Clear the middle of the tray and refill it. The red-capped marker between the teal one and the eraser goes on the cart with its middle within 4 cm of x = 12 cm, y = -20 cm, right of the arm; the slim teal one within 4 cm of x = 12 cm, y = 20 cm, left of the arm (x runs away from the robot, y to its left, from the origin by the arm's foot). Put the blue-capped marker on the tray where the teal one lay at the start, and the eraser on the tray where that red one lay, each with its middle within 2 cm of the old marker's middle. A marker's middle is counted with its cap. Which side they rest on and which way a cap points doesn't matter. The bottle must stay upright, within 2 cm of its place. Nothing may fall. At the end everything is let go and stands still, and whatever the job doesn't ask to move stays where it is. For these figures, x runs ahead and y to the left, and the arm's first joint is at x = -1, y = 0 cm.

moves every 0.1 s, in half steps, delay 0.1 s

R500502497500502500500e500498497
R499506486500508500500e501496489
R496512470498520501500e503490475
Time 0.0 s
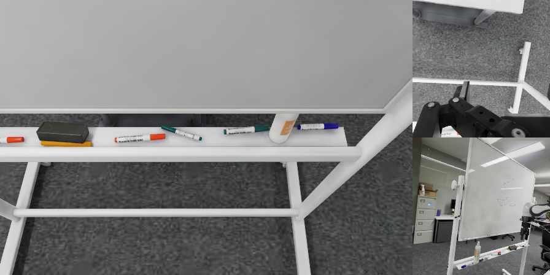C563 R480638420514598511598485509094e436547525

R494522448498532501500e504484456
R490532429500544503500e506476437
R484544413500554503500e506472418
R481554400501562504500e508470401
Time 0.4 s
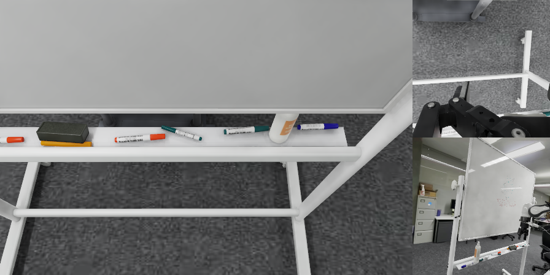C563 R479641414516599507599485493094e437546520

R478560389499568506500e510472387
R475566382499574506500e511474376
R474572378499578506500e515480368
R470580376499582506500e516486362
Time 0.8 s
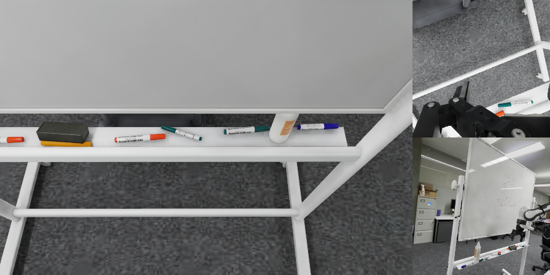C563 R475650399515599500590486459094e438542507

R464586378498584504500e519494360
R461590380498582504500e522502360
R456592387495580504500e522510364
R455590395495578504500e523516372
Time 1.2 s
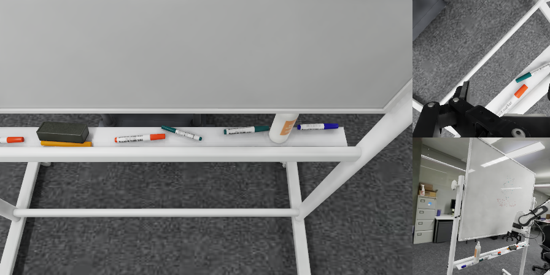C563 R469663383512599492565486425094e441541489

R454588404492574503500e522522380
R456582415491568502500e521526391
R456576425491562502500e520528403
R459566436491554502500e518528417
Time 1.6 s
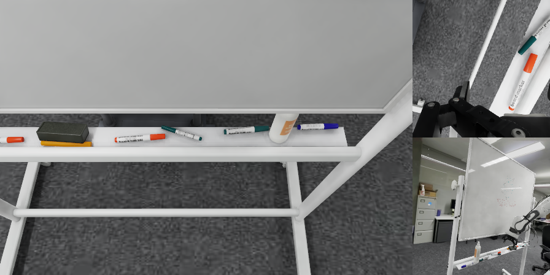C563 R462676370507599485533484407094e444544473

R465554446493544501500e516526431
R475540456493534501500e514522448
R484524467496522501500e510516464
R491508476496514501500e505508481
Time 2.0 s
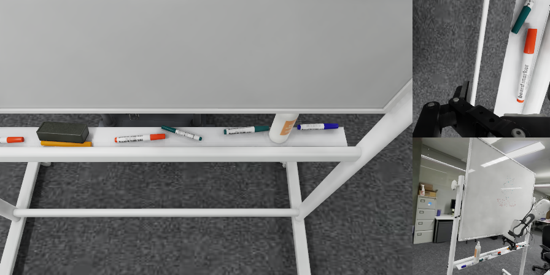C563 R457685364503598481512481403094e446547463

R496498483496508501500
R499494486
R498494488
R498494491
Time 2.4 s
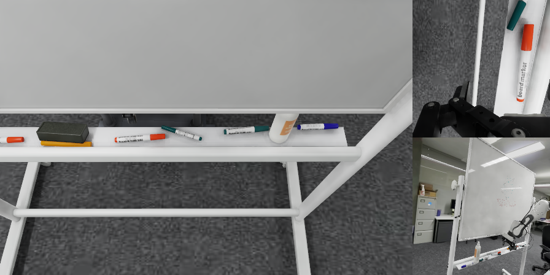C563 R456687362503598480508480402094e446548460

R498494491
R498494491
R498496491
R498496491
R499496493
R498496494
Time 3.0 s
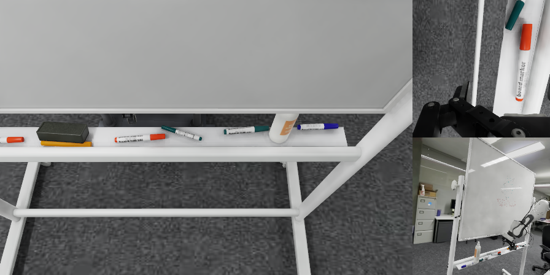C563 R456686362502598480508480402094e446548460

R498496494
R498496494
R498496494
R499496496
R499498496
hold
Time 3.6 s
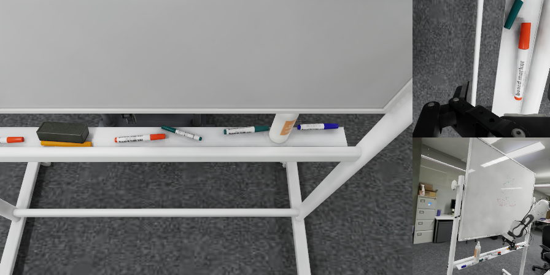C563 R456686362502598479507479402094e446548460

hold
hold
R507506477498500501460
R512512454498500501460
R515532442498498501460
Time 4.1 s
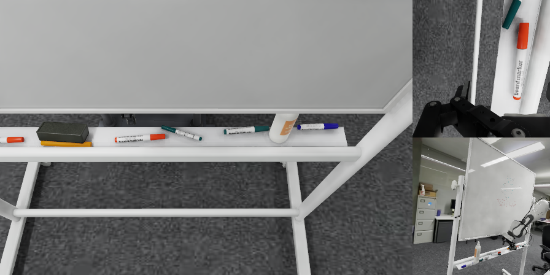C563 R456686361502598479507479403084e446548460

R512550442498498501460
R511560450500500500472
R509562463500500500479
R510552474
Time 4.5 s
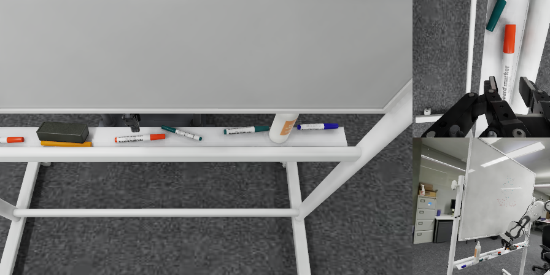C563 R457691354501597478508478403033e449552453

R509540483
R508528488
R507522492
R505514493
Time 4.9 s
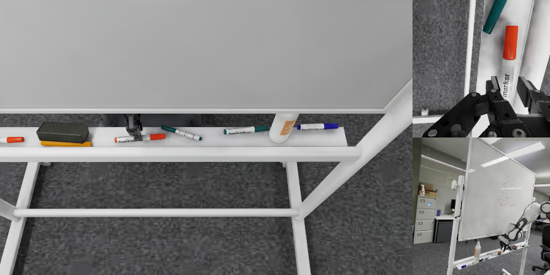C563 R458697351500597478509478403030e450556447

R505512496501502494500
R505512496501502494500
R503514495501502494500
R503514495
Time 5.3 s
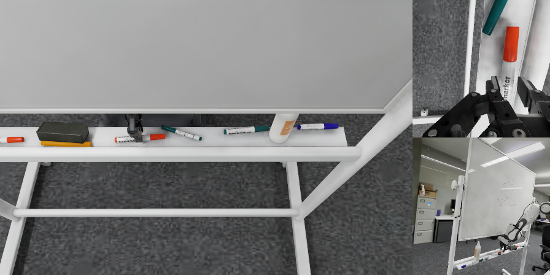C563 R458698351500597478509478403030e450557446

R503516495
R505516496
R505514496
R505510496
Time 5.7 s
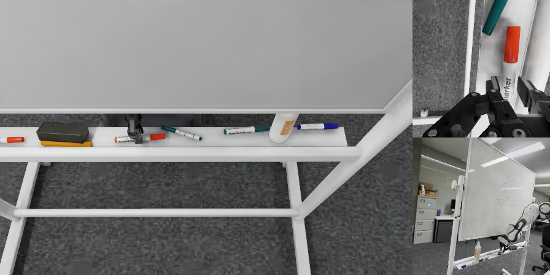C563 R458700350500597478509478403030e451558445

R505506496
R503504498
R504504499
R502504499
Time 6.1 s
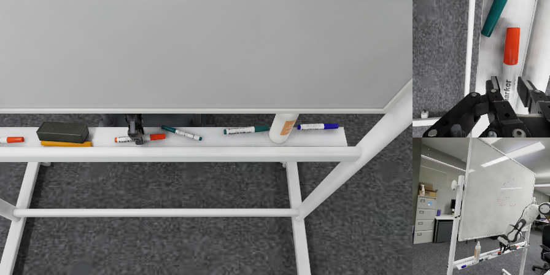C563 R458700350500597478508478403030e451558444

R502504499
R502504499
R502504499
R502504499
R502504499
hold
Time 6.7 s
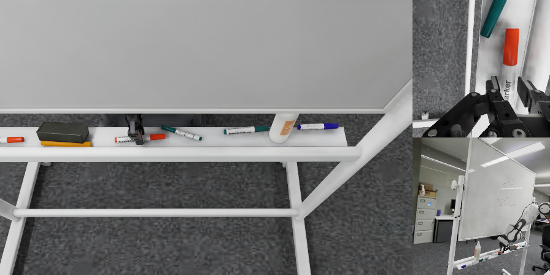C563 R458700350501597478508478403030e450558444

hold
hold
hold
hold
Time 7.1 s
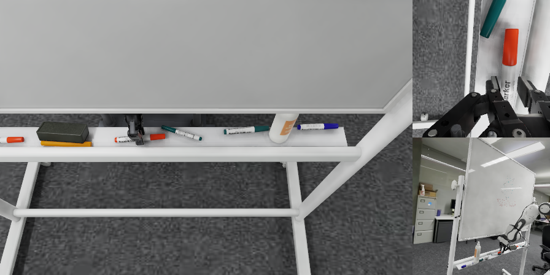C563 R459700350502597478508478403030e450558444

R498504501500500500470
R498504501500500500470
R498504501500500500473
R500504503500500500482
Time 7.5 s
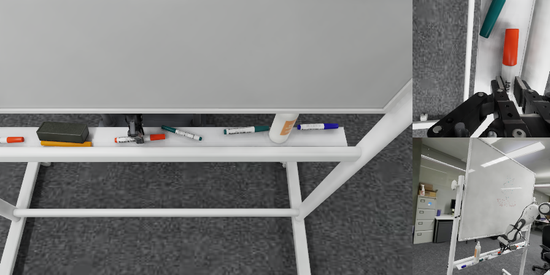C563 R459700350502597477508477403018e450558444

R500504503500500500482
R500504503500500500482
R500504503
R499504506
R499504506
R499504506
R496470511
R492436519
R482416532
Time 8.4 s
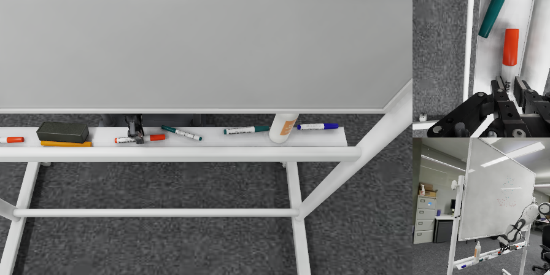C563 R459700349502597477508477403018e450558444

R473396547
R476408550
R482430548
R490452542
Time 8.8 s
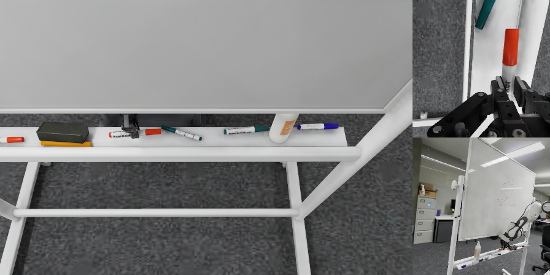C563 R456692350503597476507476403018e448554449

R493470533
R494478528
R494478525
R495476522
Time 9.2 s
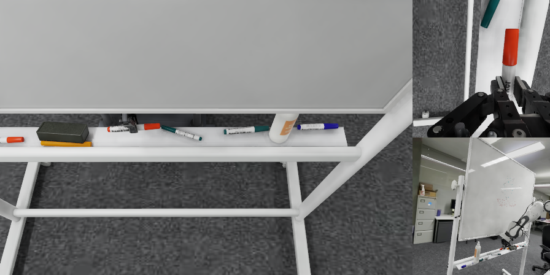C563 R456690352503597477507476403018e447552452

R495474522
R493474521
R493474521
R493474521
R493474521
R493474521
R495474519
R497478515
R500484513
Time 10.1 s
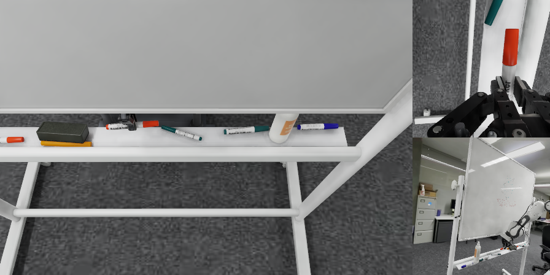C563 R455689354502597477508477403018e447551454

R502492509
R501496504
R501498502
hold
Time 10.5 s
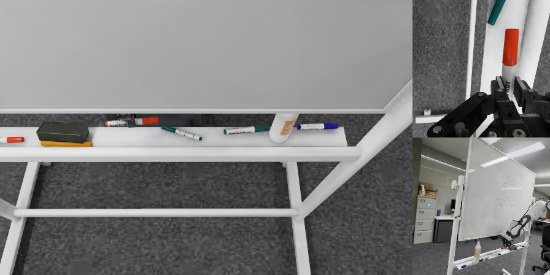C563 R455687355502597477508477403018e447550456

hold
hold
hold
hold
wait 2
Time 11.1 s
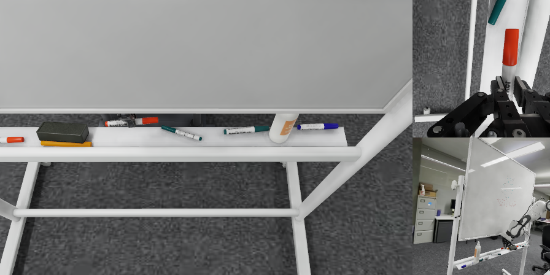C563 R455687355502597477509477403018e447550456

hold
hold
hold
hold
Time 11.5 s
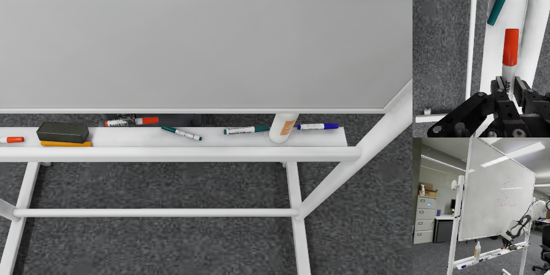C563 R455687355502597477508477403018e447550456

R484502525504502499490
R469502551509506498490
R459500564510506500490
R450498575510508500490
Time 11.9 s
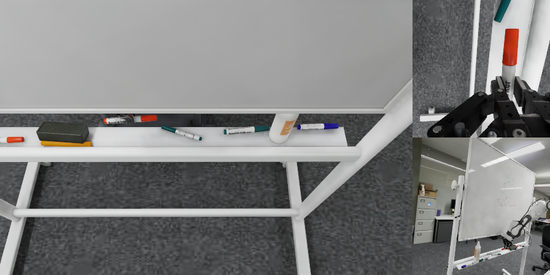C563 R453688358502598480507480402018e446549457

R448494582510508497490
R446494586510508497490
R457494568508506497490
R457494568508504497490
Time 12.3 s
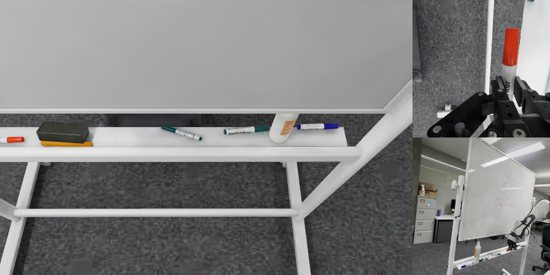C563 R446688370501599486502486401018e443547463

R454494570509504498490
R447496578509504498490
R455496562507502499490
R453494563506502498490
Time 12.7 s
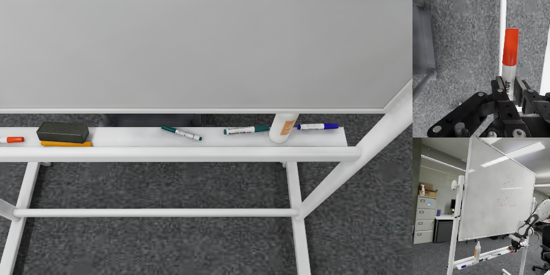C563 R439689381501600492497492400018e441544469

R451492567507502499490
R446494574509502498490
R453492560506500498490
R453490563506502498490
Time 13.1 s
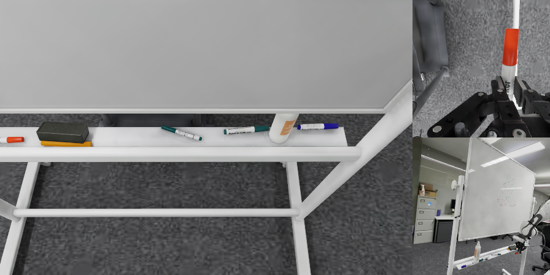C563 R433689391501600497493498400018e438543475

R453490566506502498490
R446492574508502497490
R455490559506502498490
R453490560506502498490
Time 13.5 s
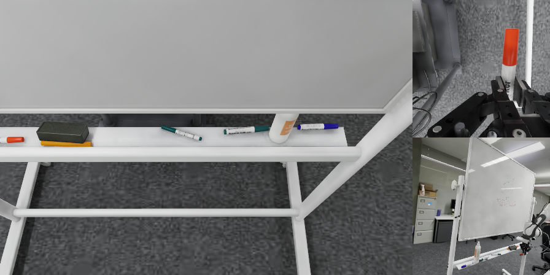C563 R426689402502600503490503401018e436542481

R452490561506502498490
R446492571506504498490
R454490557
R452490559503502498490
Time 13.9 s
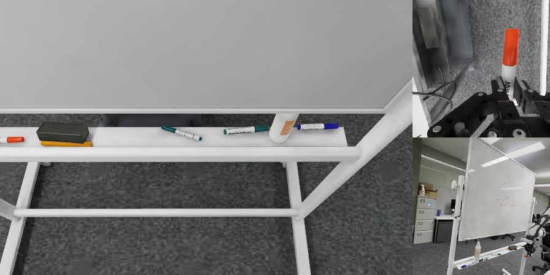C563 R419690412502600509487509401018e434541487

R452490561505502496490
R445490569506504498490
R454490555
R452490556503502498490
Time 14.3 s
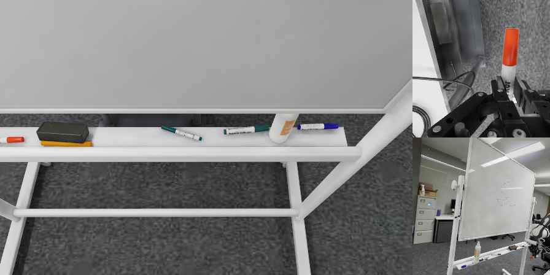C563 R413690423503599514483515402018e433541492

R452490561503502498490
R445490569506504498490
R454490555
R452490556503504498490
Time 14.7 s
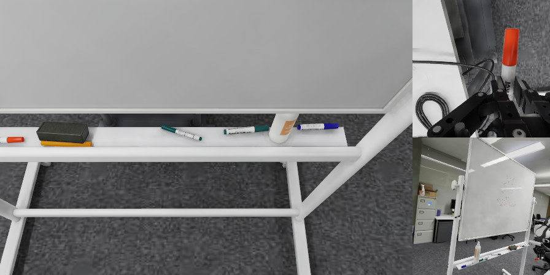C563 R406690433504598519480520404018e433541497

R451490560503504498490
R444492568505504496490
R451492554503502498490
R452498556503502498490
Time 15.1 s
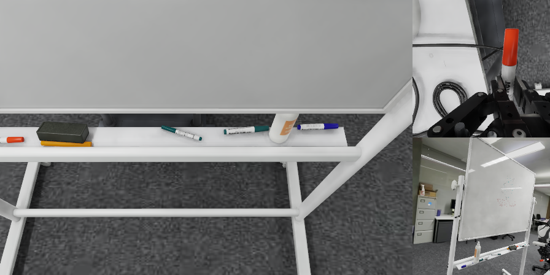C563 R400690443506597524477525406018e433541501

R449506558503502498490
R446512566503504498490
R454512555
R455524549
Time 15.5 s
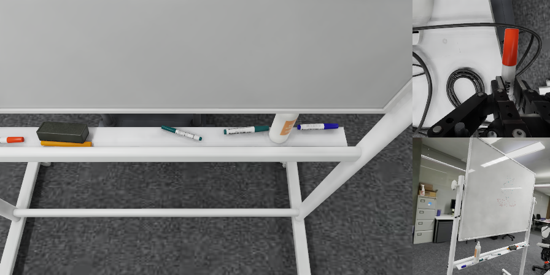C563 R394691453507596527474528408018e433542502

R457534542502500499490
R457540536
R458544534
R460542530
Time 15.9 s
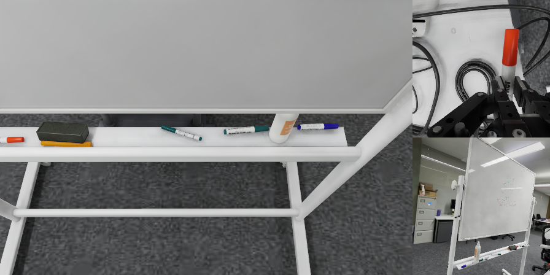C563 R390694460509596528473529408018e432542501

R467540519
R472538510
R475534504
R476532502
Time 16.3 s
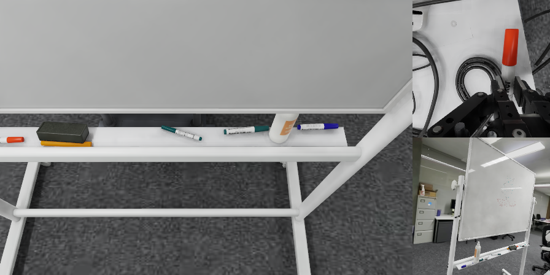C563 R388699463509596528473530409018e429541495

R477530500
R478530497
R478528497
R479524496
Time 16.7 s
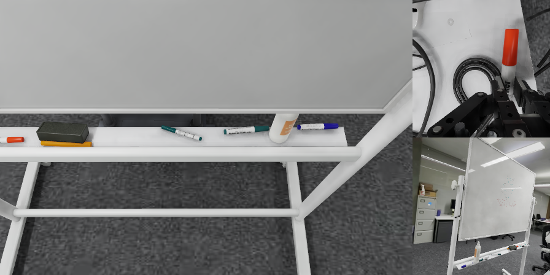C563 R388702463508595529473530408018e427542491

R479518496
R479514493
R478510492
R478510492
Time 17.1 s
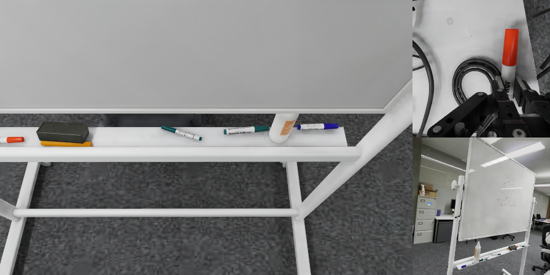C563 R388703464508595529473530409018e426542488

R478510492
R478510492
R478510492
R478510492
R481508495
R485506497
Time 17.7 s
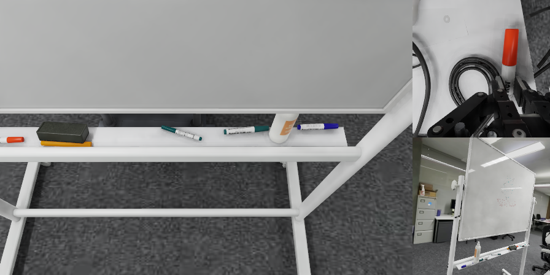C563 R387703463508596528474529408018e426542487

R490504500
R494502499
hold
hold
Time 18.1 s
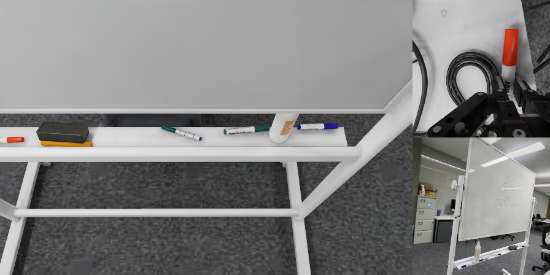C563 R386704463508595529474530408018e424542485

hold
hold
R500498497500500500514
R500496497500500500514
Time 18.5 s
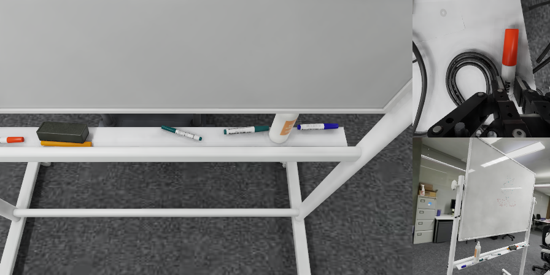C563 R385704463508596528474529408018e424542485

R499470496500500500514
R499444493500500500505
R515416468
R531392439
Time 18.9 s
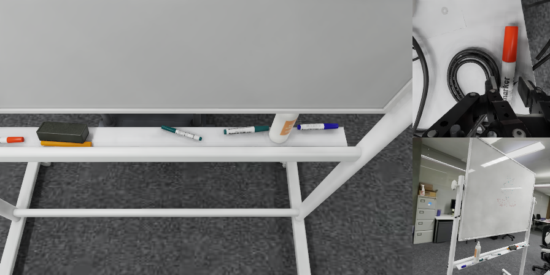C563 R385702463508595530474531408032e426542487

R555402421491500502500
R572420417487500503500
R583440424485500504500
R566462455491502502500
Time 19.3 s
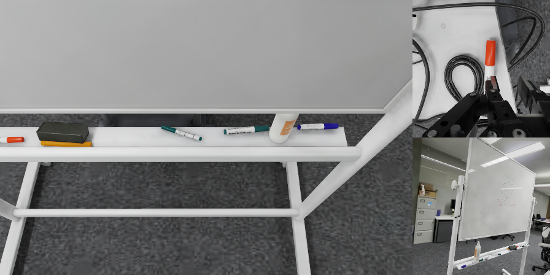C563 R389691451508596527476528407032e432541498

R573476463492502503500
R577484462491502502500
R587488451490500503500
R571488461490500503500
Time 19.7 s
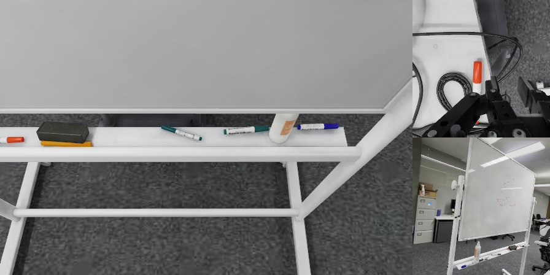C563 R398688444507597523478524406032e434542503

R572488458488500504500
R576488455485502504500
R586486447484502505500
R571486461487502503500
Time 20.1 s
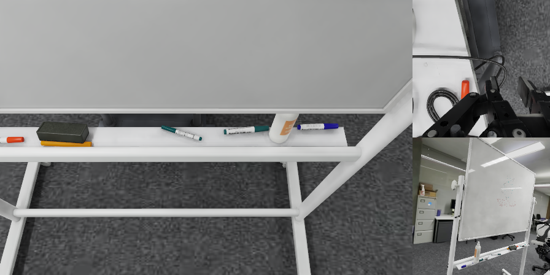C563 R407688436506598519479520404032e434542503

R571486461487502503500
R573488457487502503500
R583488450485500504500
R568488464488500504500
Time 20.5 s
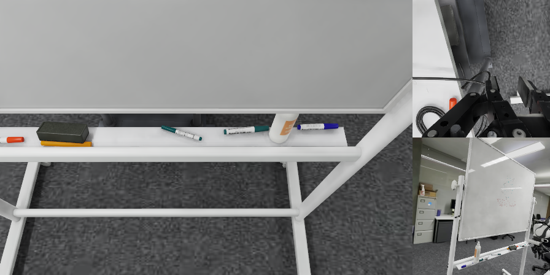C563 R416688428504599514480514403032e435541502

R570490462490500503500
R570492460488502502500
R578492451487502503500
R563496463490502503500
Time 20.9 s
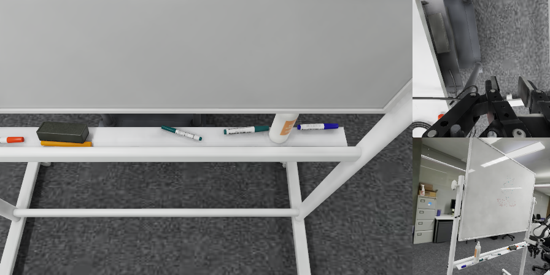C563 R425686421503600508482508402032e435541501

R563498460492502503500
R566500455491502502500
R573500444490500503500
R559502455492500503500
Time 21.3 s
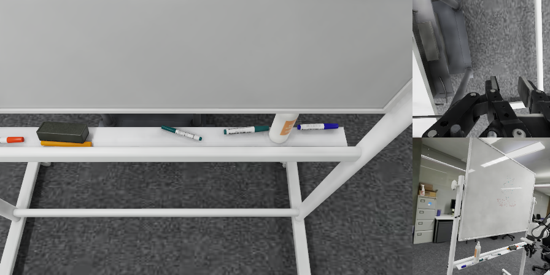C563 R435686415502600501483502401032e436541499

R562502453494500505500
R566502448492502503500
R575500437491502502500
R562502453494502502500
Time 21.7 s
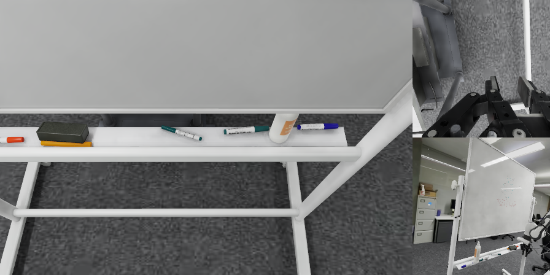C563 R443685407501600496485496401032e437541494

R564502452494502502500
R566502448492500503500
R575500440490500503500
R562502453494500502500
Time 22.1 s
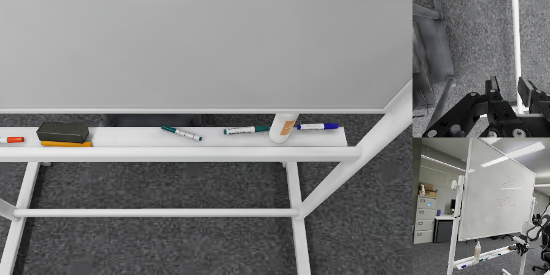C563 R452685400500600491486492401032e440541488

R564502452492500503500
R564502446492500503500
R574500439489500506500
R559502453492500503500
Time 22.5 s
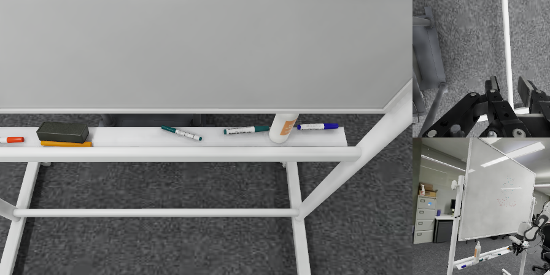C563 R461685392500599487487487402032e443542482

R560504450492498503500
R559504443492498503500
R566502432491498505500
R554502446494500505500
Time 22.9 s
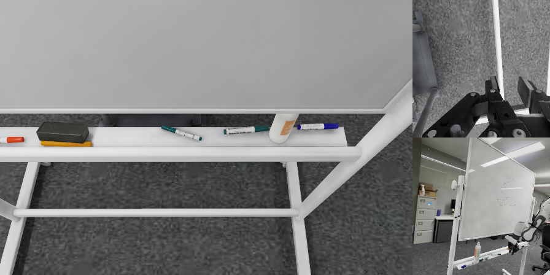C563 R469685385500599483488483402032e445543475

R555504441495500504500
R554504436
R555504431495500504500
R548504441
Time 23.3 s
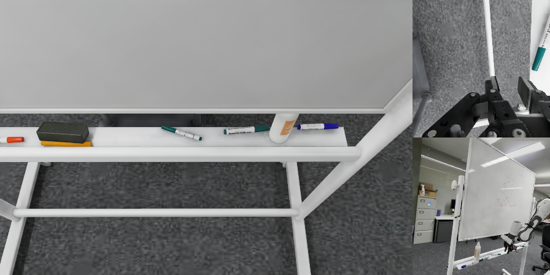C563 R477685376500598480489480403032e447545468

R541506449
R532504457
R526500462
R522498467499502506500
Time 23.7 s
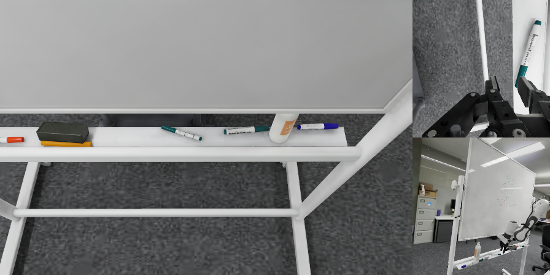C563 R483686368500598479490479403032e450548462

R520498474499502506500
R517498479499502506500
R515498483501502507500
R513496484501502507500
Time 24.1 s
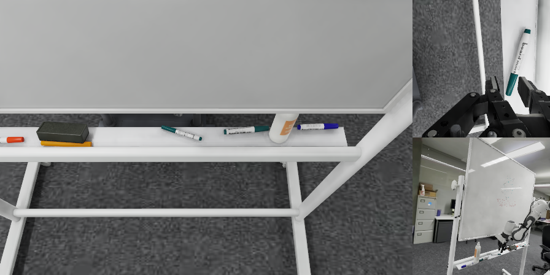C563 R485687364501598479490479403032e451550458

R512496483499502506500
R512496486
R505496491
R505496496501502507500
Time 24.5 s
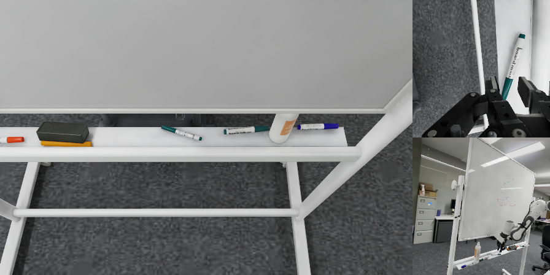C563 R487687362500598478490479403032e451550457

R502496499501502507500
R503494500499502506500
R502494499
R500494500
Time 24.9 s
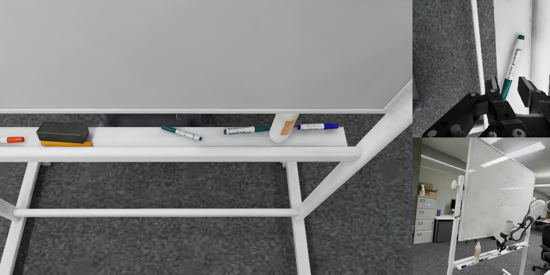C563 R487687361500598479490479403032e452551456

R500494500
R500494500
R500494500
R500494500
R501494502
R501494502
R500496500
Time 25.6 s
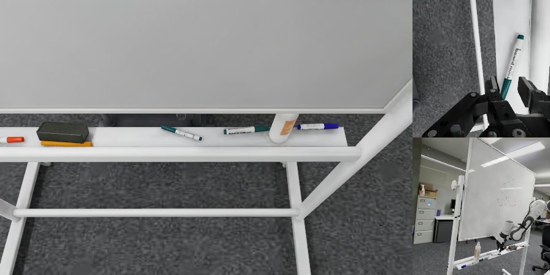C563 R487687361499598478490478403032e452551456

R498496501
R497496500
R497498500
R493518482501500502500
R492534468503498500500
R492548458
R494550457503496500500
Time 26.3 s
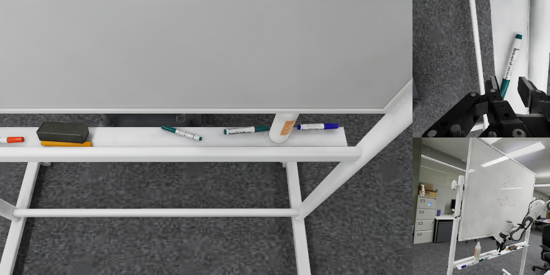C563 R487688360498598479489478403032e452552454

R495550465
R497544474
R498534481499494498500
R499526486497494500500
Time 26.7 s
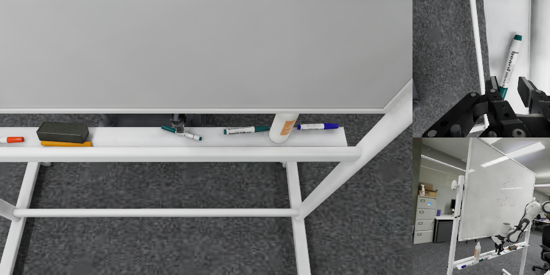C563 R486695356498598481489480403032e454556448

R500520487497494500500
R500512490
R503510490
R503510490
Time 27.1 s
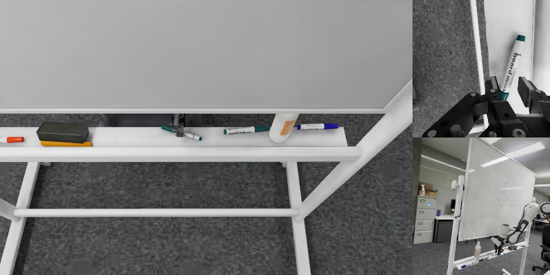C563 R486698355497598481490481402032e454558445

R503510490
R501510492
R501512492
R502512493
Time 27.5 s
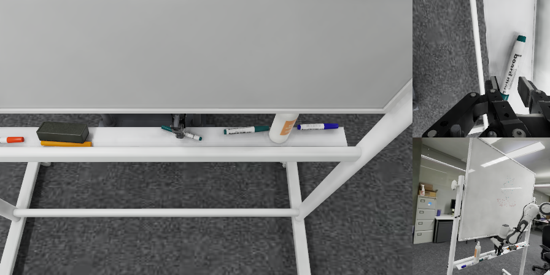C563 R486700355497598481490481402032e454559444

R502510493
R505506493
R503506495
R503506495
R503506495
R503506495
R503506495
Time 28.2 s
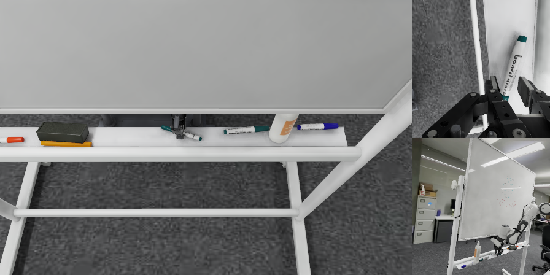C563 R486700354497598480490480402032e455559444

R502506496
R500506497
R500506500
R500506500
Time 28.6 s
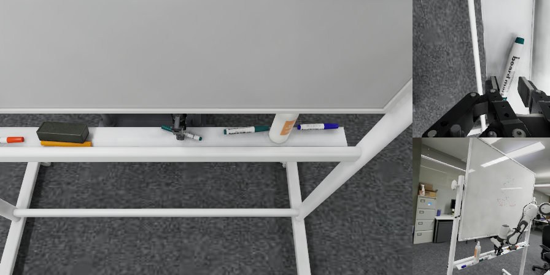C563 R486700354498598479491479403032e455559444

R500506500
R498506501
R498506501
R498506501
R498506501
R498506501
R498506501500500500468
R498506501500500500468
R500506503500500500471
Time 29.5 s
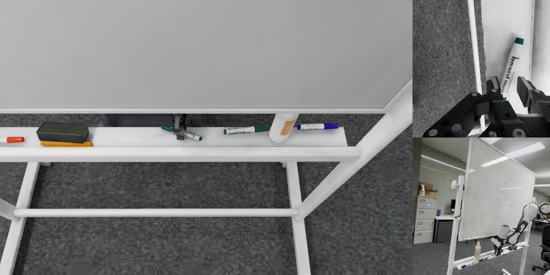C563 R486700354498598479491479403021e455559444

R500500500500500500487
R500500500500500500487
R500500500500500500487
hold
R501496530504494502490
R502494560510488503490
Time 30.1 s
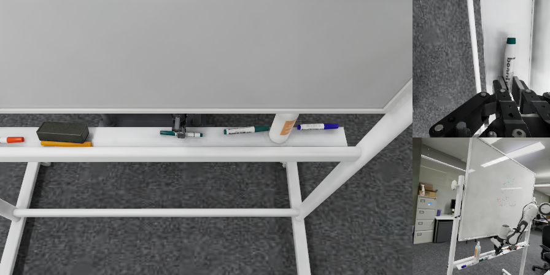C563 R486700353498598479492479403013e455560444

R501492576510488503490
R502488606515486503490
R501484630518486503490
R496482646521484504490
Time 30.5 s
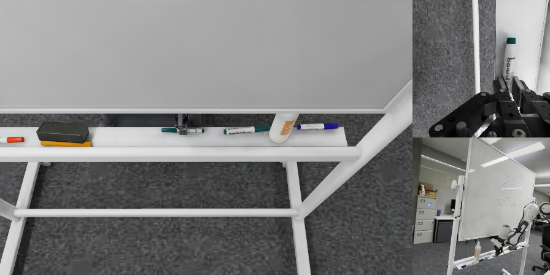C563 R488700357499598480499480402014e455558445

R490480626518488503490
R487472618518490503490
R486460611515488503490
R487454615515486503490
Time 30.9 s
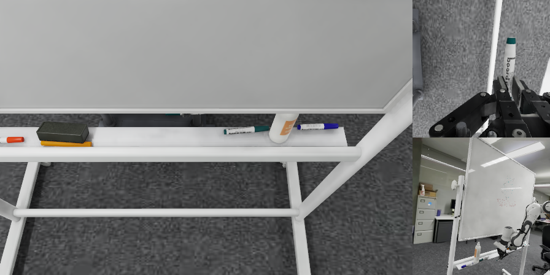C563 R489702373498599488508488401014e454555450

R488454597512490503490
R486452601512490503490
R485454606514490504490
R485454616514486504490
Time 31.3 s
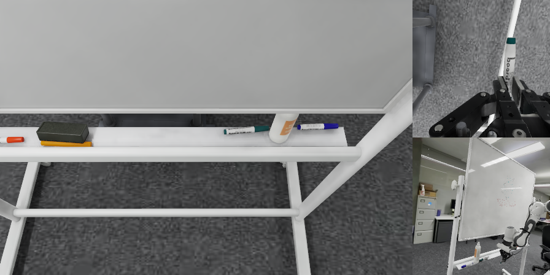C563 R490701385497600494515495401014e453551456

R485458596511490504490
R483456598511490504490
R483458603511490504490
R484458615514486504490
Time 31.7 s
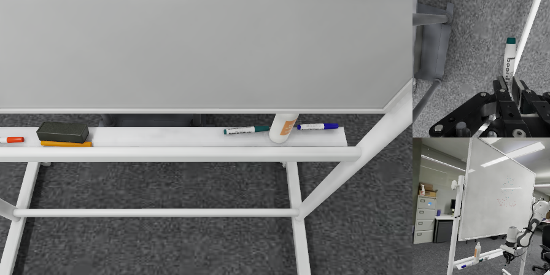C563 R490699396496600500523501403014e452548462

R485460596511490504490
R484458599511490504490
R485458604511488504490
R486458614512486503490
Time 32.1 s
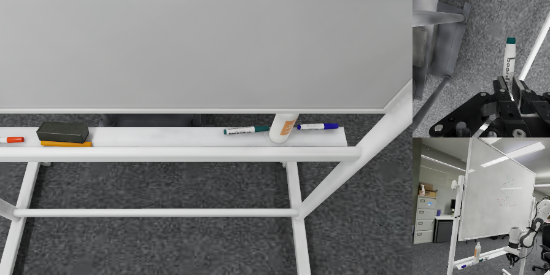C563 R490698408494600506530508405014e452546469

R486462595508490504490
R483460598508488504490
R484460602510488503490
R484460615512486503490
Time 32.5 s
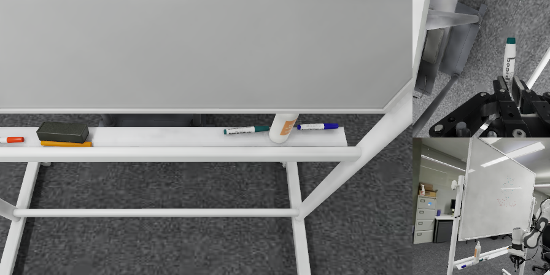C563 R491696420492599511537514408014e452544476

R484464592508490504490
R484464595508488504490
R484466599510488503490
R483466611512486503490
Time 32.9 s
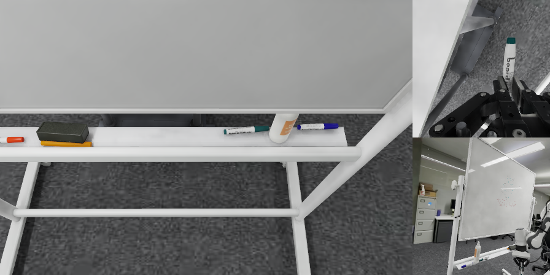C563 R491694432489598516543520412014e450542484

R484468589507490502490
R483476591507490502490
R482484596507490502490
R484490608508490501490
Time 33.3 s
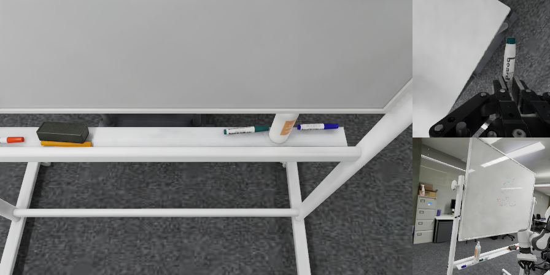C563 R491693444486597521549525417014e449542490

R482490586506492501490
R481500576503494500490
R481508566
R482516561502500499490
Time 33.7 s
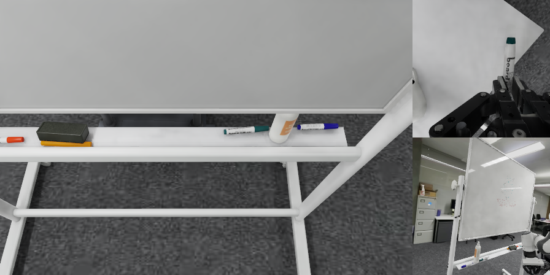C563 R492695456483596524553529421014e448541493

R484518554
R485516545
R487518531
R489520522
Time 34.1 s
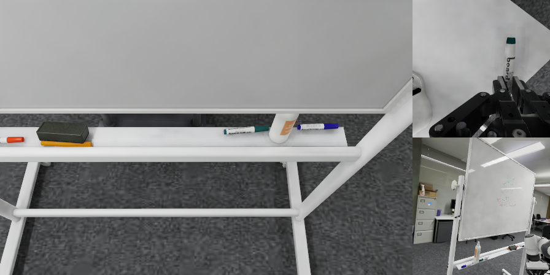C563 R491697462483596524555530422014e449541494

R490522516
R491524515
R490524513
R490522513
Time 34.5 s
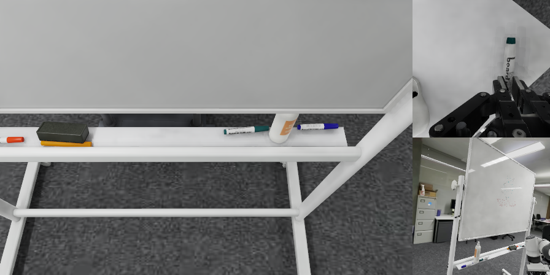C563 R491700463483596523555529422014e451542492

R489518512
R489512509
R491506507
R489500506
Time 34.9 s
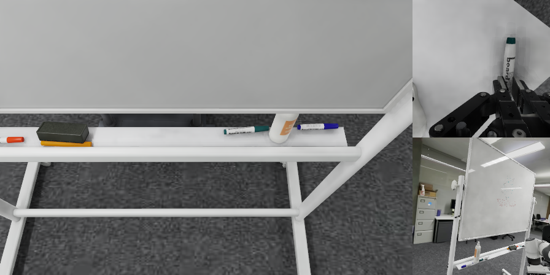C563 R491703464484596524555529422014e453542488

R491498505
R491496505
R491496505
R491496505
R491496505
R491496505
R491496505
R490496503
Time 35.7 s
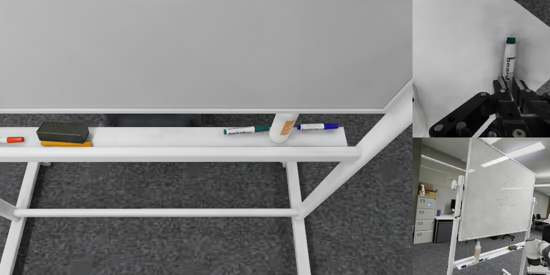C563 R491704464484596524555529422014e454542487

R491496502
R493496501
R494494499
R496494501
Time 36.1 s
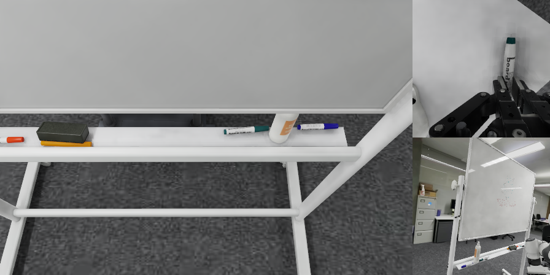C563 R490704465484595525554530421014e454542487

R496494501
R496494501
R496494501
R496494501
R496494501
R494494499
R496494498
R498494497
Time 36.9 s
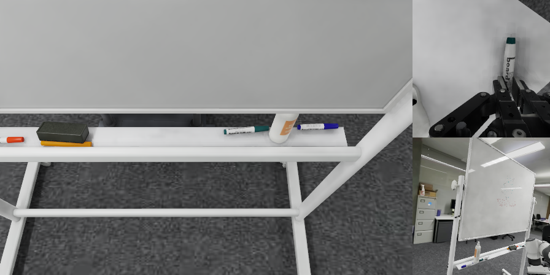C563 R490704465484595525553530421014e454542488

R499496498
R500496497
R500496497
R500496497
R500496497
R500496497
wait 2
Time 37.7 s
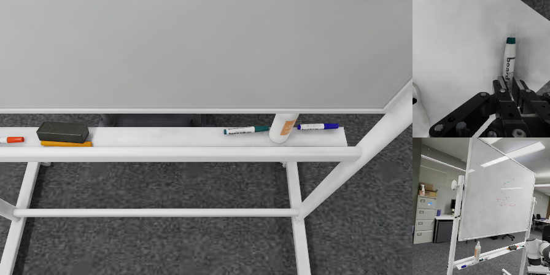C563 R490704465484596524553529421014e453542489

hold
hold
hold
hold
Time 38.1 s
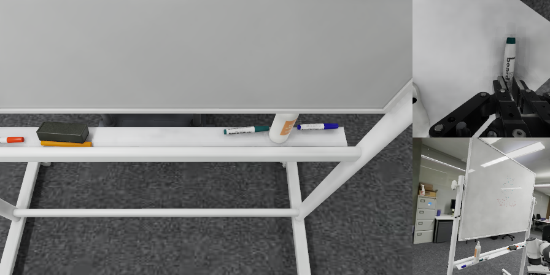C563 R490703464484596524553529420014e453542489

hold
R500500500501498502517
R500498500500498500517
R503472498500498500517
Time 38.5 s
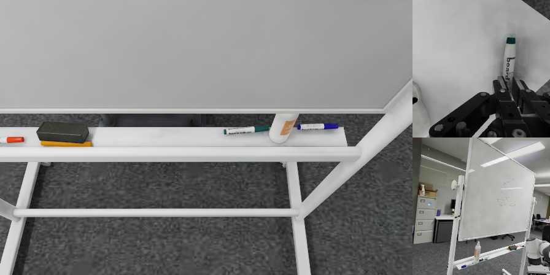C563 R489703465484596524553529421019e452542490

R505446493500498500506
R528420468
R552402440498500497500
R570416424493504495500
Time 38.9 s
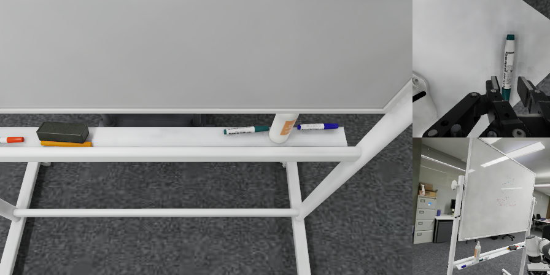C563 R490697464482595525553531421030e449542495

R575438417492506496500
R570462418492508499500
R551484439496504501500
R554500439497506502500
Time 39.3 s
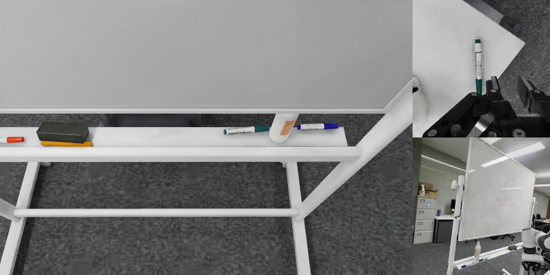C563 R500685454487597520551524417030e445541501

R563510437497508502500
R575516427496512501500
R567522439497510500500
R574526436497510500500
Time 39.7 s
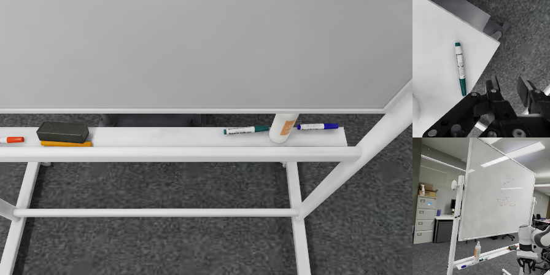C563 R507682446488598517546520414030e447541497

R578528431496510498500
R587526423493512498500
R574526436495508497500
R576528435495508497500
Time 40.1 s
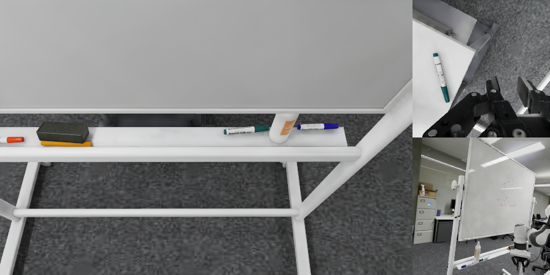C563 R515682438490599513541516410030e451542489

R578528431493510498500
R586526421492512496500
R574528436495510497500
R576530432495510497500
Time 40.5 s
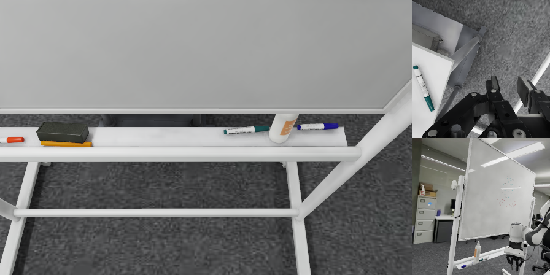C563 R524681431493599509536511407030e455543482

R577532426493510498500
R585532417492512496500
R572534433495510497500
R575536430495510497500
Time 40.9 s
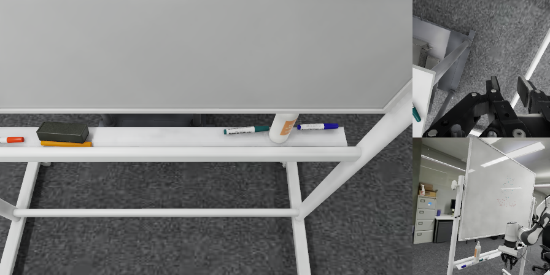C563 R533680423494600505531506405030e459545476

R578538428492510496500
R587536420492512496500
R574538436495510497500
R576540432495510497500
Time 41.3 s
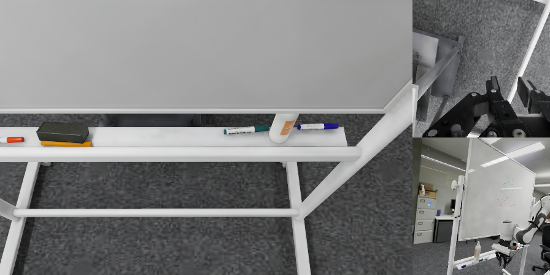C563 R541680414496600500525501403030e462548469

R578542428493510498500
R585540420490512497500
R570542434492510499500
R570544431492510499500
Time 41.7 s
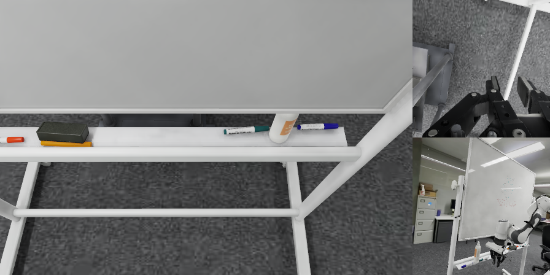C563 R550679406499600496519496402030e466551464

R572544427492510499500
R579544419490512500500
R566544432493510501500
R565548428494510502500
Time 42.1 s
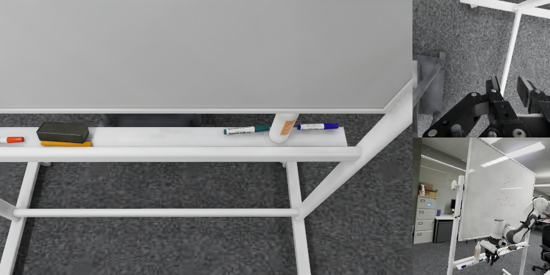C563 R559678399501600491513491401030e471555460

R565550420494510502500
R567550408491510502500
R556552422492508503500
R552556418494506505500e567576459
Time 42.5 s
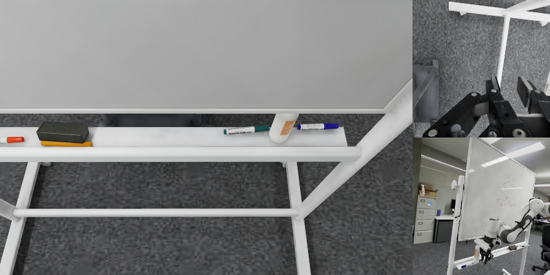C563 R568677390502599488507488401030e476560455

R550558412495506504500e569582458
R550558409495506504500
R546558423
R539560430
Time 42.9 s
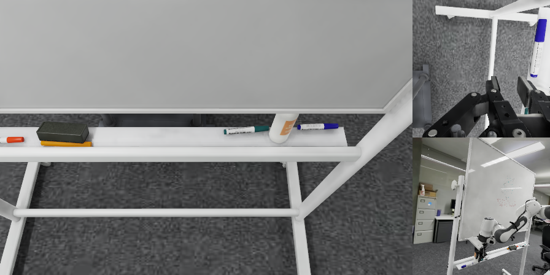C563 R573677379502599484504484401030e482566452

R533562438
R526560443
R523560451
R519560457e541562478
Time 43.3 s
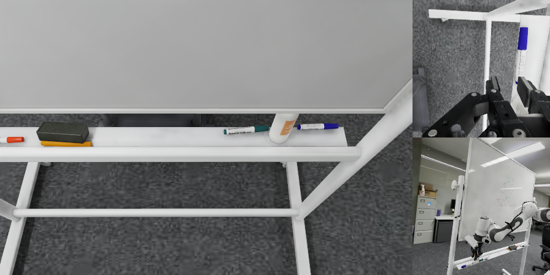C563 R577678372501599483502483401030e485572449

R516560462502498503500e539558482
R513560464
R513560469
R513560469501496504500
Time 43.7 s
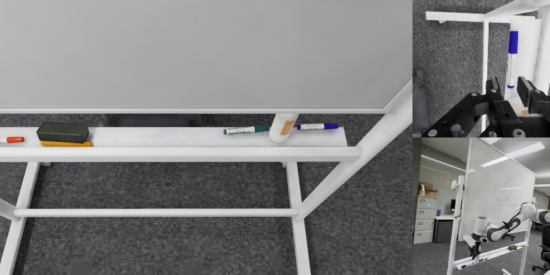C563 R579678368502599483501483401030e487575448

R510560471501496504500
R508560475502496503500
R505560481502496503500
R503560485504496505500
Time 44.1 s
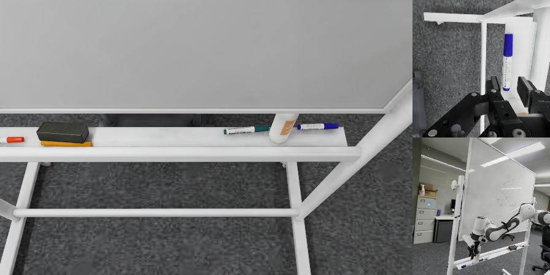C563 R580678366502599483501483401030e488577447

R502558486502496506500
R503558488502496506500
R503558488502496503500
R503560488502496503500
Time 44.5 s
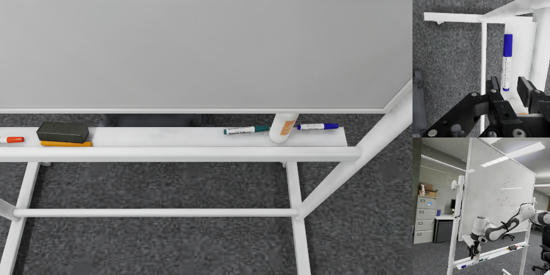C563 R580678366502599483501483401030e488577447

R502560486502496503500
R502560486502496503500
R502560486501496504500
R502560486501494504500
R502560486501494504500
R502560486501496504500
R500500500500500500500
hold
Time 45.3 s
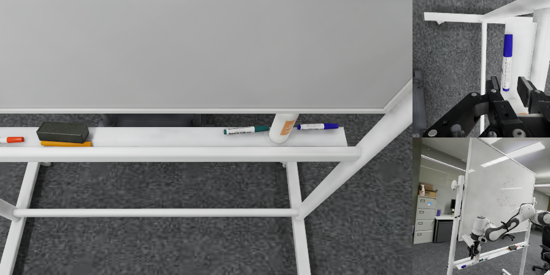C563 R580678366502599483501483401030e488577447

R498504501
R493520501
R488540502
R490548500
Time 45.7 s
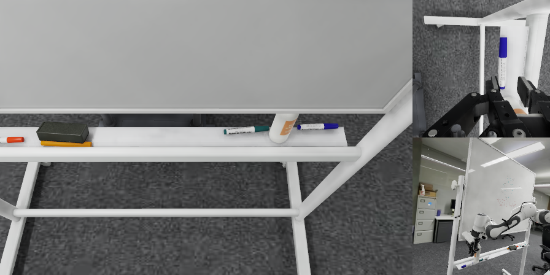C563 R581672366503598482500482402030e488575448

R490544497
R495540497
R496538495
R496538495
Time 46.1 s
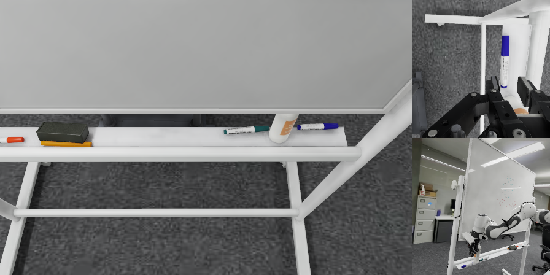C563 R580673367503598483501483402030e488575448

R495554494
R493570491502498506500
R496580488502498506500
R499580486501496504500
R505570483
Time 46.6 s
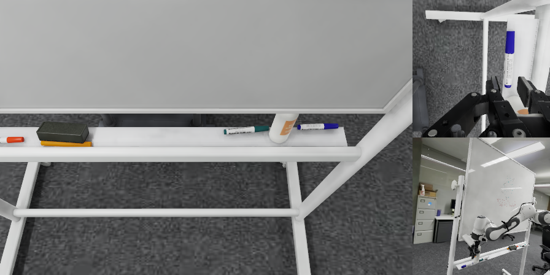C563 R578678367500599484501484401030e488576447

R509554483
R511546481498496501500
R511542481
R511542478
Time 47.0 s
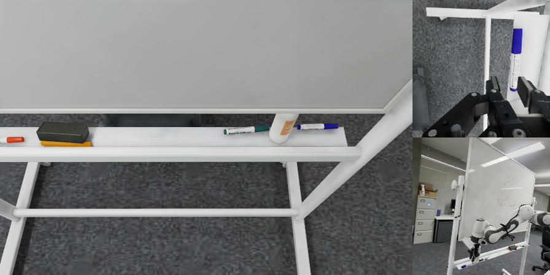C563 R578683367499599485501485401030e489579446

R511546478498494501500
R511548478498494501500
R511546478498494501500
R511540478
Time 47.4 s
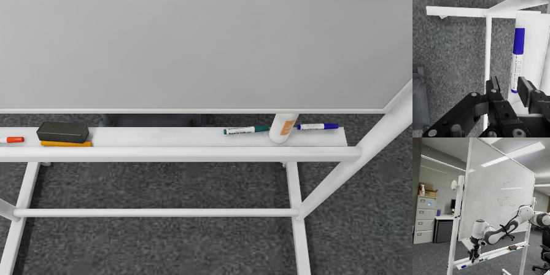C563 R577686367498599486501486401030e490580446

R512534480e522534495
R512530480e520530497
R513528482
R513528484
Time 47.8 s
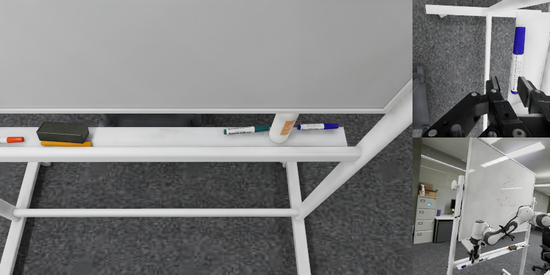C563 R577687366498599486501486401030e491581446

R513528484
R512530483
R512530483
R513530484
R513530484
R513530484
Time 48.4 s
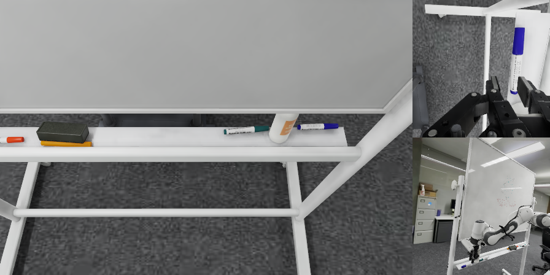C563 R577687366498599485502485401030e491581446

R512528486
R508520488
R505510493
R503500498
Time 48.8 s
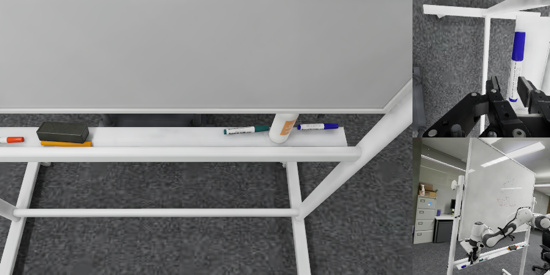C563 R578691365498599485503485401030e492584445

R502494499
R500494500
R498496501
R498496501
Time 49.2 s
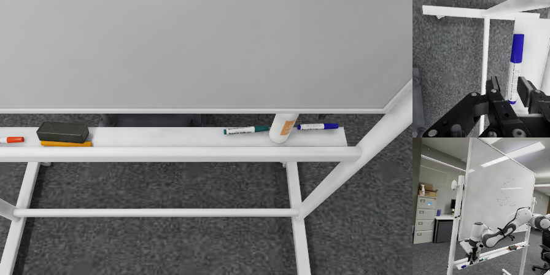C563 R579691364499599485503485401030e493585445

R498496501
R498496501
R498498501
R497498502
R497498502
R501502482499502498500
R503506465498504497500
R504506463
R505520471
R503530482
R501526489
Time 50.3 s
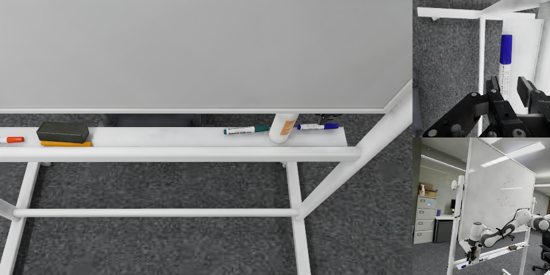C563 R579692360499599483502483401030e494587444

R501524492
R499520493
R501514494
R498514494
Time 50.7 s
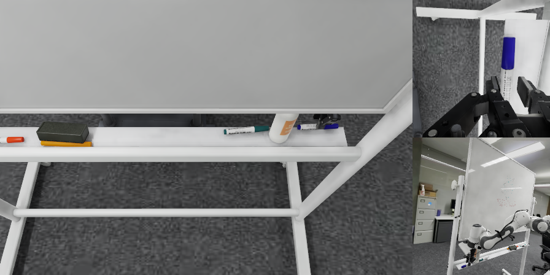C563 R580696360499599483502484401030e494590443

R499514493
R499514493
R499514493
R499514493
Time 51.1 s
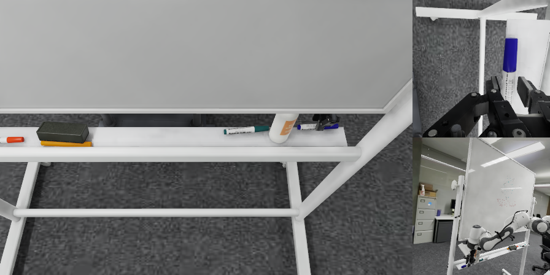C563 R580698359499599484502484401030e495591442

R498512491
R497508492
R498504494
R498500494
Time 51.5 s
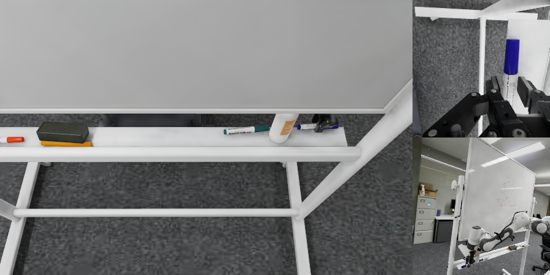C563 R580700359499599484502484401030e495593442

R499498496
R499498496
R498500497
R498500497
R498500497
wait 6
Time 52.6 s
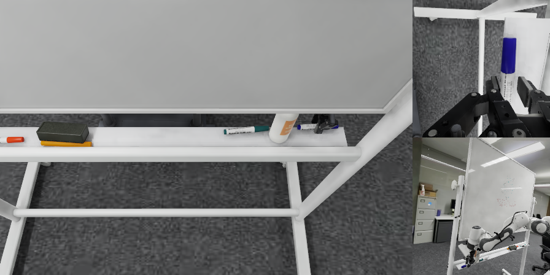C563 R579699358499599483501483401030e495593442

hold
hold
hold
hold
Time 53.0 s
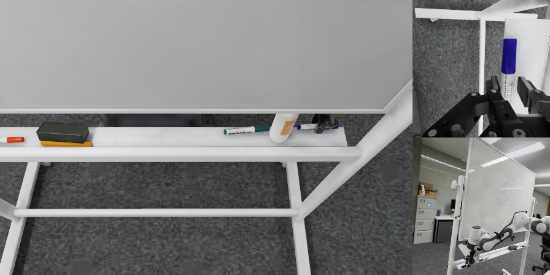C563 R580699359500599484501484401030e495593442

hold
R499500498500500500470
R499500498500500500470
R499500498500500500473
R500502500500500500483
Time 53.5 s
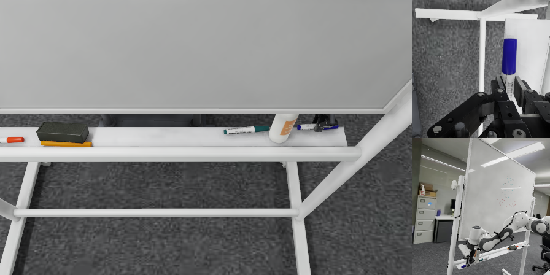C563 R580699358500599484501484401018e495593442

R500502500500500500483
R500502500500500500483
R500502500
R500502500
R498502501
R498502501
R498478504
R499454508
R498444527
R497442541
R490446552
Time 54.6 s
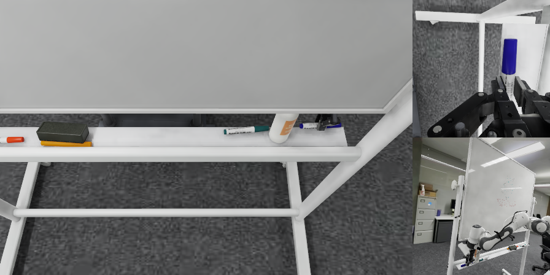C563 R581697359502599483501483401018e494592442

R480462549
R476468547501502507490
R475474543501504507490
R477474541499506506490
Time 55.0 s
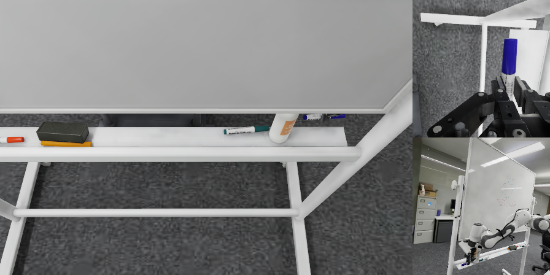C563 R583692363502599484503484401018e494587444

R477474539499506506490
R476474537499506506490
R476474534498506504490
R476474534498506504490e495454535
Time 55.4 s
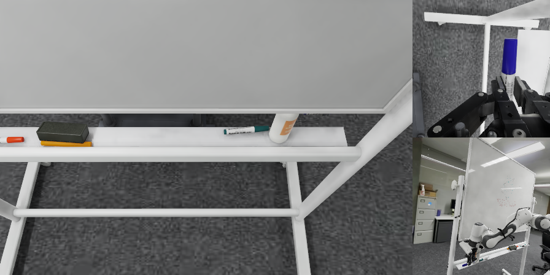C563 R583691366502599485503485401018e493585446

R478476530498506504490e496458534
R479478525498506504490
R479480519500506503490
R478482515501506502490
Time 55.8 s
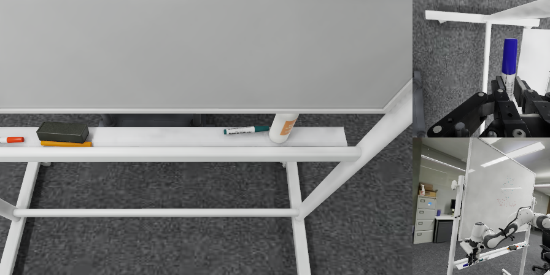C563 R582690369501599484504484401018e494583447

R477484513501506502490
R477484513501506502490
R478484515501506502490
R480484516500506500490
R481484515
R480484513
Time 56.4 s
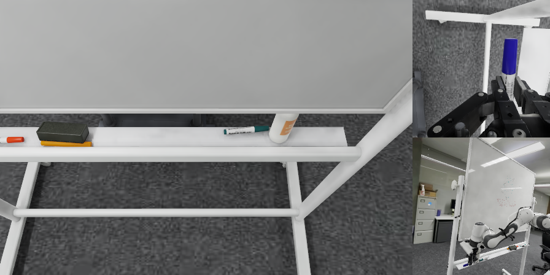C563 R582690369501599484504484401018e494583448

R480484513500506503490
R480482513500506503490
R480482513500506503490
R480482513500506503490
R462474536500506503490
R441466557500506503490
R441464560
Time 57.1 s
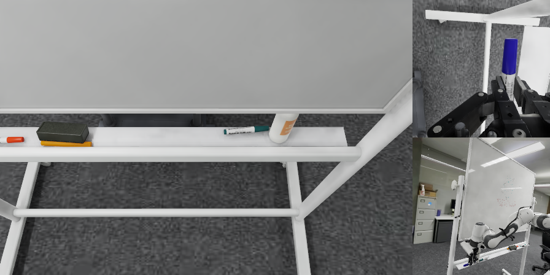C563 R581689370501599484503484401018e493581448

R422464559
R408466555
R405472548
R395478538
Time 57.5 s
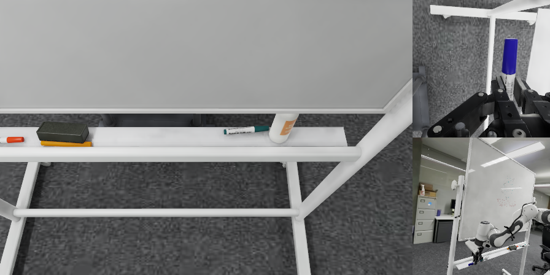C563 R573686376500599484503484401018e488572453

R388480530
R395484522
R392484515e447442537
R389484512e446446535
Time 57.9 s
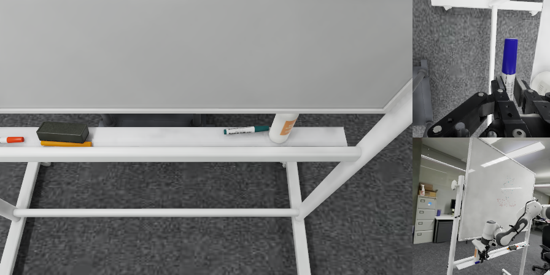C563 R560684378499599484501484401018e482564456

R399486511499500498490
R401486510
R399488509
R405488506
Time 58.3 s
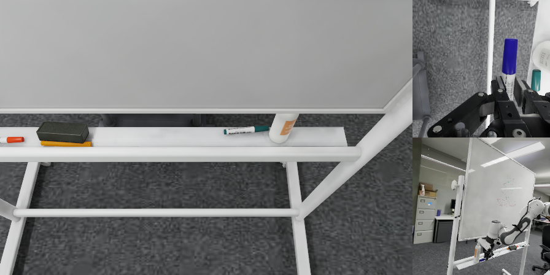C563 R546684377499598483501483402018e476558459

R403488500
R402488496
R411488497
R409490491
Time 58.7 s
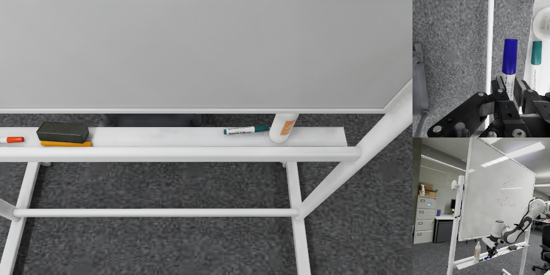C563 R533684375499599483501483401018e471555460

R408492487
R416492488
R414494482
R414494479
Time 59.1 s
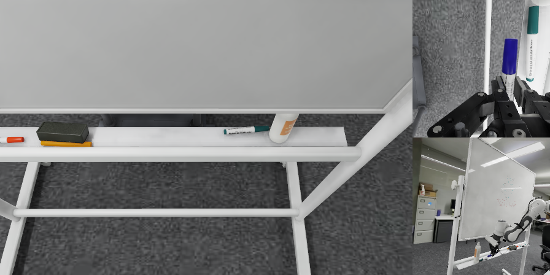C563 R520684371499599483501483401018e466553460

R421494481
R419494478
R417494476
R424494479
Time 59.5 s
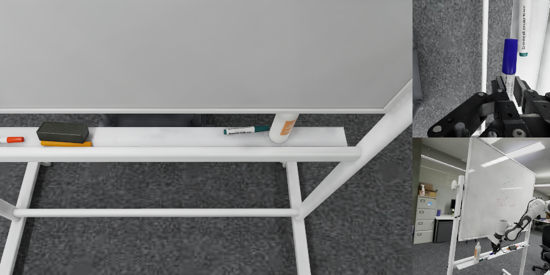C563 R508685365499599483501483401018e463553458

R422498475
R422504473
R429508475
R443524476
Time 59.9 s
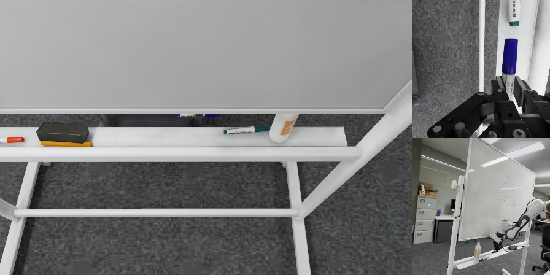C563 R497686360499599483501483401018e460553456

R458538480
R472548481
R481550482
R486542483
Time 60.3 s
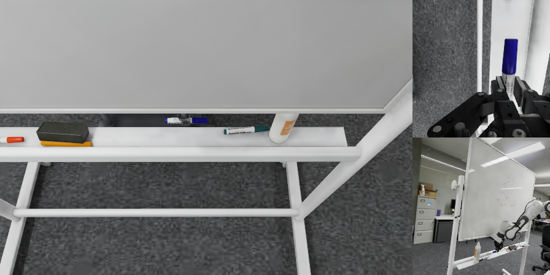C563 R489690357499599483500483401018e459554453

R493534485
R500526484
R504522486
R507522487
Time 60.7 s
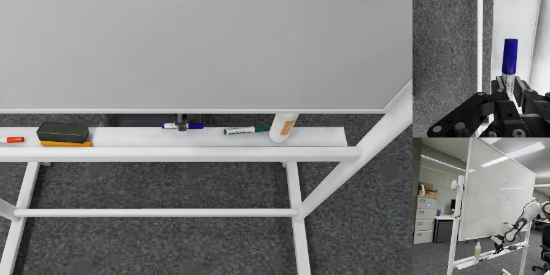C563 R487695356499599483500483401018e460556450

R507522487
R506524488
R506522488
R504516489
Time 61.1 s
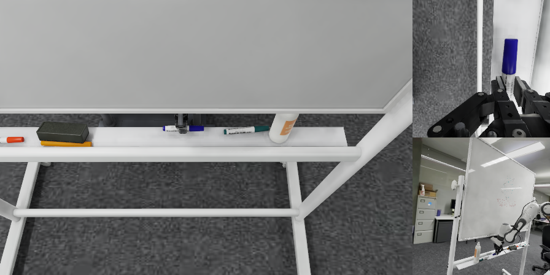C563 R488697356499599483500483401018e461558448

R504510489
R504506489
R505504491
R505504491
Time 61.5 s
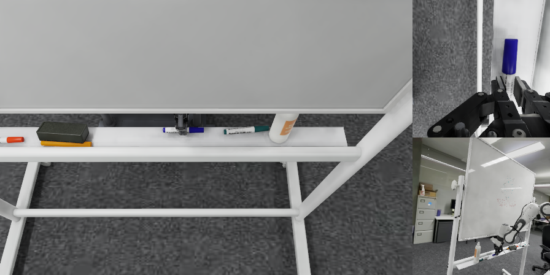C563 R487698355499599483500483401018e461559448

R504504492
R503506495
R502506496
R502504496
R502504496
R503504495
R503504495
R503504495
R502504496
R502504496
R502504496
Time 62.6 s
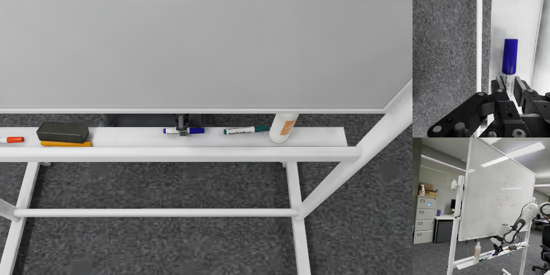C563 R488699355500599483501483401018e461559447

R503504498
R503502498
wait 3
R500500497500502500540
R502500499500502500540
R501474504500502500540
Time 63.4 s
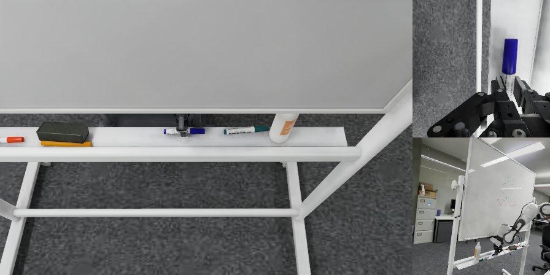C563 R488699354500599483501483401023e461559447

R500448510500502500539
R476416522500502500526
R450390537500502500512
R421396545498502501500
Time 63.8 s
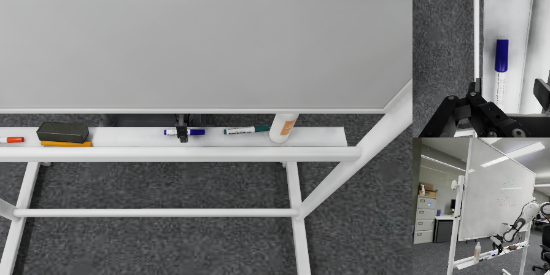C563 R488694353501598482500482402068e460557449

R400414551497502502500
R390438554497502502500
R387464551497502505500
R388480543494502505500
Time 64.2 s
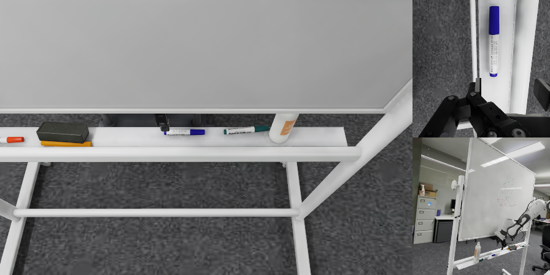C563 R476683355501598480498480402068e453551457

R392488535492502503500
R422490531494500502500
R426488529494500502500
R424486527491500502500
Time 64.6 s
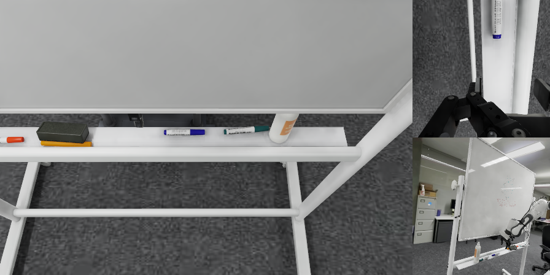C563 R461683356499597477496477403068e449548460

R413484529491502502500
R430484530493502501500
R428484532494502499500
R427484530494502499500
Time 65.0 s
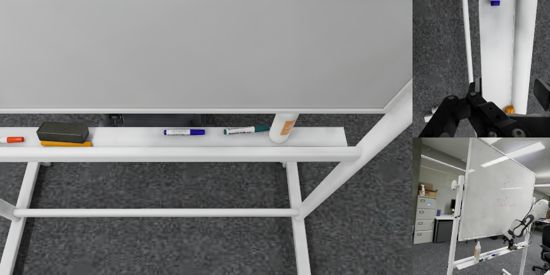C563 R449683356498596473495473404068e446548461

R416484529492502499500
R436484528494502499500
R434486530494502499500
R433484528493502498500
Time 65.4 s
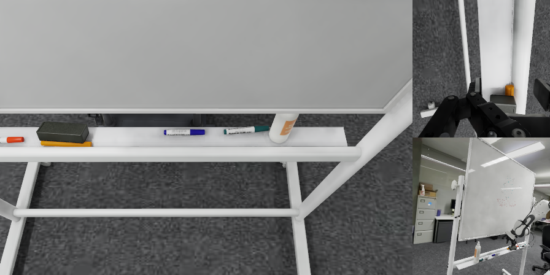C563 R437682357497595470494470405068e443547461

R422484527493502498500
R440486527493500498500
R440486527
R440486525496500498500
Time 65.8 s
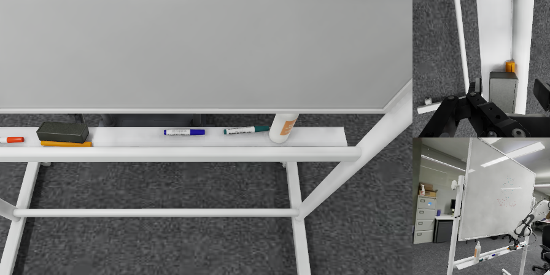C563 R425682358496594467493467406068e441547461

R437486524
R445486521
R454486516
R466486512498500497500
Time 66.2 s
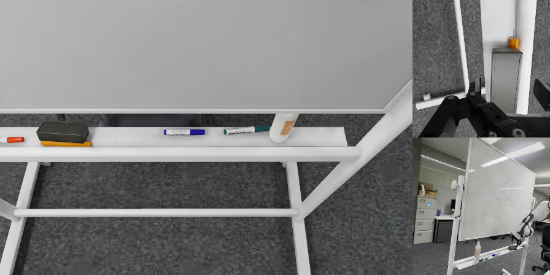C563 R414682359496594466493466406068e438547461

R473484508
R478486507
R482486507
R488488507
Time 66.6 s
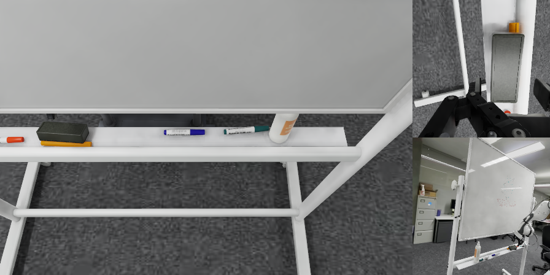C563 R408682360496594465492465407068e437547461

R492490506
R492492506
R492492506
R494492505
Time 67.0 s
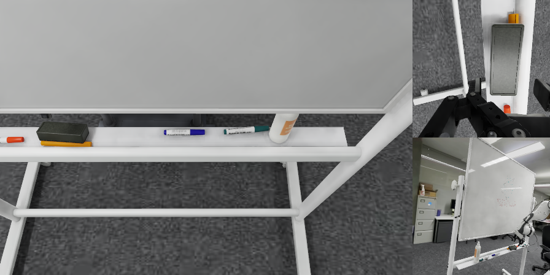C563 R405681360495593464492464407068e436547461

R501494504
R505494503
R509496505
R511496504
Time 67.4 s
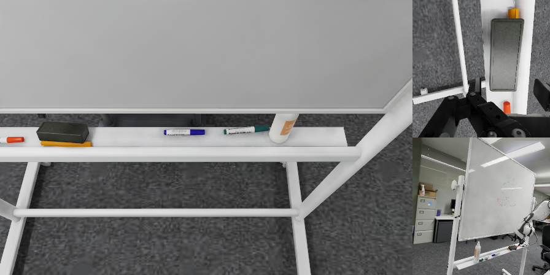C563 R403681360495593464493464407068e436547461

R509496505
R509496505
R509496505
R509496505
R509496505
R509496505
R507494505
R505494503
R502492503
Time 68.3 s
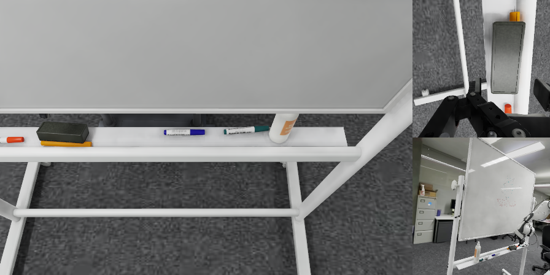C563 R404681361497594465492465407068e436547461

R502492503
R502492503
R502492503
R502494503
R501494504
R501494504
R501494504
R502494503
R502494503
R512516486496500501500
R519534472493498501500
R521548463491498502500
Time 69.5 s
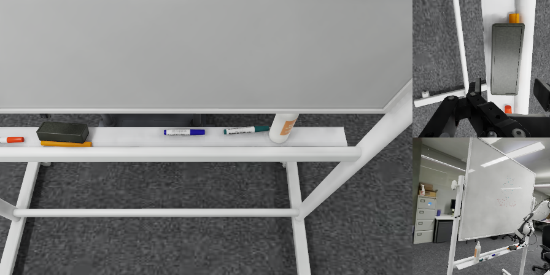C563 R406681360498593465492464407068e436548461

R509562460495500504500
R494568464
R485566468
R482556474
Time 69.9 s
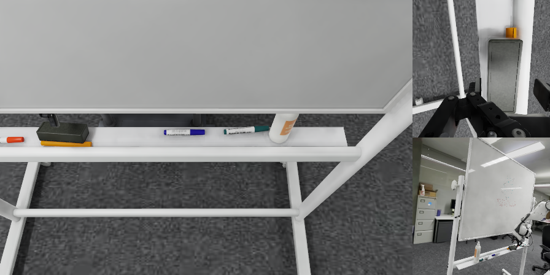C563 R409687356499593462493462408068e435550455

R484546477
R487536480
R489532483
R490530485
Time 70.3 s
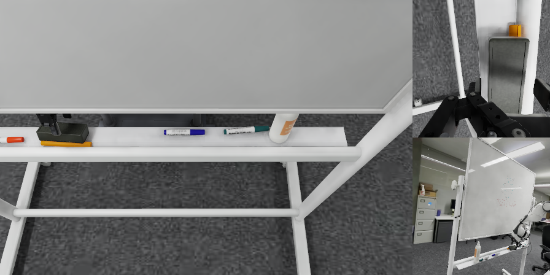C563 R408692354499593463493463408068e433554449

R492532486
R490530487
R490524490
R488520492
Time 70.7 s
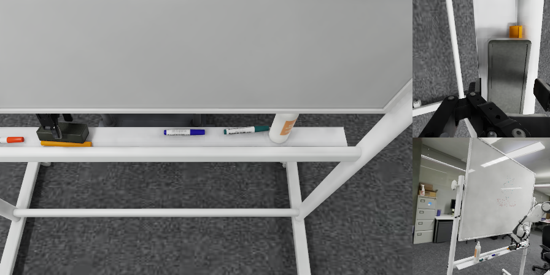C563 R409694353499593462493462408068e432555447

R489516493
R491514495
R491514495
R491514495
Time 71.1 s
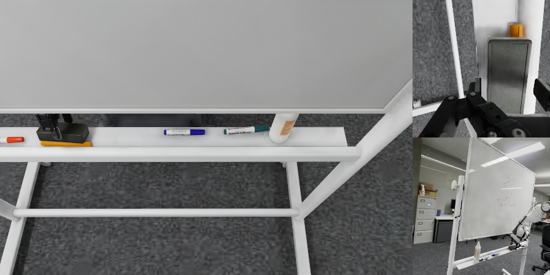C563 R408695353499593462493462408068e432556447

R493514495
R493512495
R495510497
R495510497
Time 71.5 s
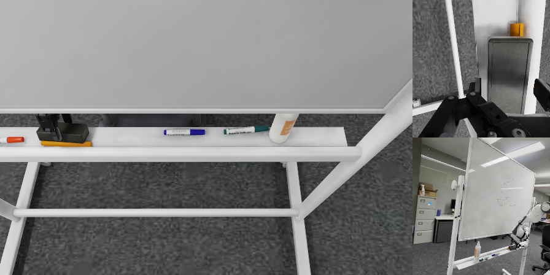C563 R408696352498593462493462408068e432556446

R495510497
R495510497
R495510497
R493510498
R496510498
R496508498
R498504497
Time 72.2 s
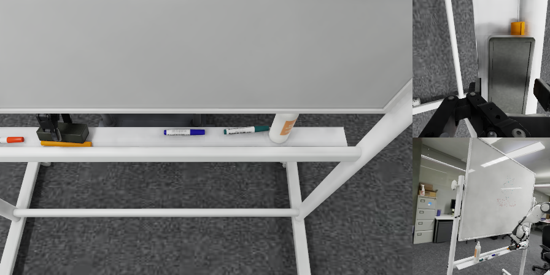C563 R407696352497593462493462408068e432557445

hold
hold
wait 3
R498502501500500500460
R498500501500500500460
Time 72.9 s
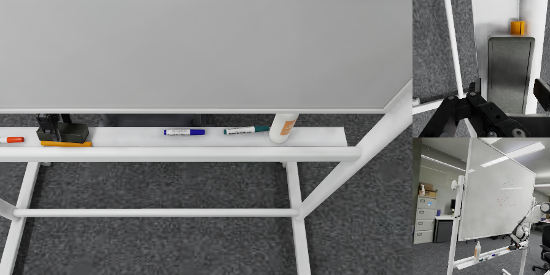C563 R407697352497592462493462408067e432557445

R500500500500500500460
R500500500500500500460
R500500500500500500460
R500500500500500500460
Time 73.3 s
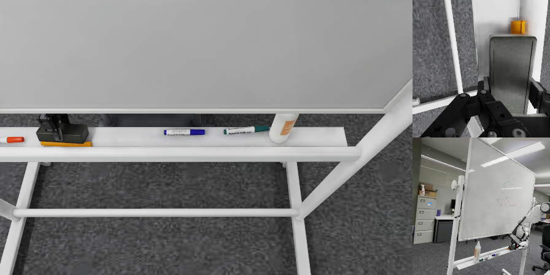C563 R407697352497592462493462408049e432557445

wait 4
R502458519
R503414539
R506416539
R515428542
R522452541
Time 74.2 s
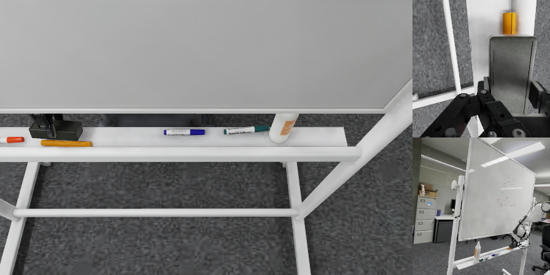C563 R405691352495592461493460408049e434554448

R519476536
R515488532
R511492527
R512492524
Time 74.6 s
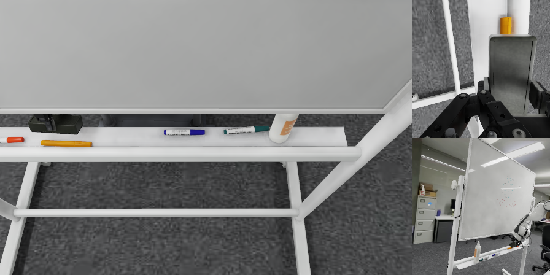C563 R406687354496592460493460409049e435552452

R513490523
R513490523
R513490523
R513490523
R512490521
R512490521
R511488520
R511486517
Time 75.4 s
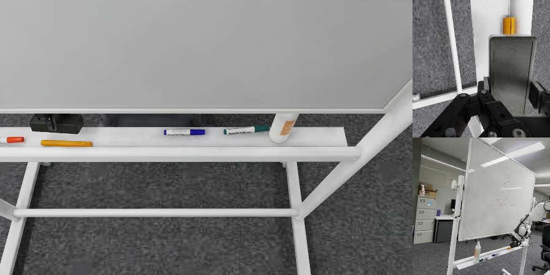C563 R406688355496592461493461408049e435552453

R511486517
R510486515
R507490512
R506492511
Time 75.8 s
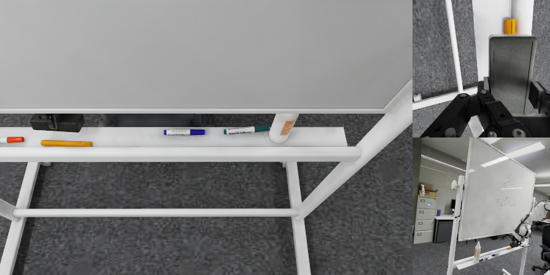C563 R407687355496592461493461408049e435551454

R506494511
R505494509
R505494509
R505492509
R505492509
R505492509
R505492509
R505492509
R506492508
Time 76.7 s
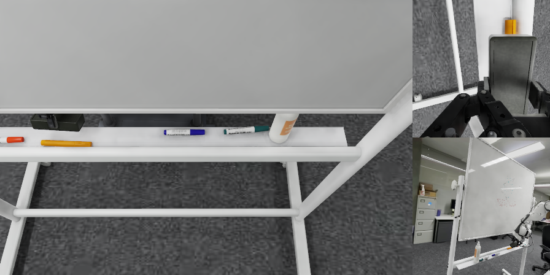C563 R407687356497592462493462408049e435551454

R505494506
R502496503
hold
hold
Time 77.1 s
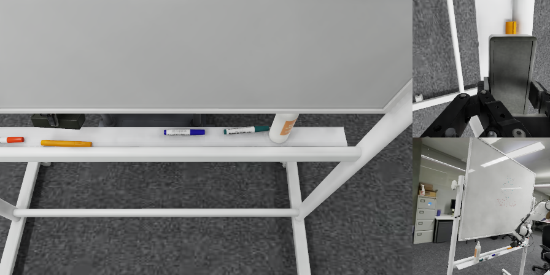C563 R408686357497592462493462408049e436550456

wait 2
R530502496503498500490
R560500495506496501490
R567500495
R582498496504496499490
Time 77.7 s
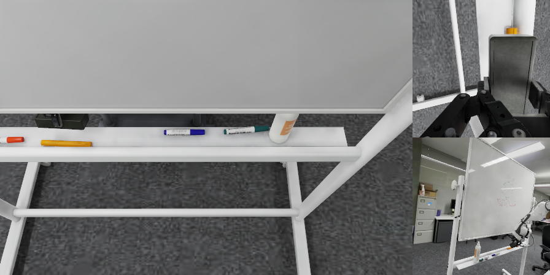C563 R412686356497593464494464407049e437550456

R584496497506496501490
R587494497507496499490
R563494499
R566492496504498499490
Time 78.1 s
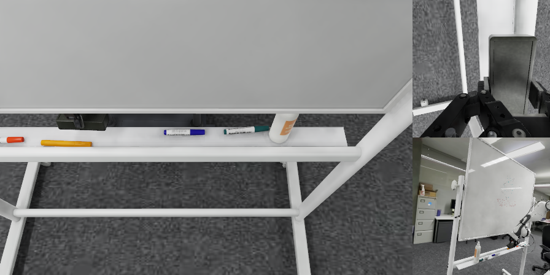C563 R425686356498594467496467406049e442549457

R569494496506496501490
R580494495506496501490
R563494493
R570496488503496500490
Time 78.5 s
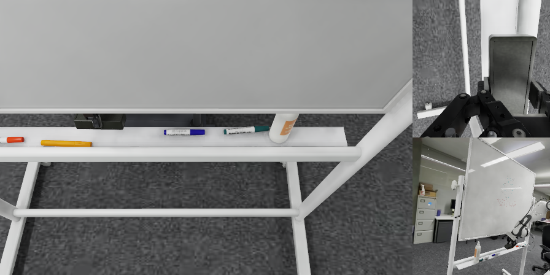C563 R437686356499595470497470405049e445549458

R570498485506496501490
R581498479506496501490
R564496477
R552512469
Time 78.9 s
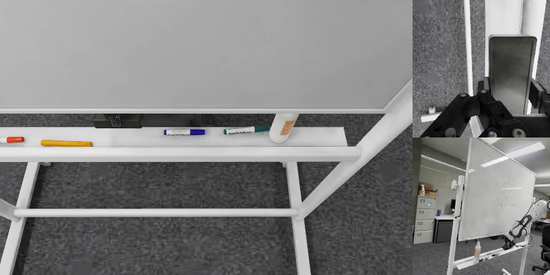C563 R448686357500596473499473404049e448549459

R539528466501498502490
R531540462
R532548459
R530548458
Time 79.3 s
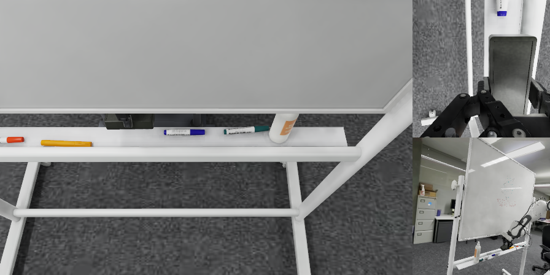C563 R454687356500597474500474403049e450550458

R524540460
R519536462
R513534464
R510534464
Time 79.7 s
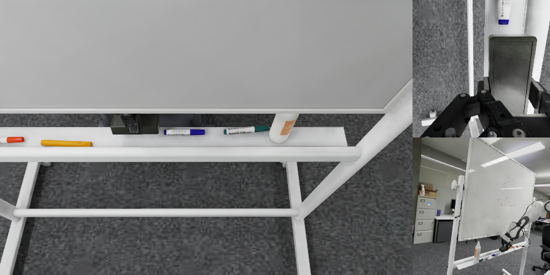C563 R457691355499597476500476403049e453552454

R508534465
R507536464
R506536462
R504532463
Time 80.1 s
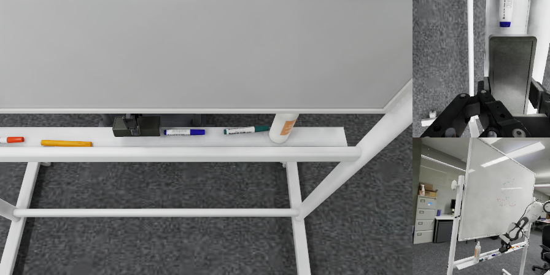C563 R458693355499597476501476403049e454553452

R504526466
R505522468
R505518471
R505518471
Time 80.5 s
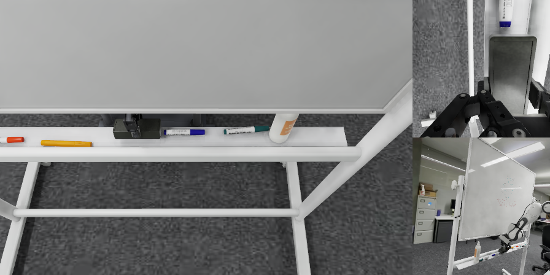C563 R458694354499597476500476403049e454554451

R505518471
R505518471
R505518471
R505518471
R503518475
R499514480
R498508488
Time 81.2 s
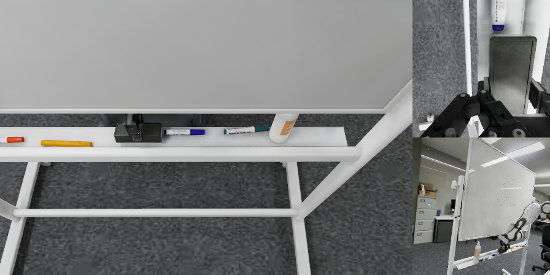C563 R458696351499597474499474403049e455556449

R499500496
R500494500
R501494504
R501494504
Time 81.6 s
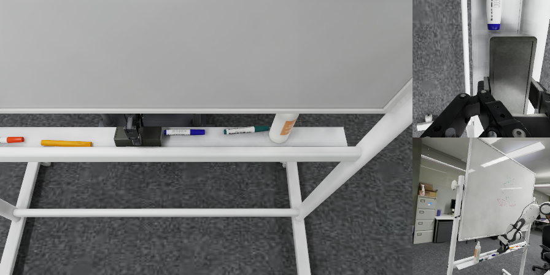C563 R458697350499597474499474403049e456557447

R501494504
R501494504
R501494504
R501494504
R501494504
R501494504
R501494504502498499540
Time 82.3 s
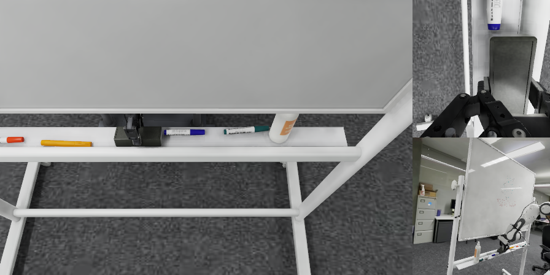C563 R458697350499597474500474403049e456557447

R501492504502498499540
R502470512502500499540
R501446517502500499536
R500418536502500499523
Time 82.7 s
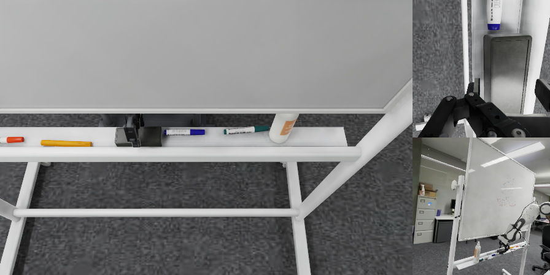C563 R458697349499596474500474404077e455556448

R500396554503500500510
R499410570
R500434577
R500462574
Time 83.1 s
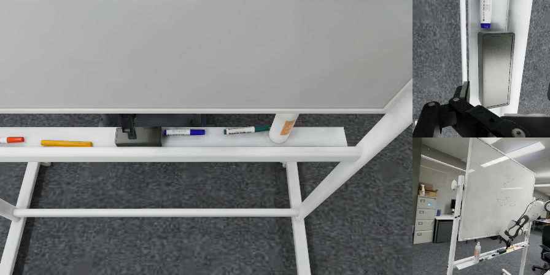C563 R458685351500596473501473404094e453551456

R498482565
R497488551
R496490544
R498488540
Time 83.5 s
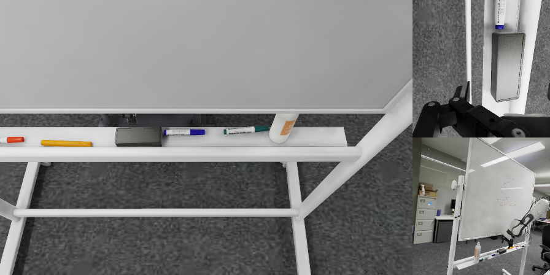C563 R459682358500596474501474404094e449548462

R498486540
R499486537
R498486532
R497488528
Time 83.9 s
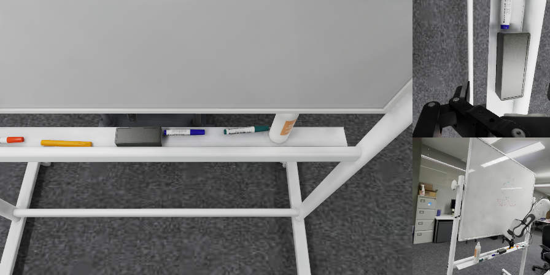C563 R459681360500597474501474403094e448547464

R497490525
R497492522
R499494521
R499494521
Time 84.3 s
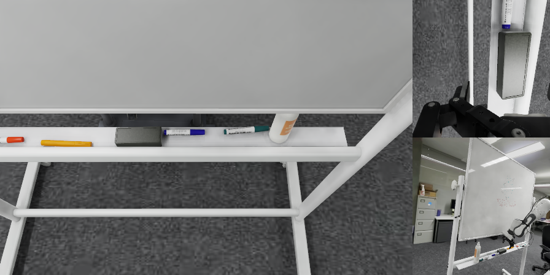C563 R458680361500597474501474403094e448546465

R499494521
R499494521
R499494521
R499494518
R500494516
R499494508
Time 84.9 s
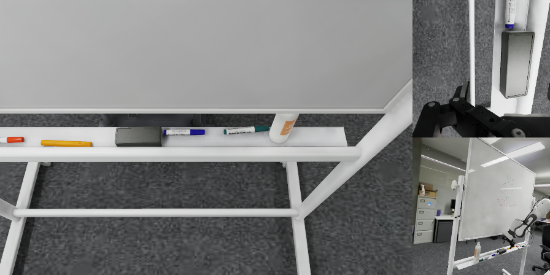C563 R458680363500597474500474403094e447546466

R498496504
hold
hold
hold
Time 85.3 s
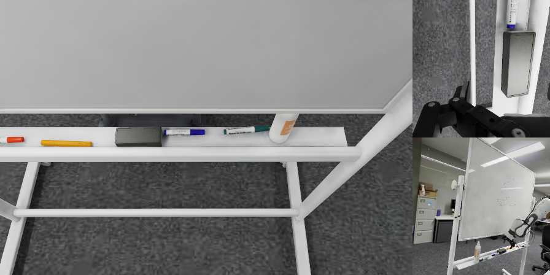C563 R458680364500597474500474403094e447545467

hold
hold
hold
hold
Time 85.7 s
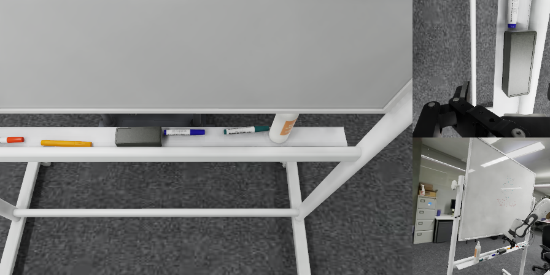C563 R458680364500597475500475403094e446545467

hold
hold
hold
hold
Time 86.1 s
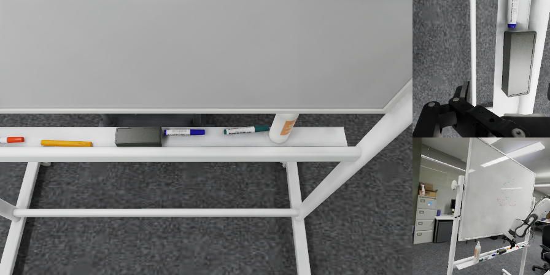C563 R458680364500597475500475403094e446545467

hold
hold
hold
hold
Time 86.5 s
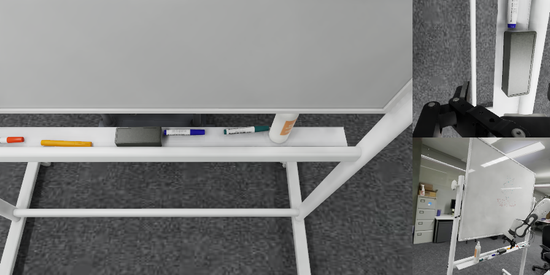C563 R458680364500597475500475403094e446545468

done
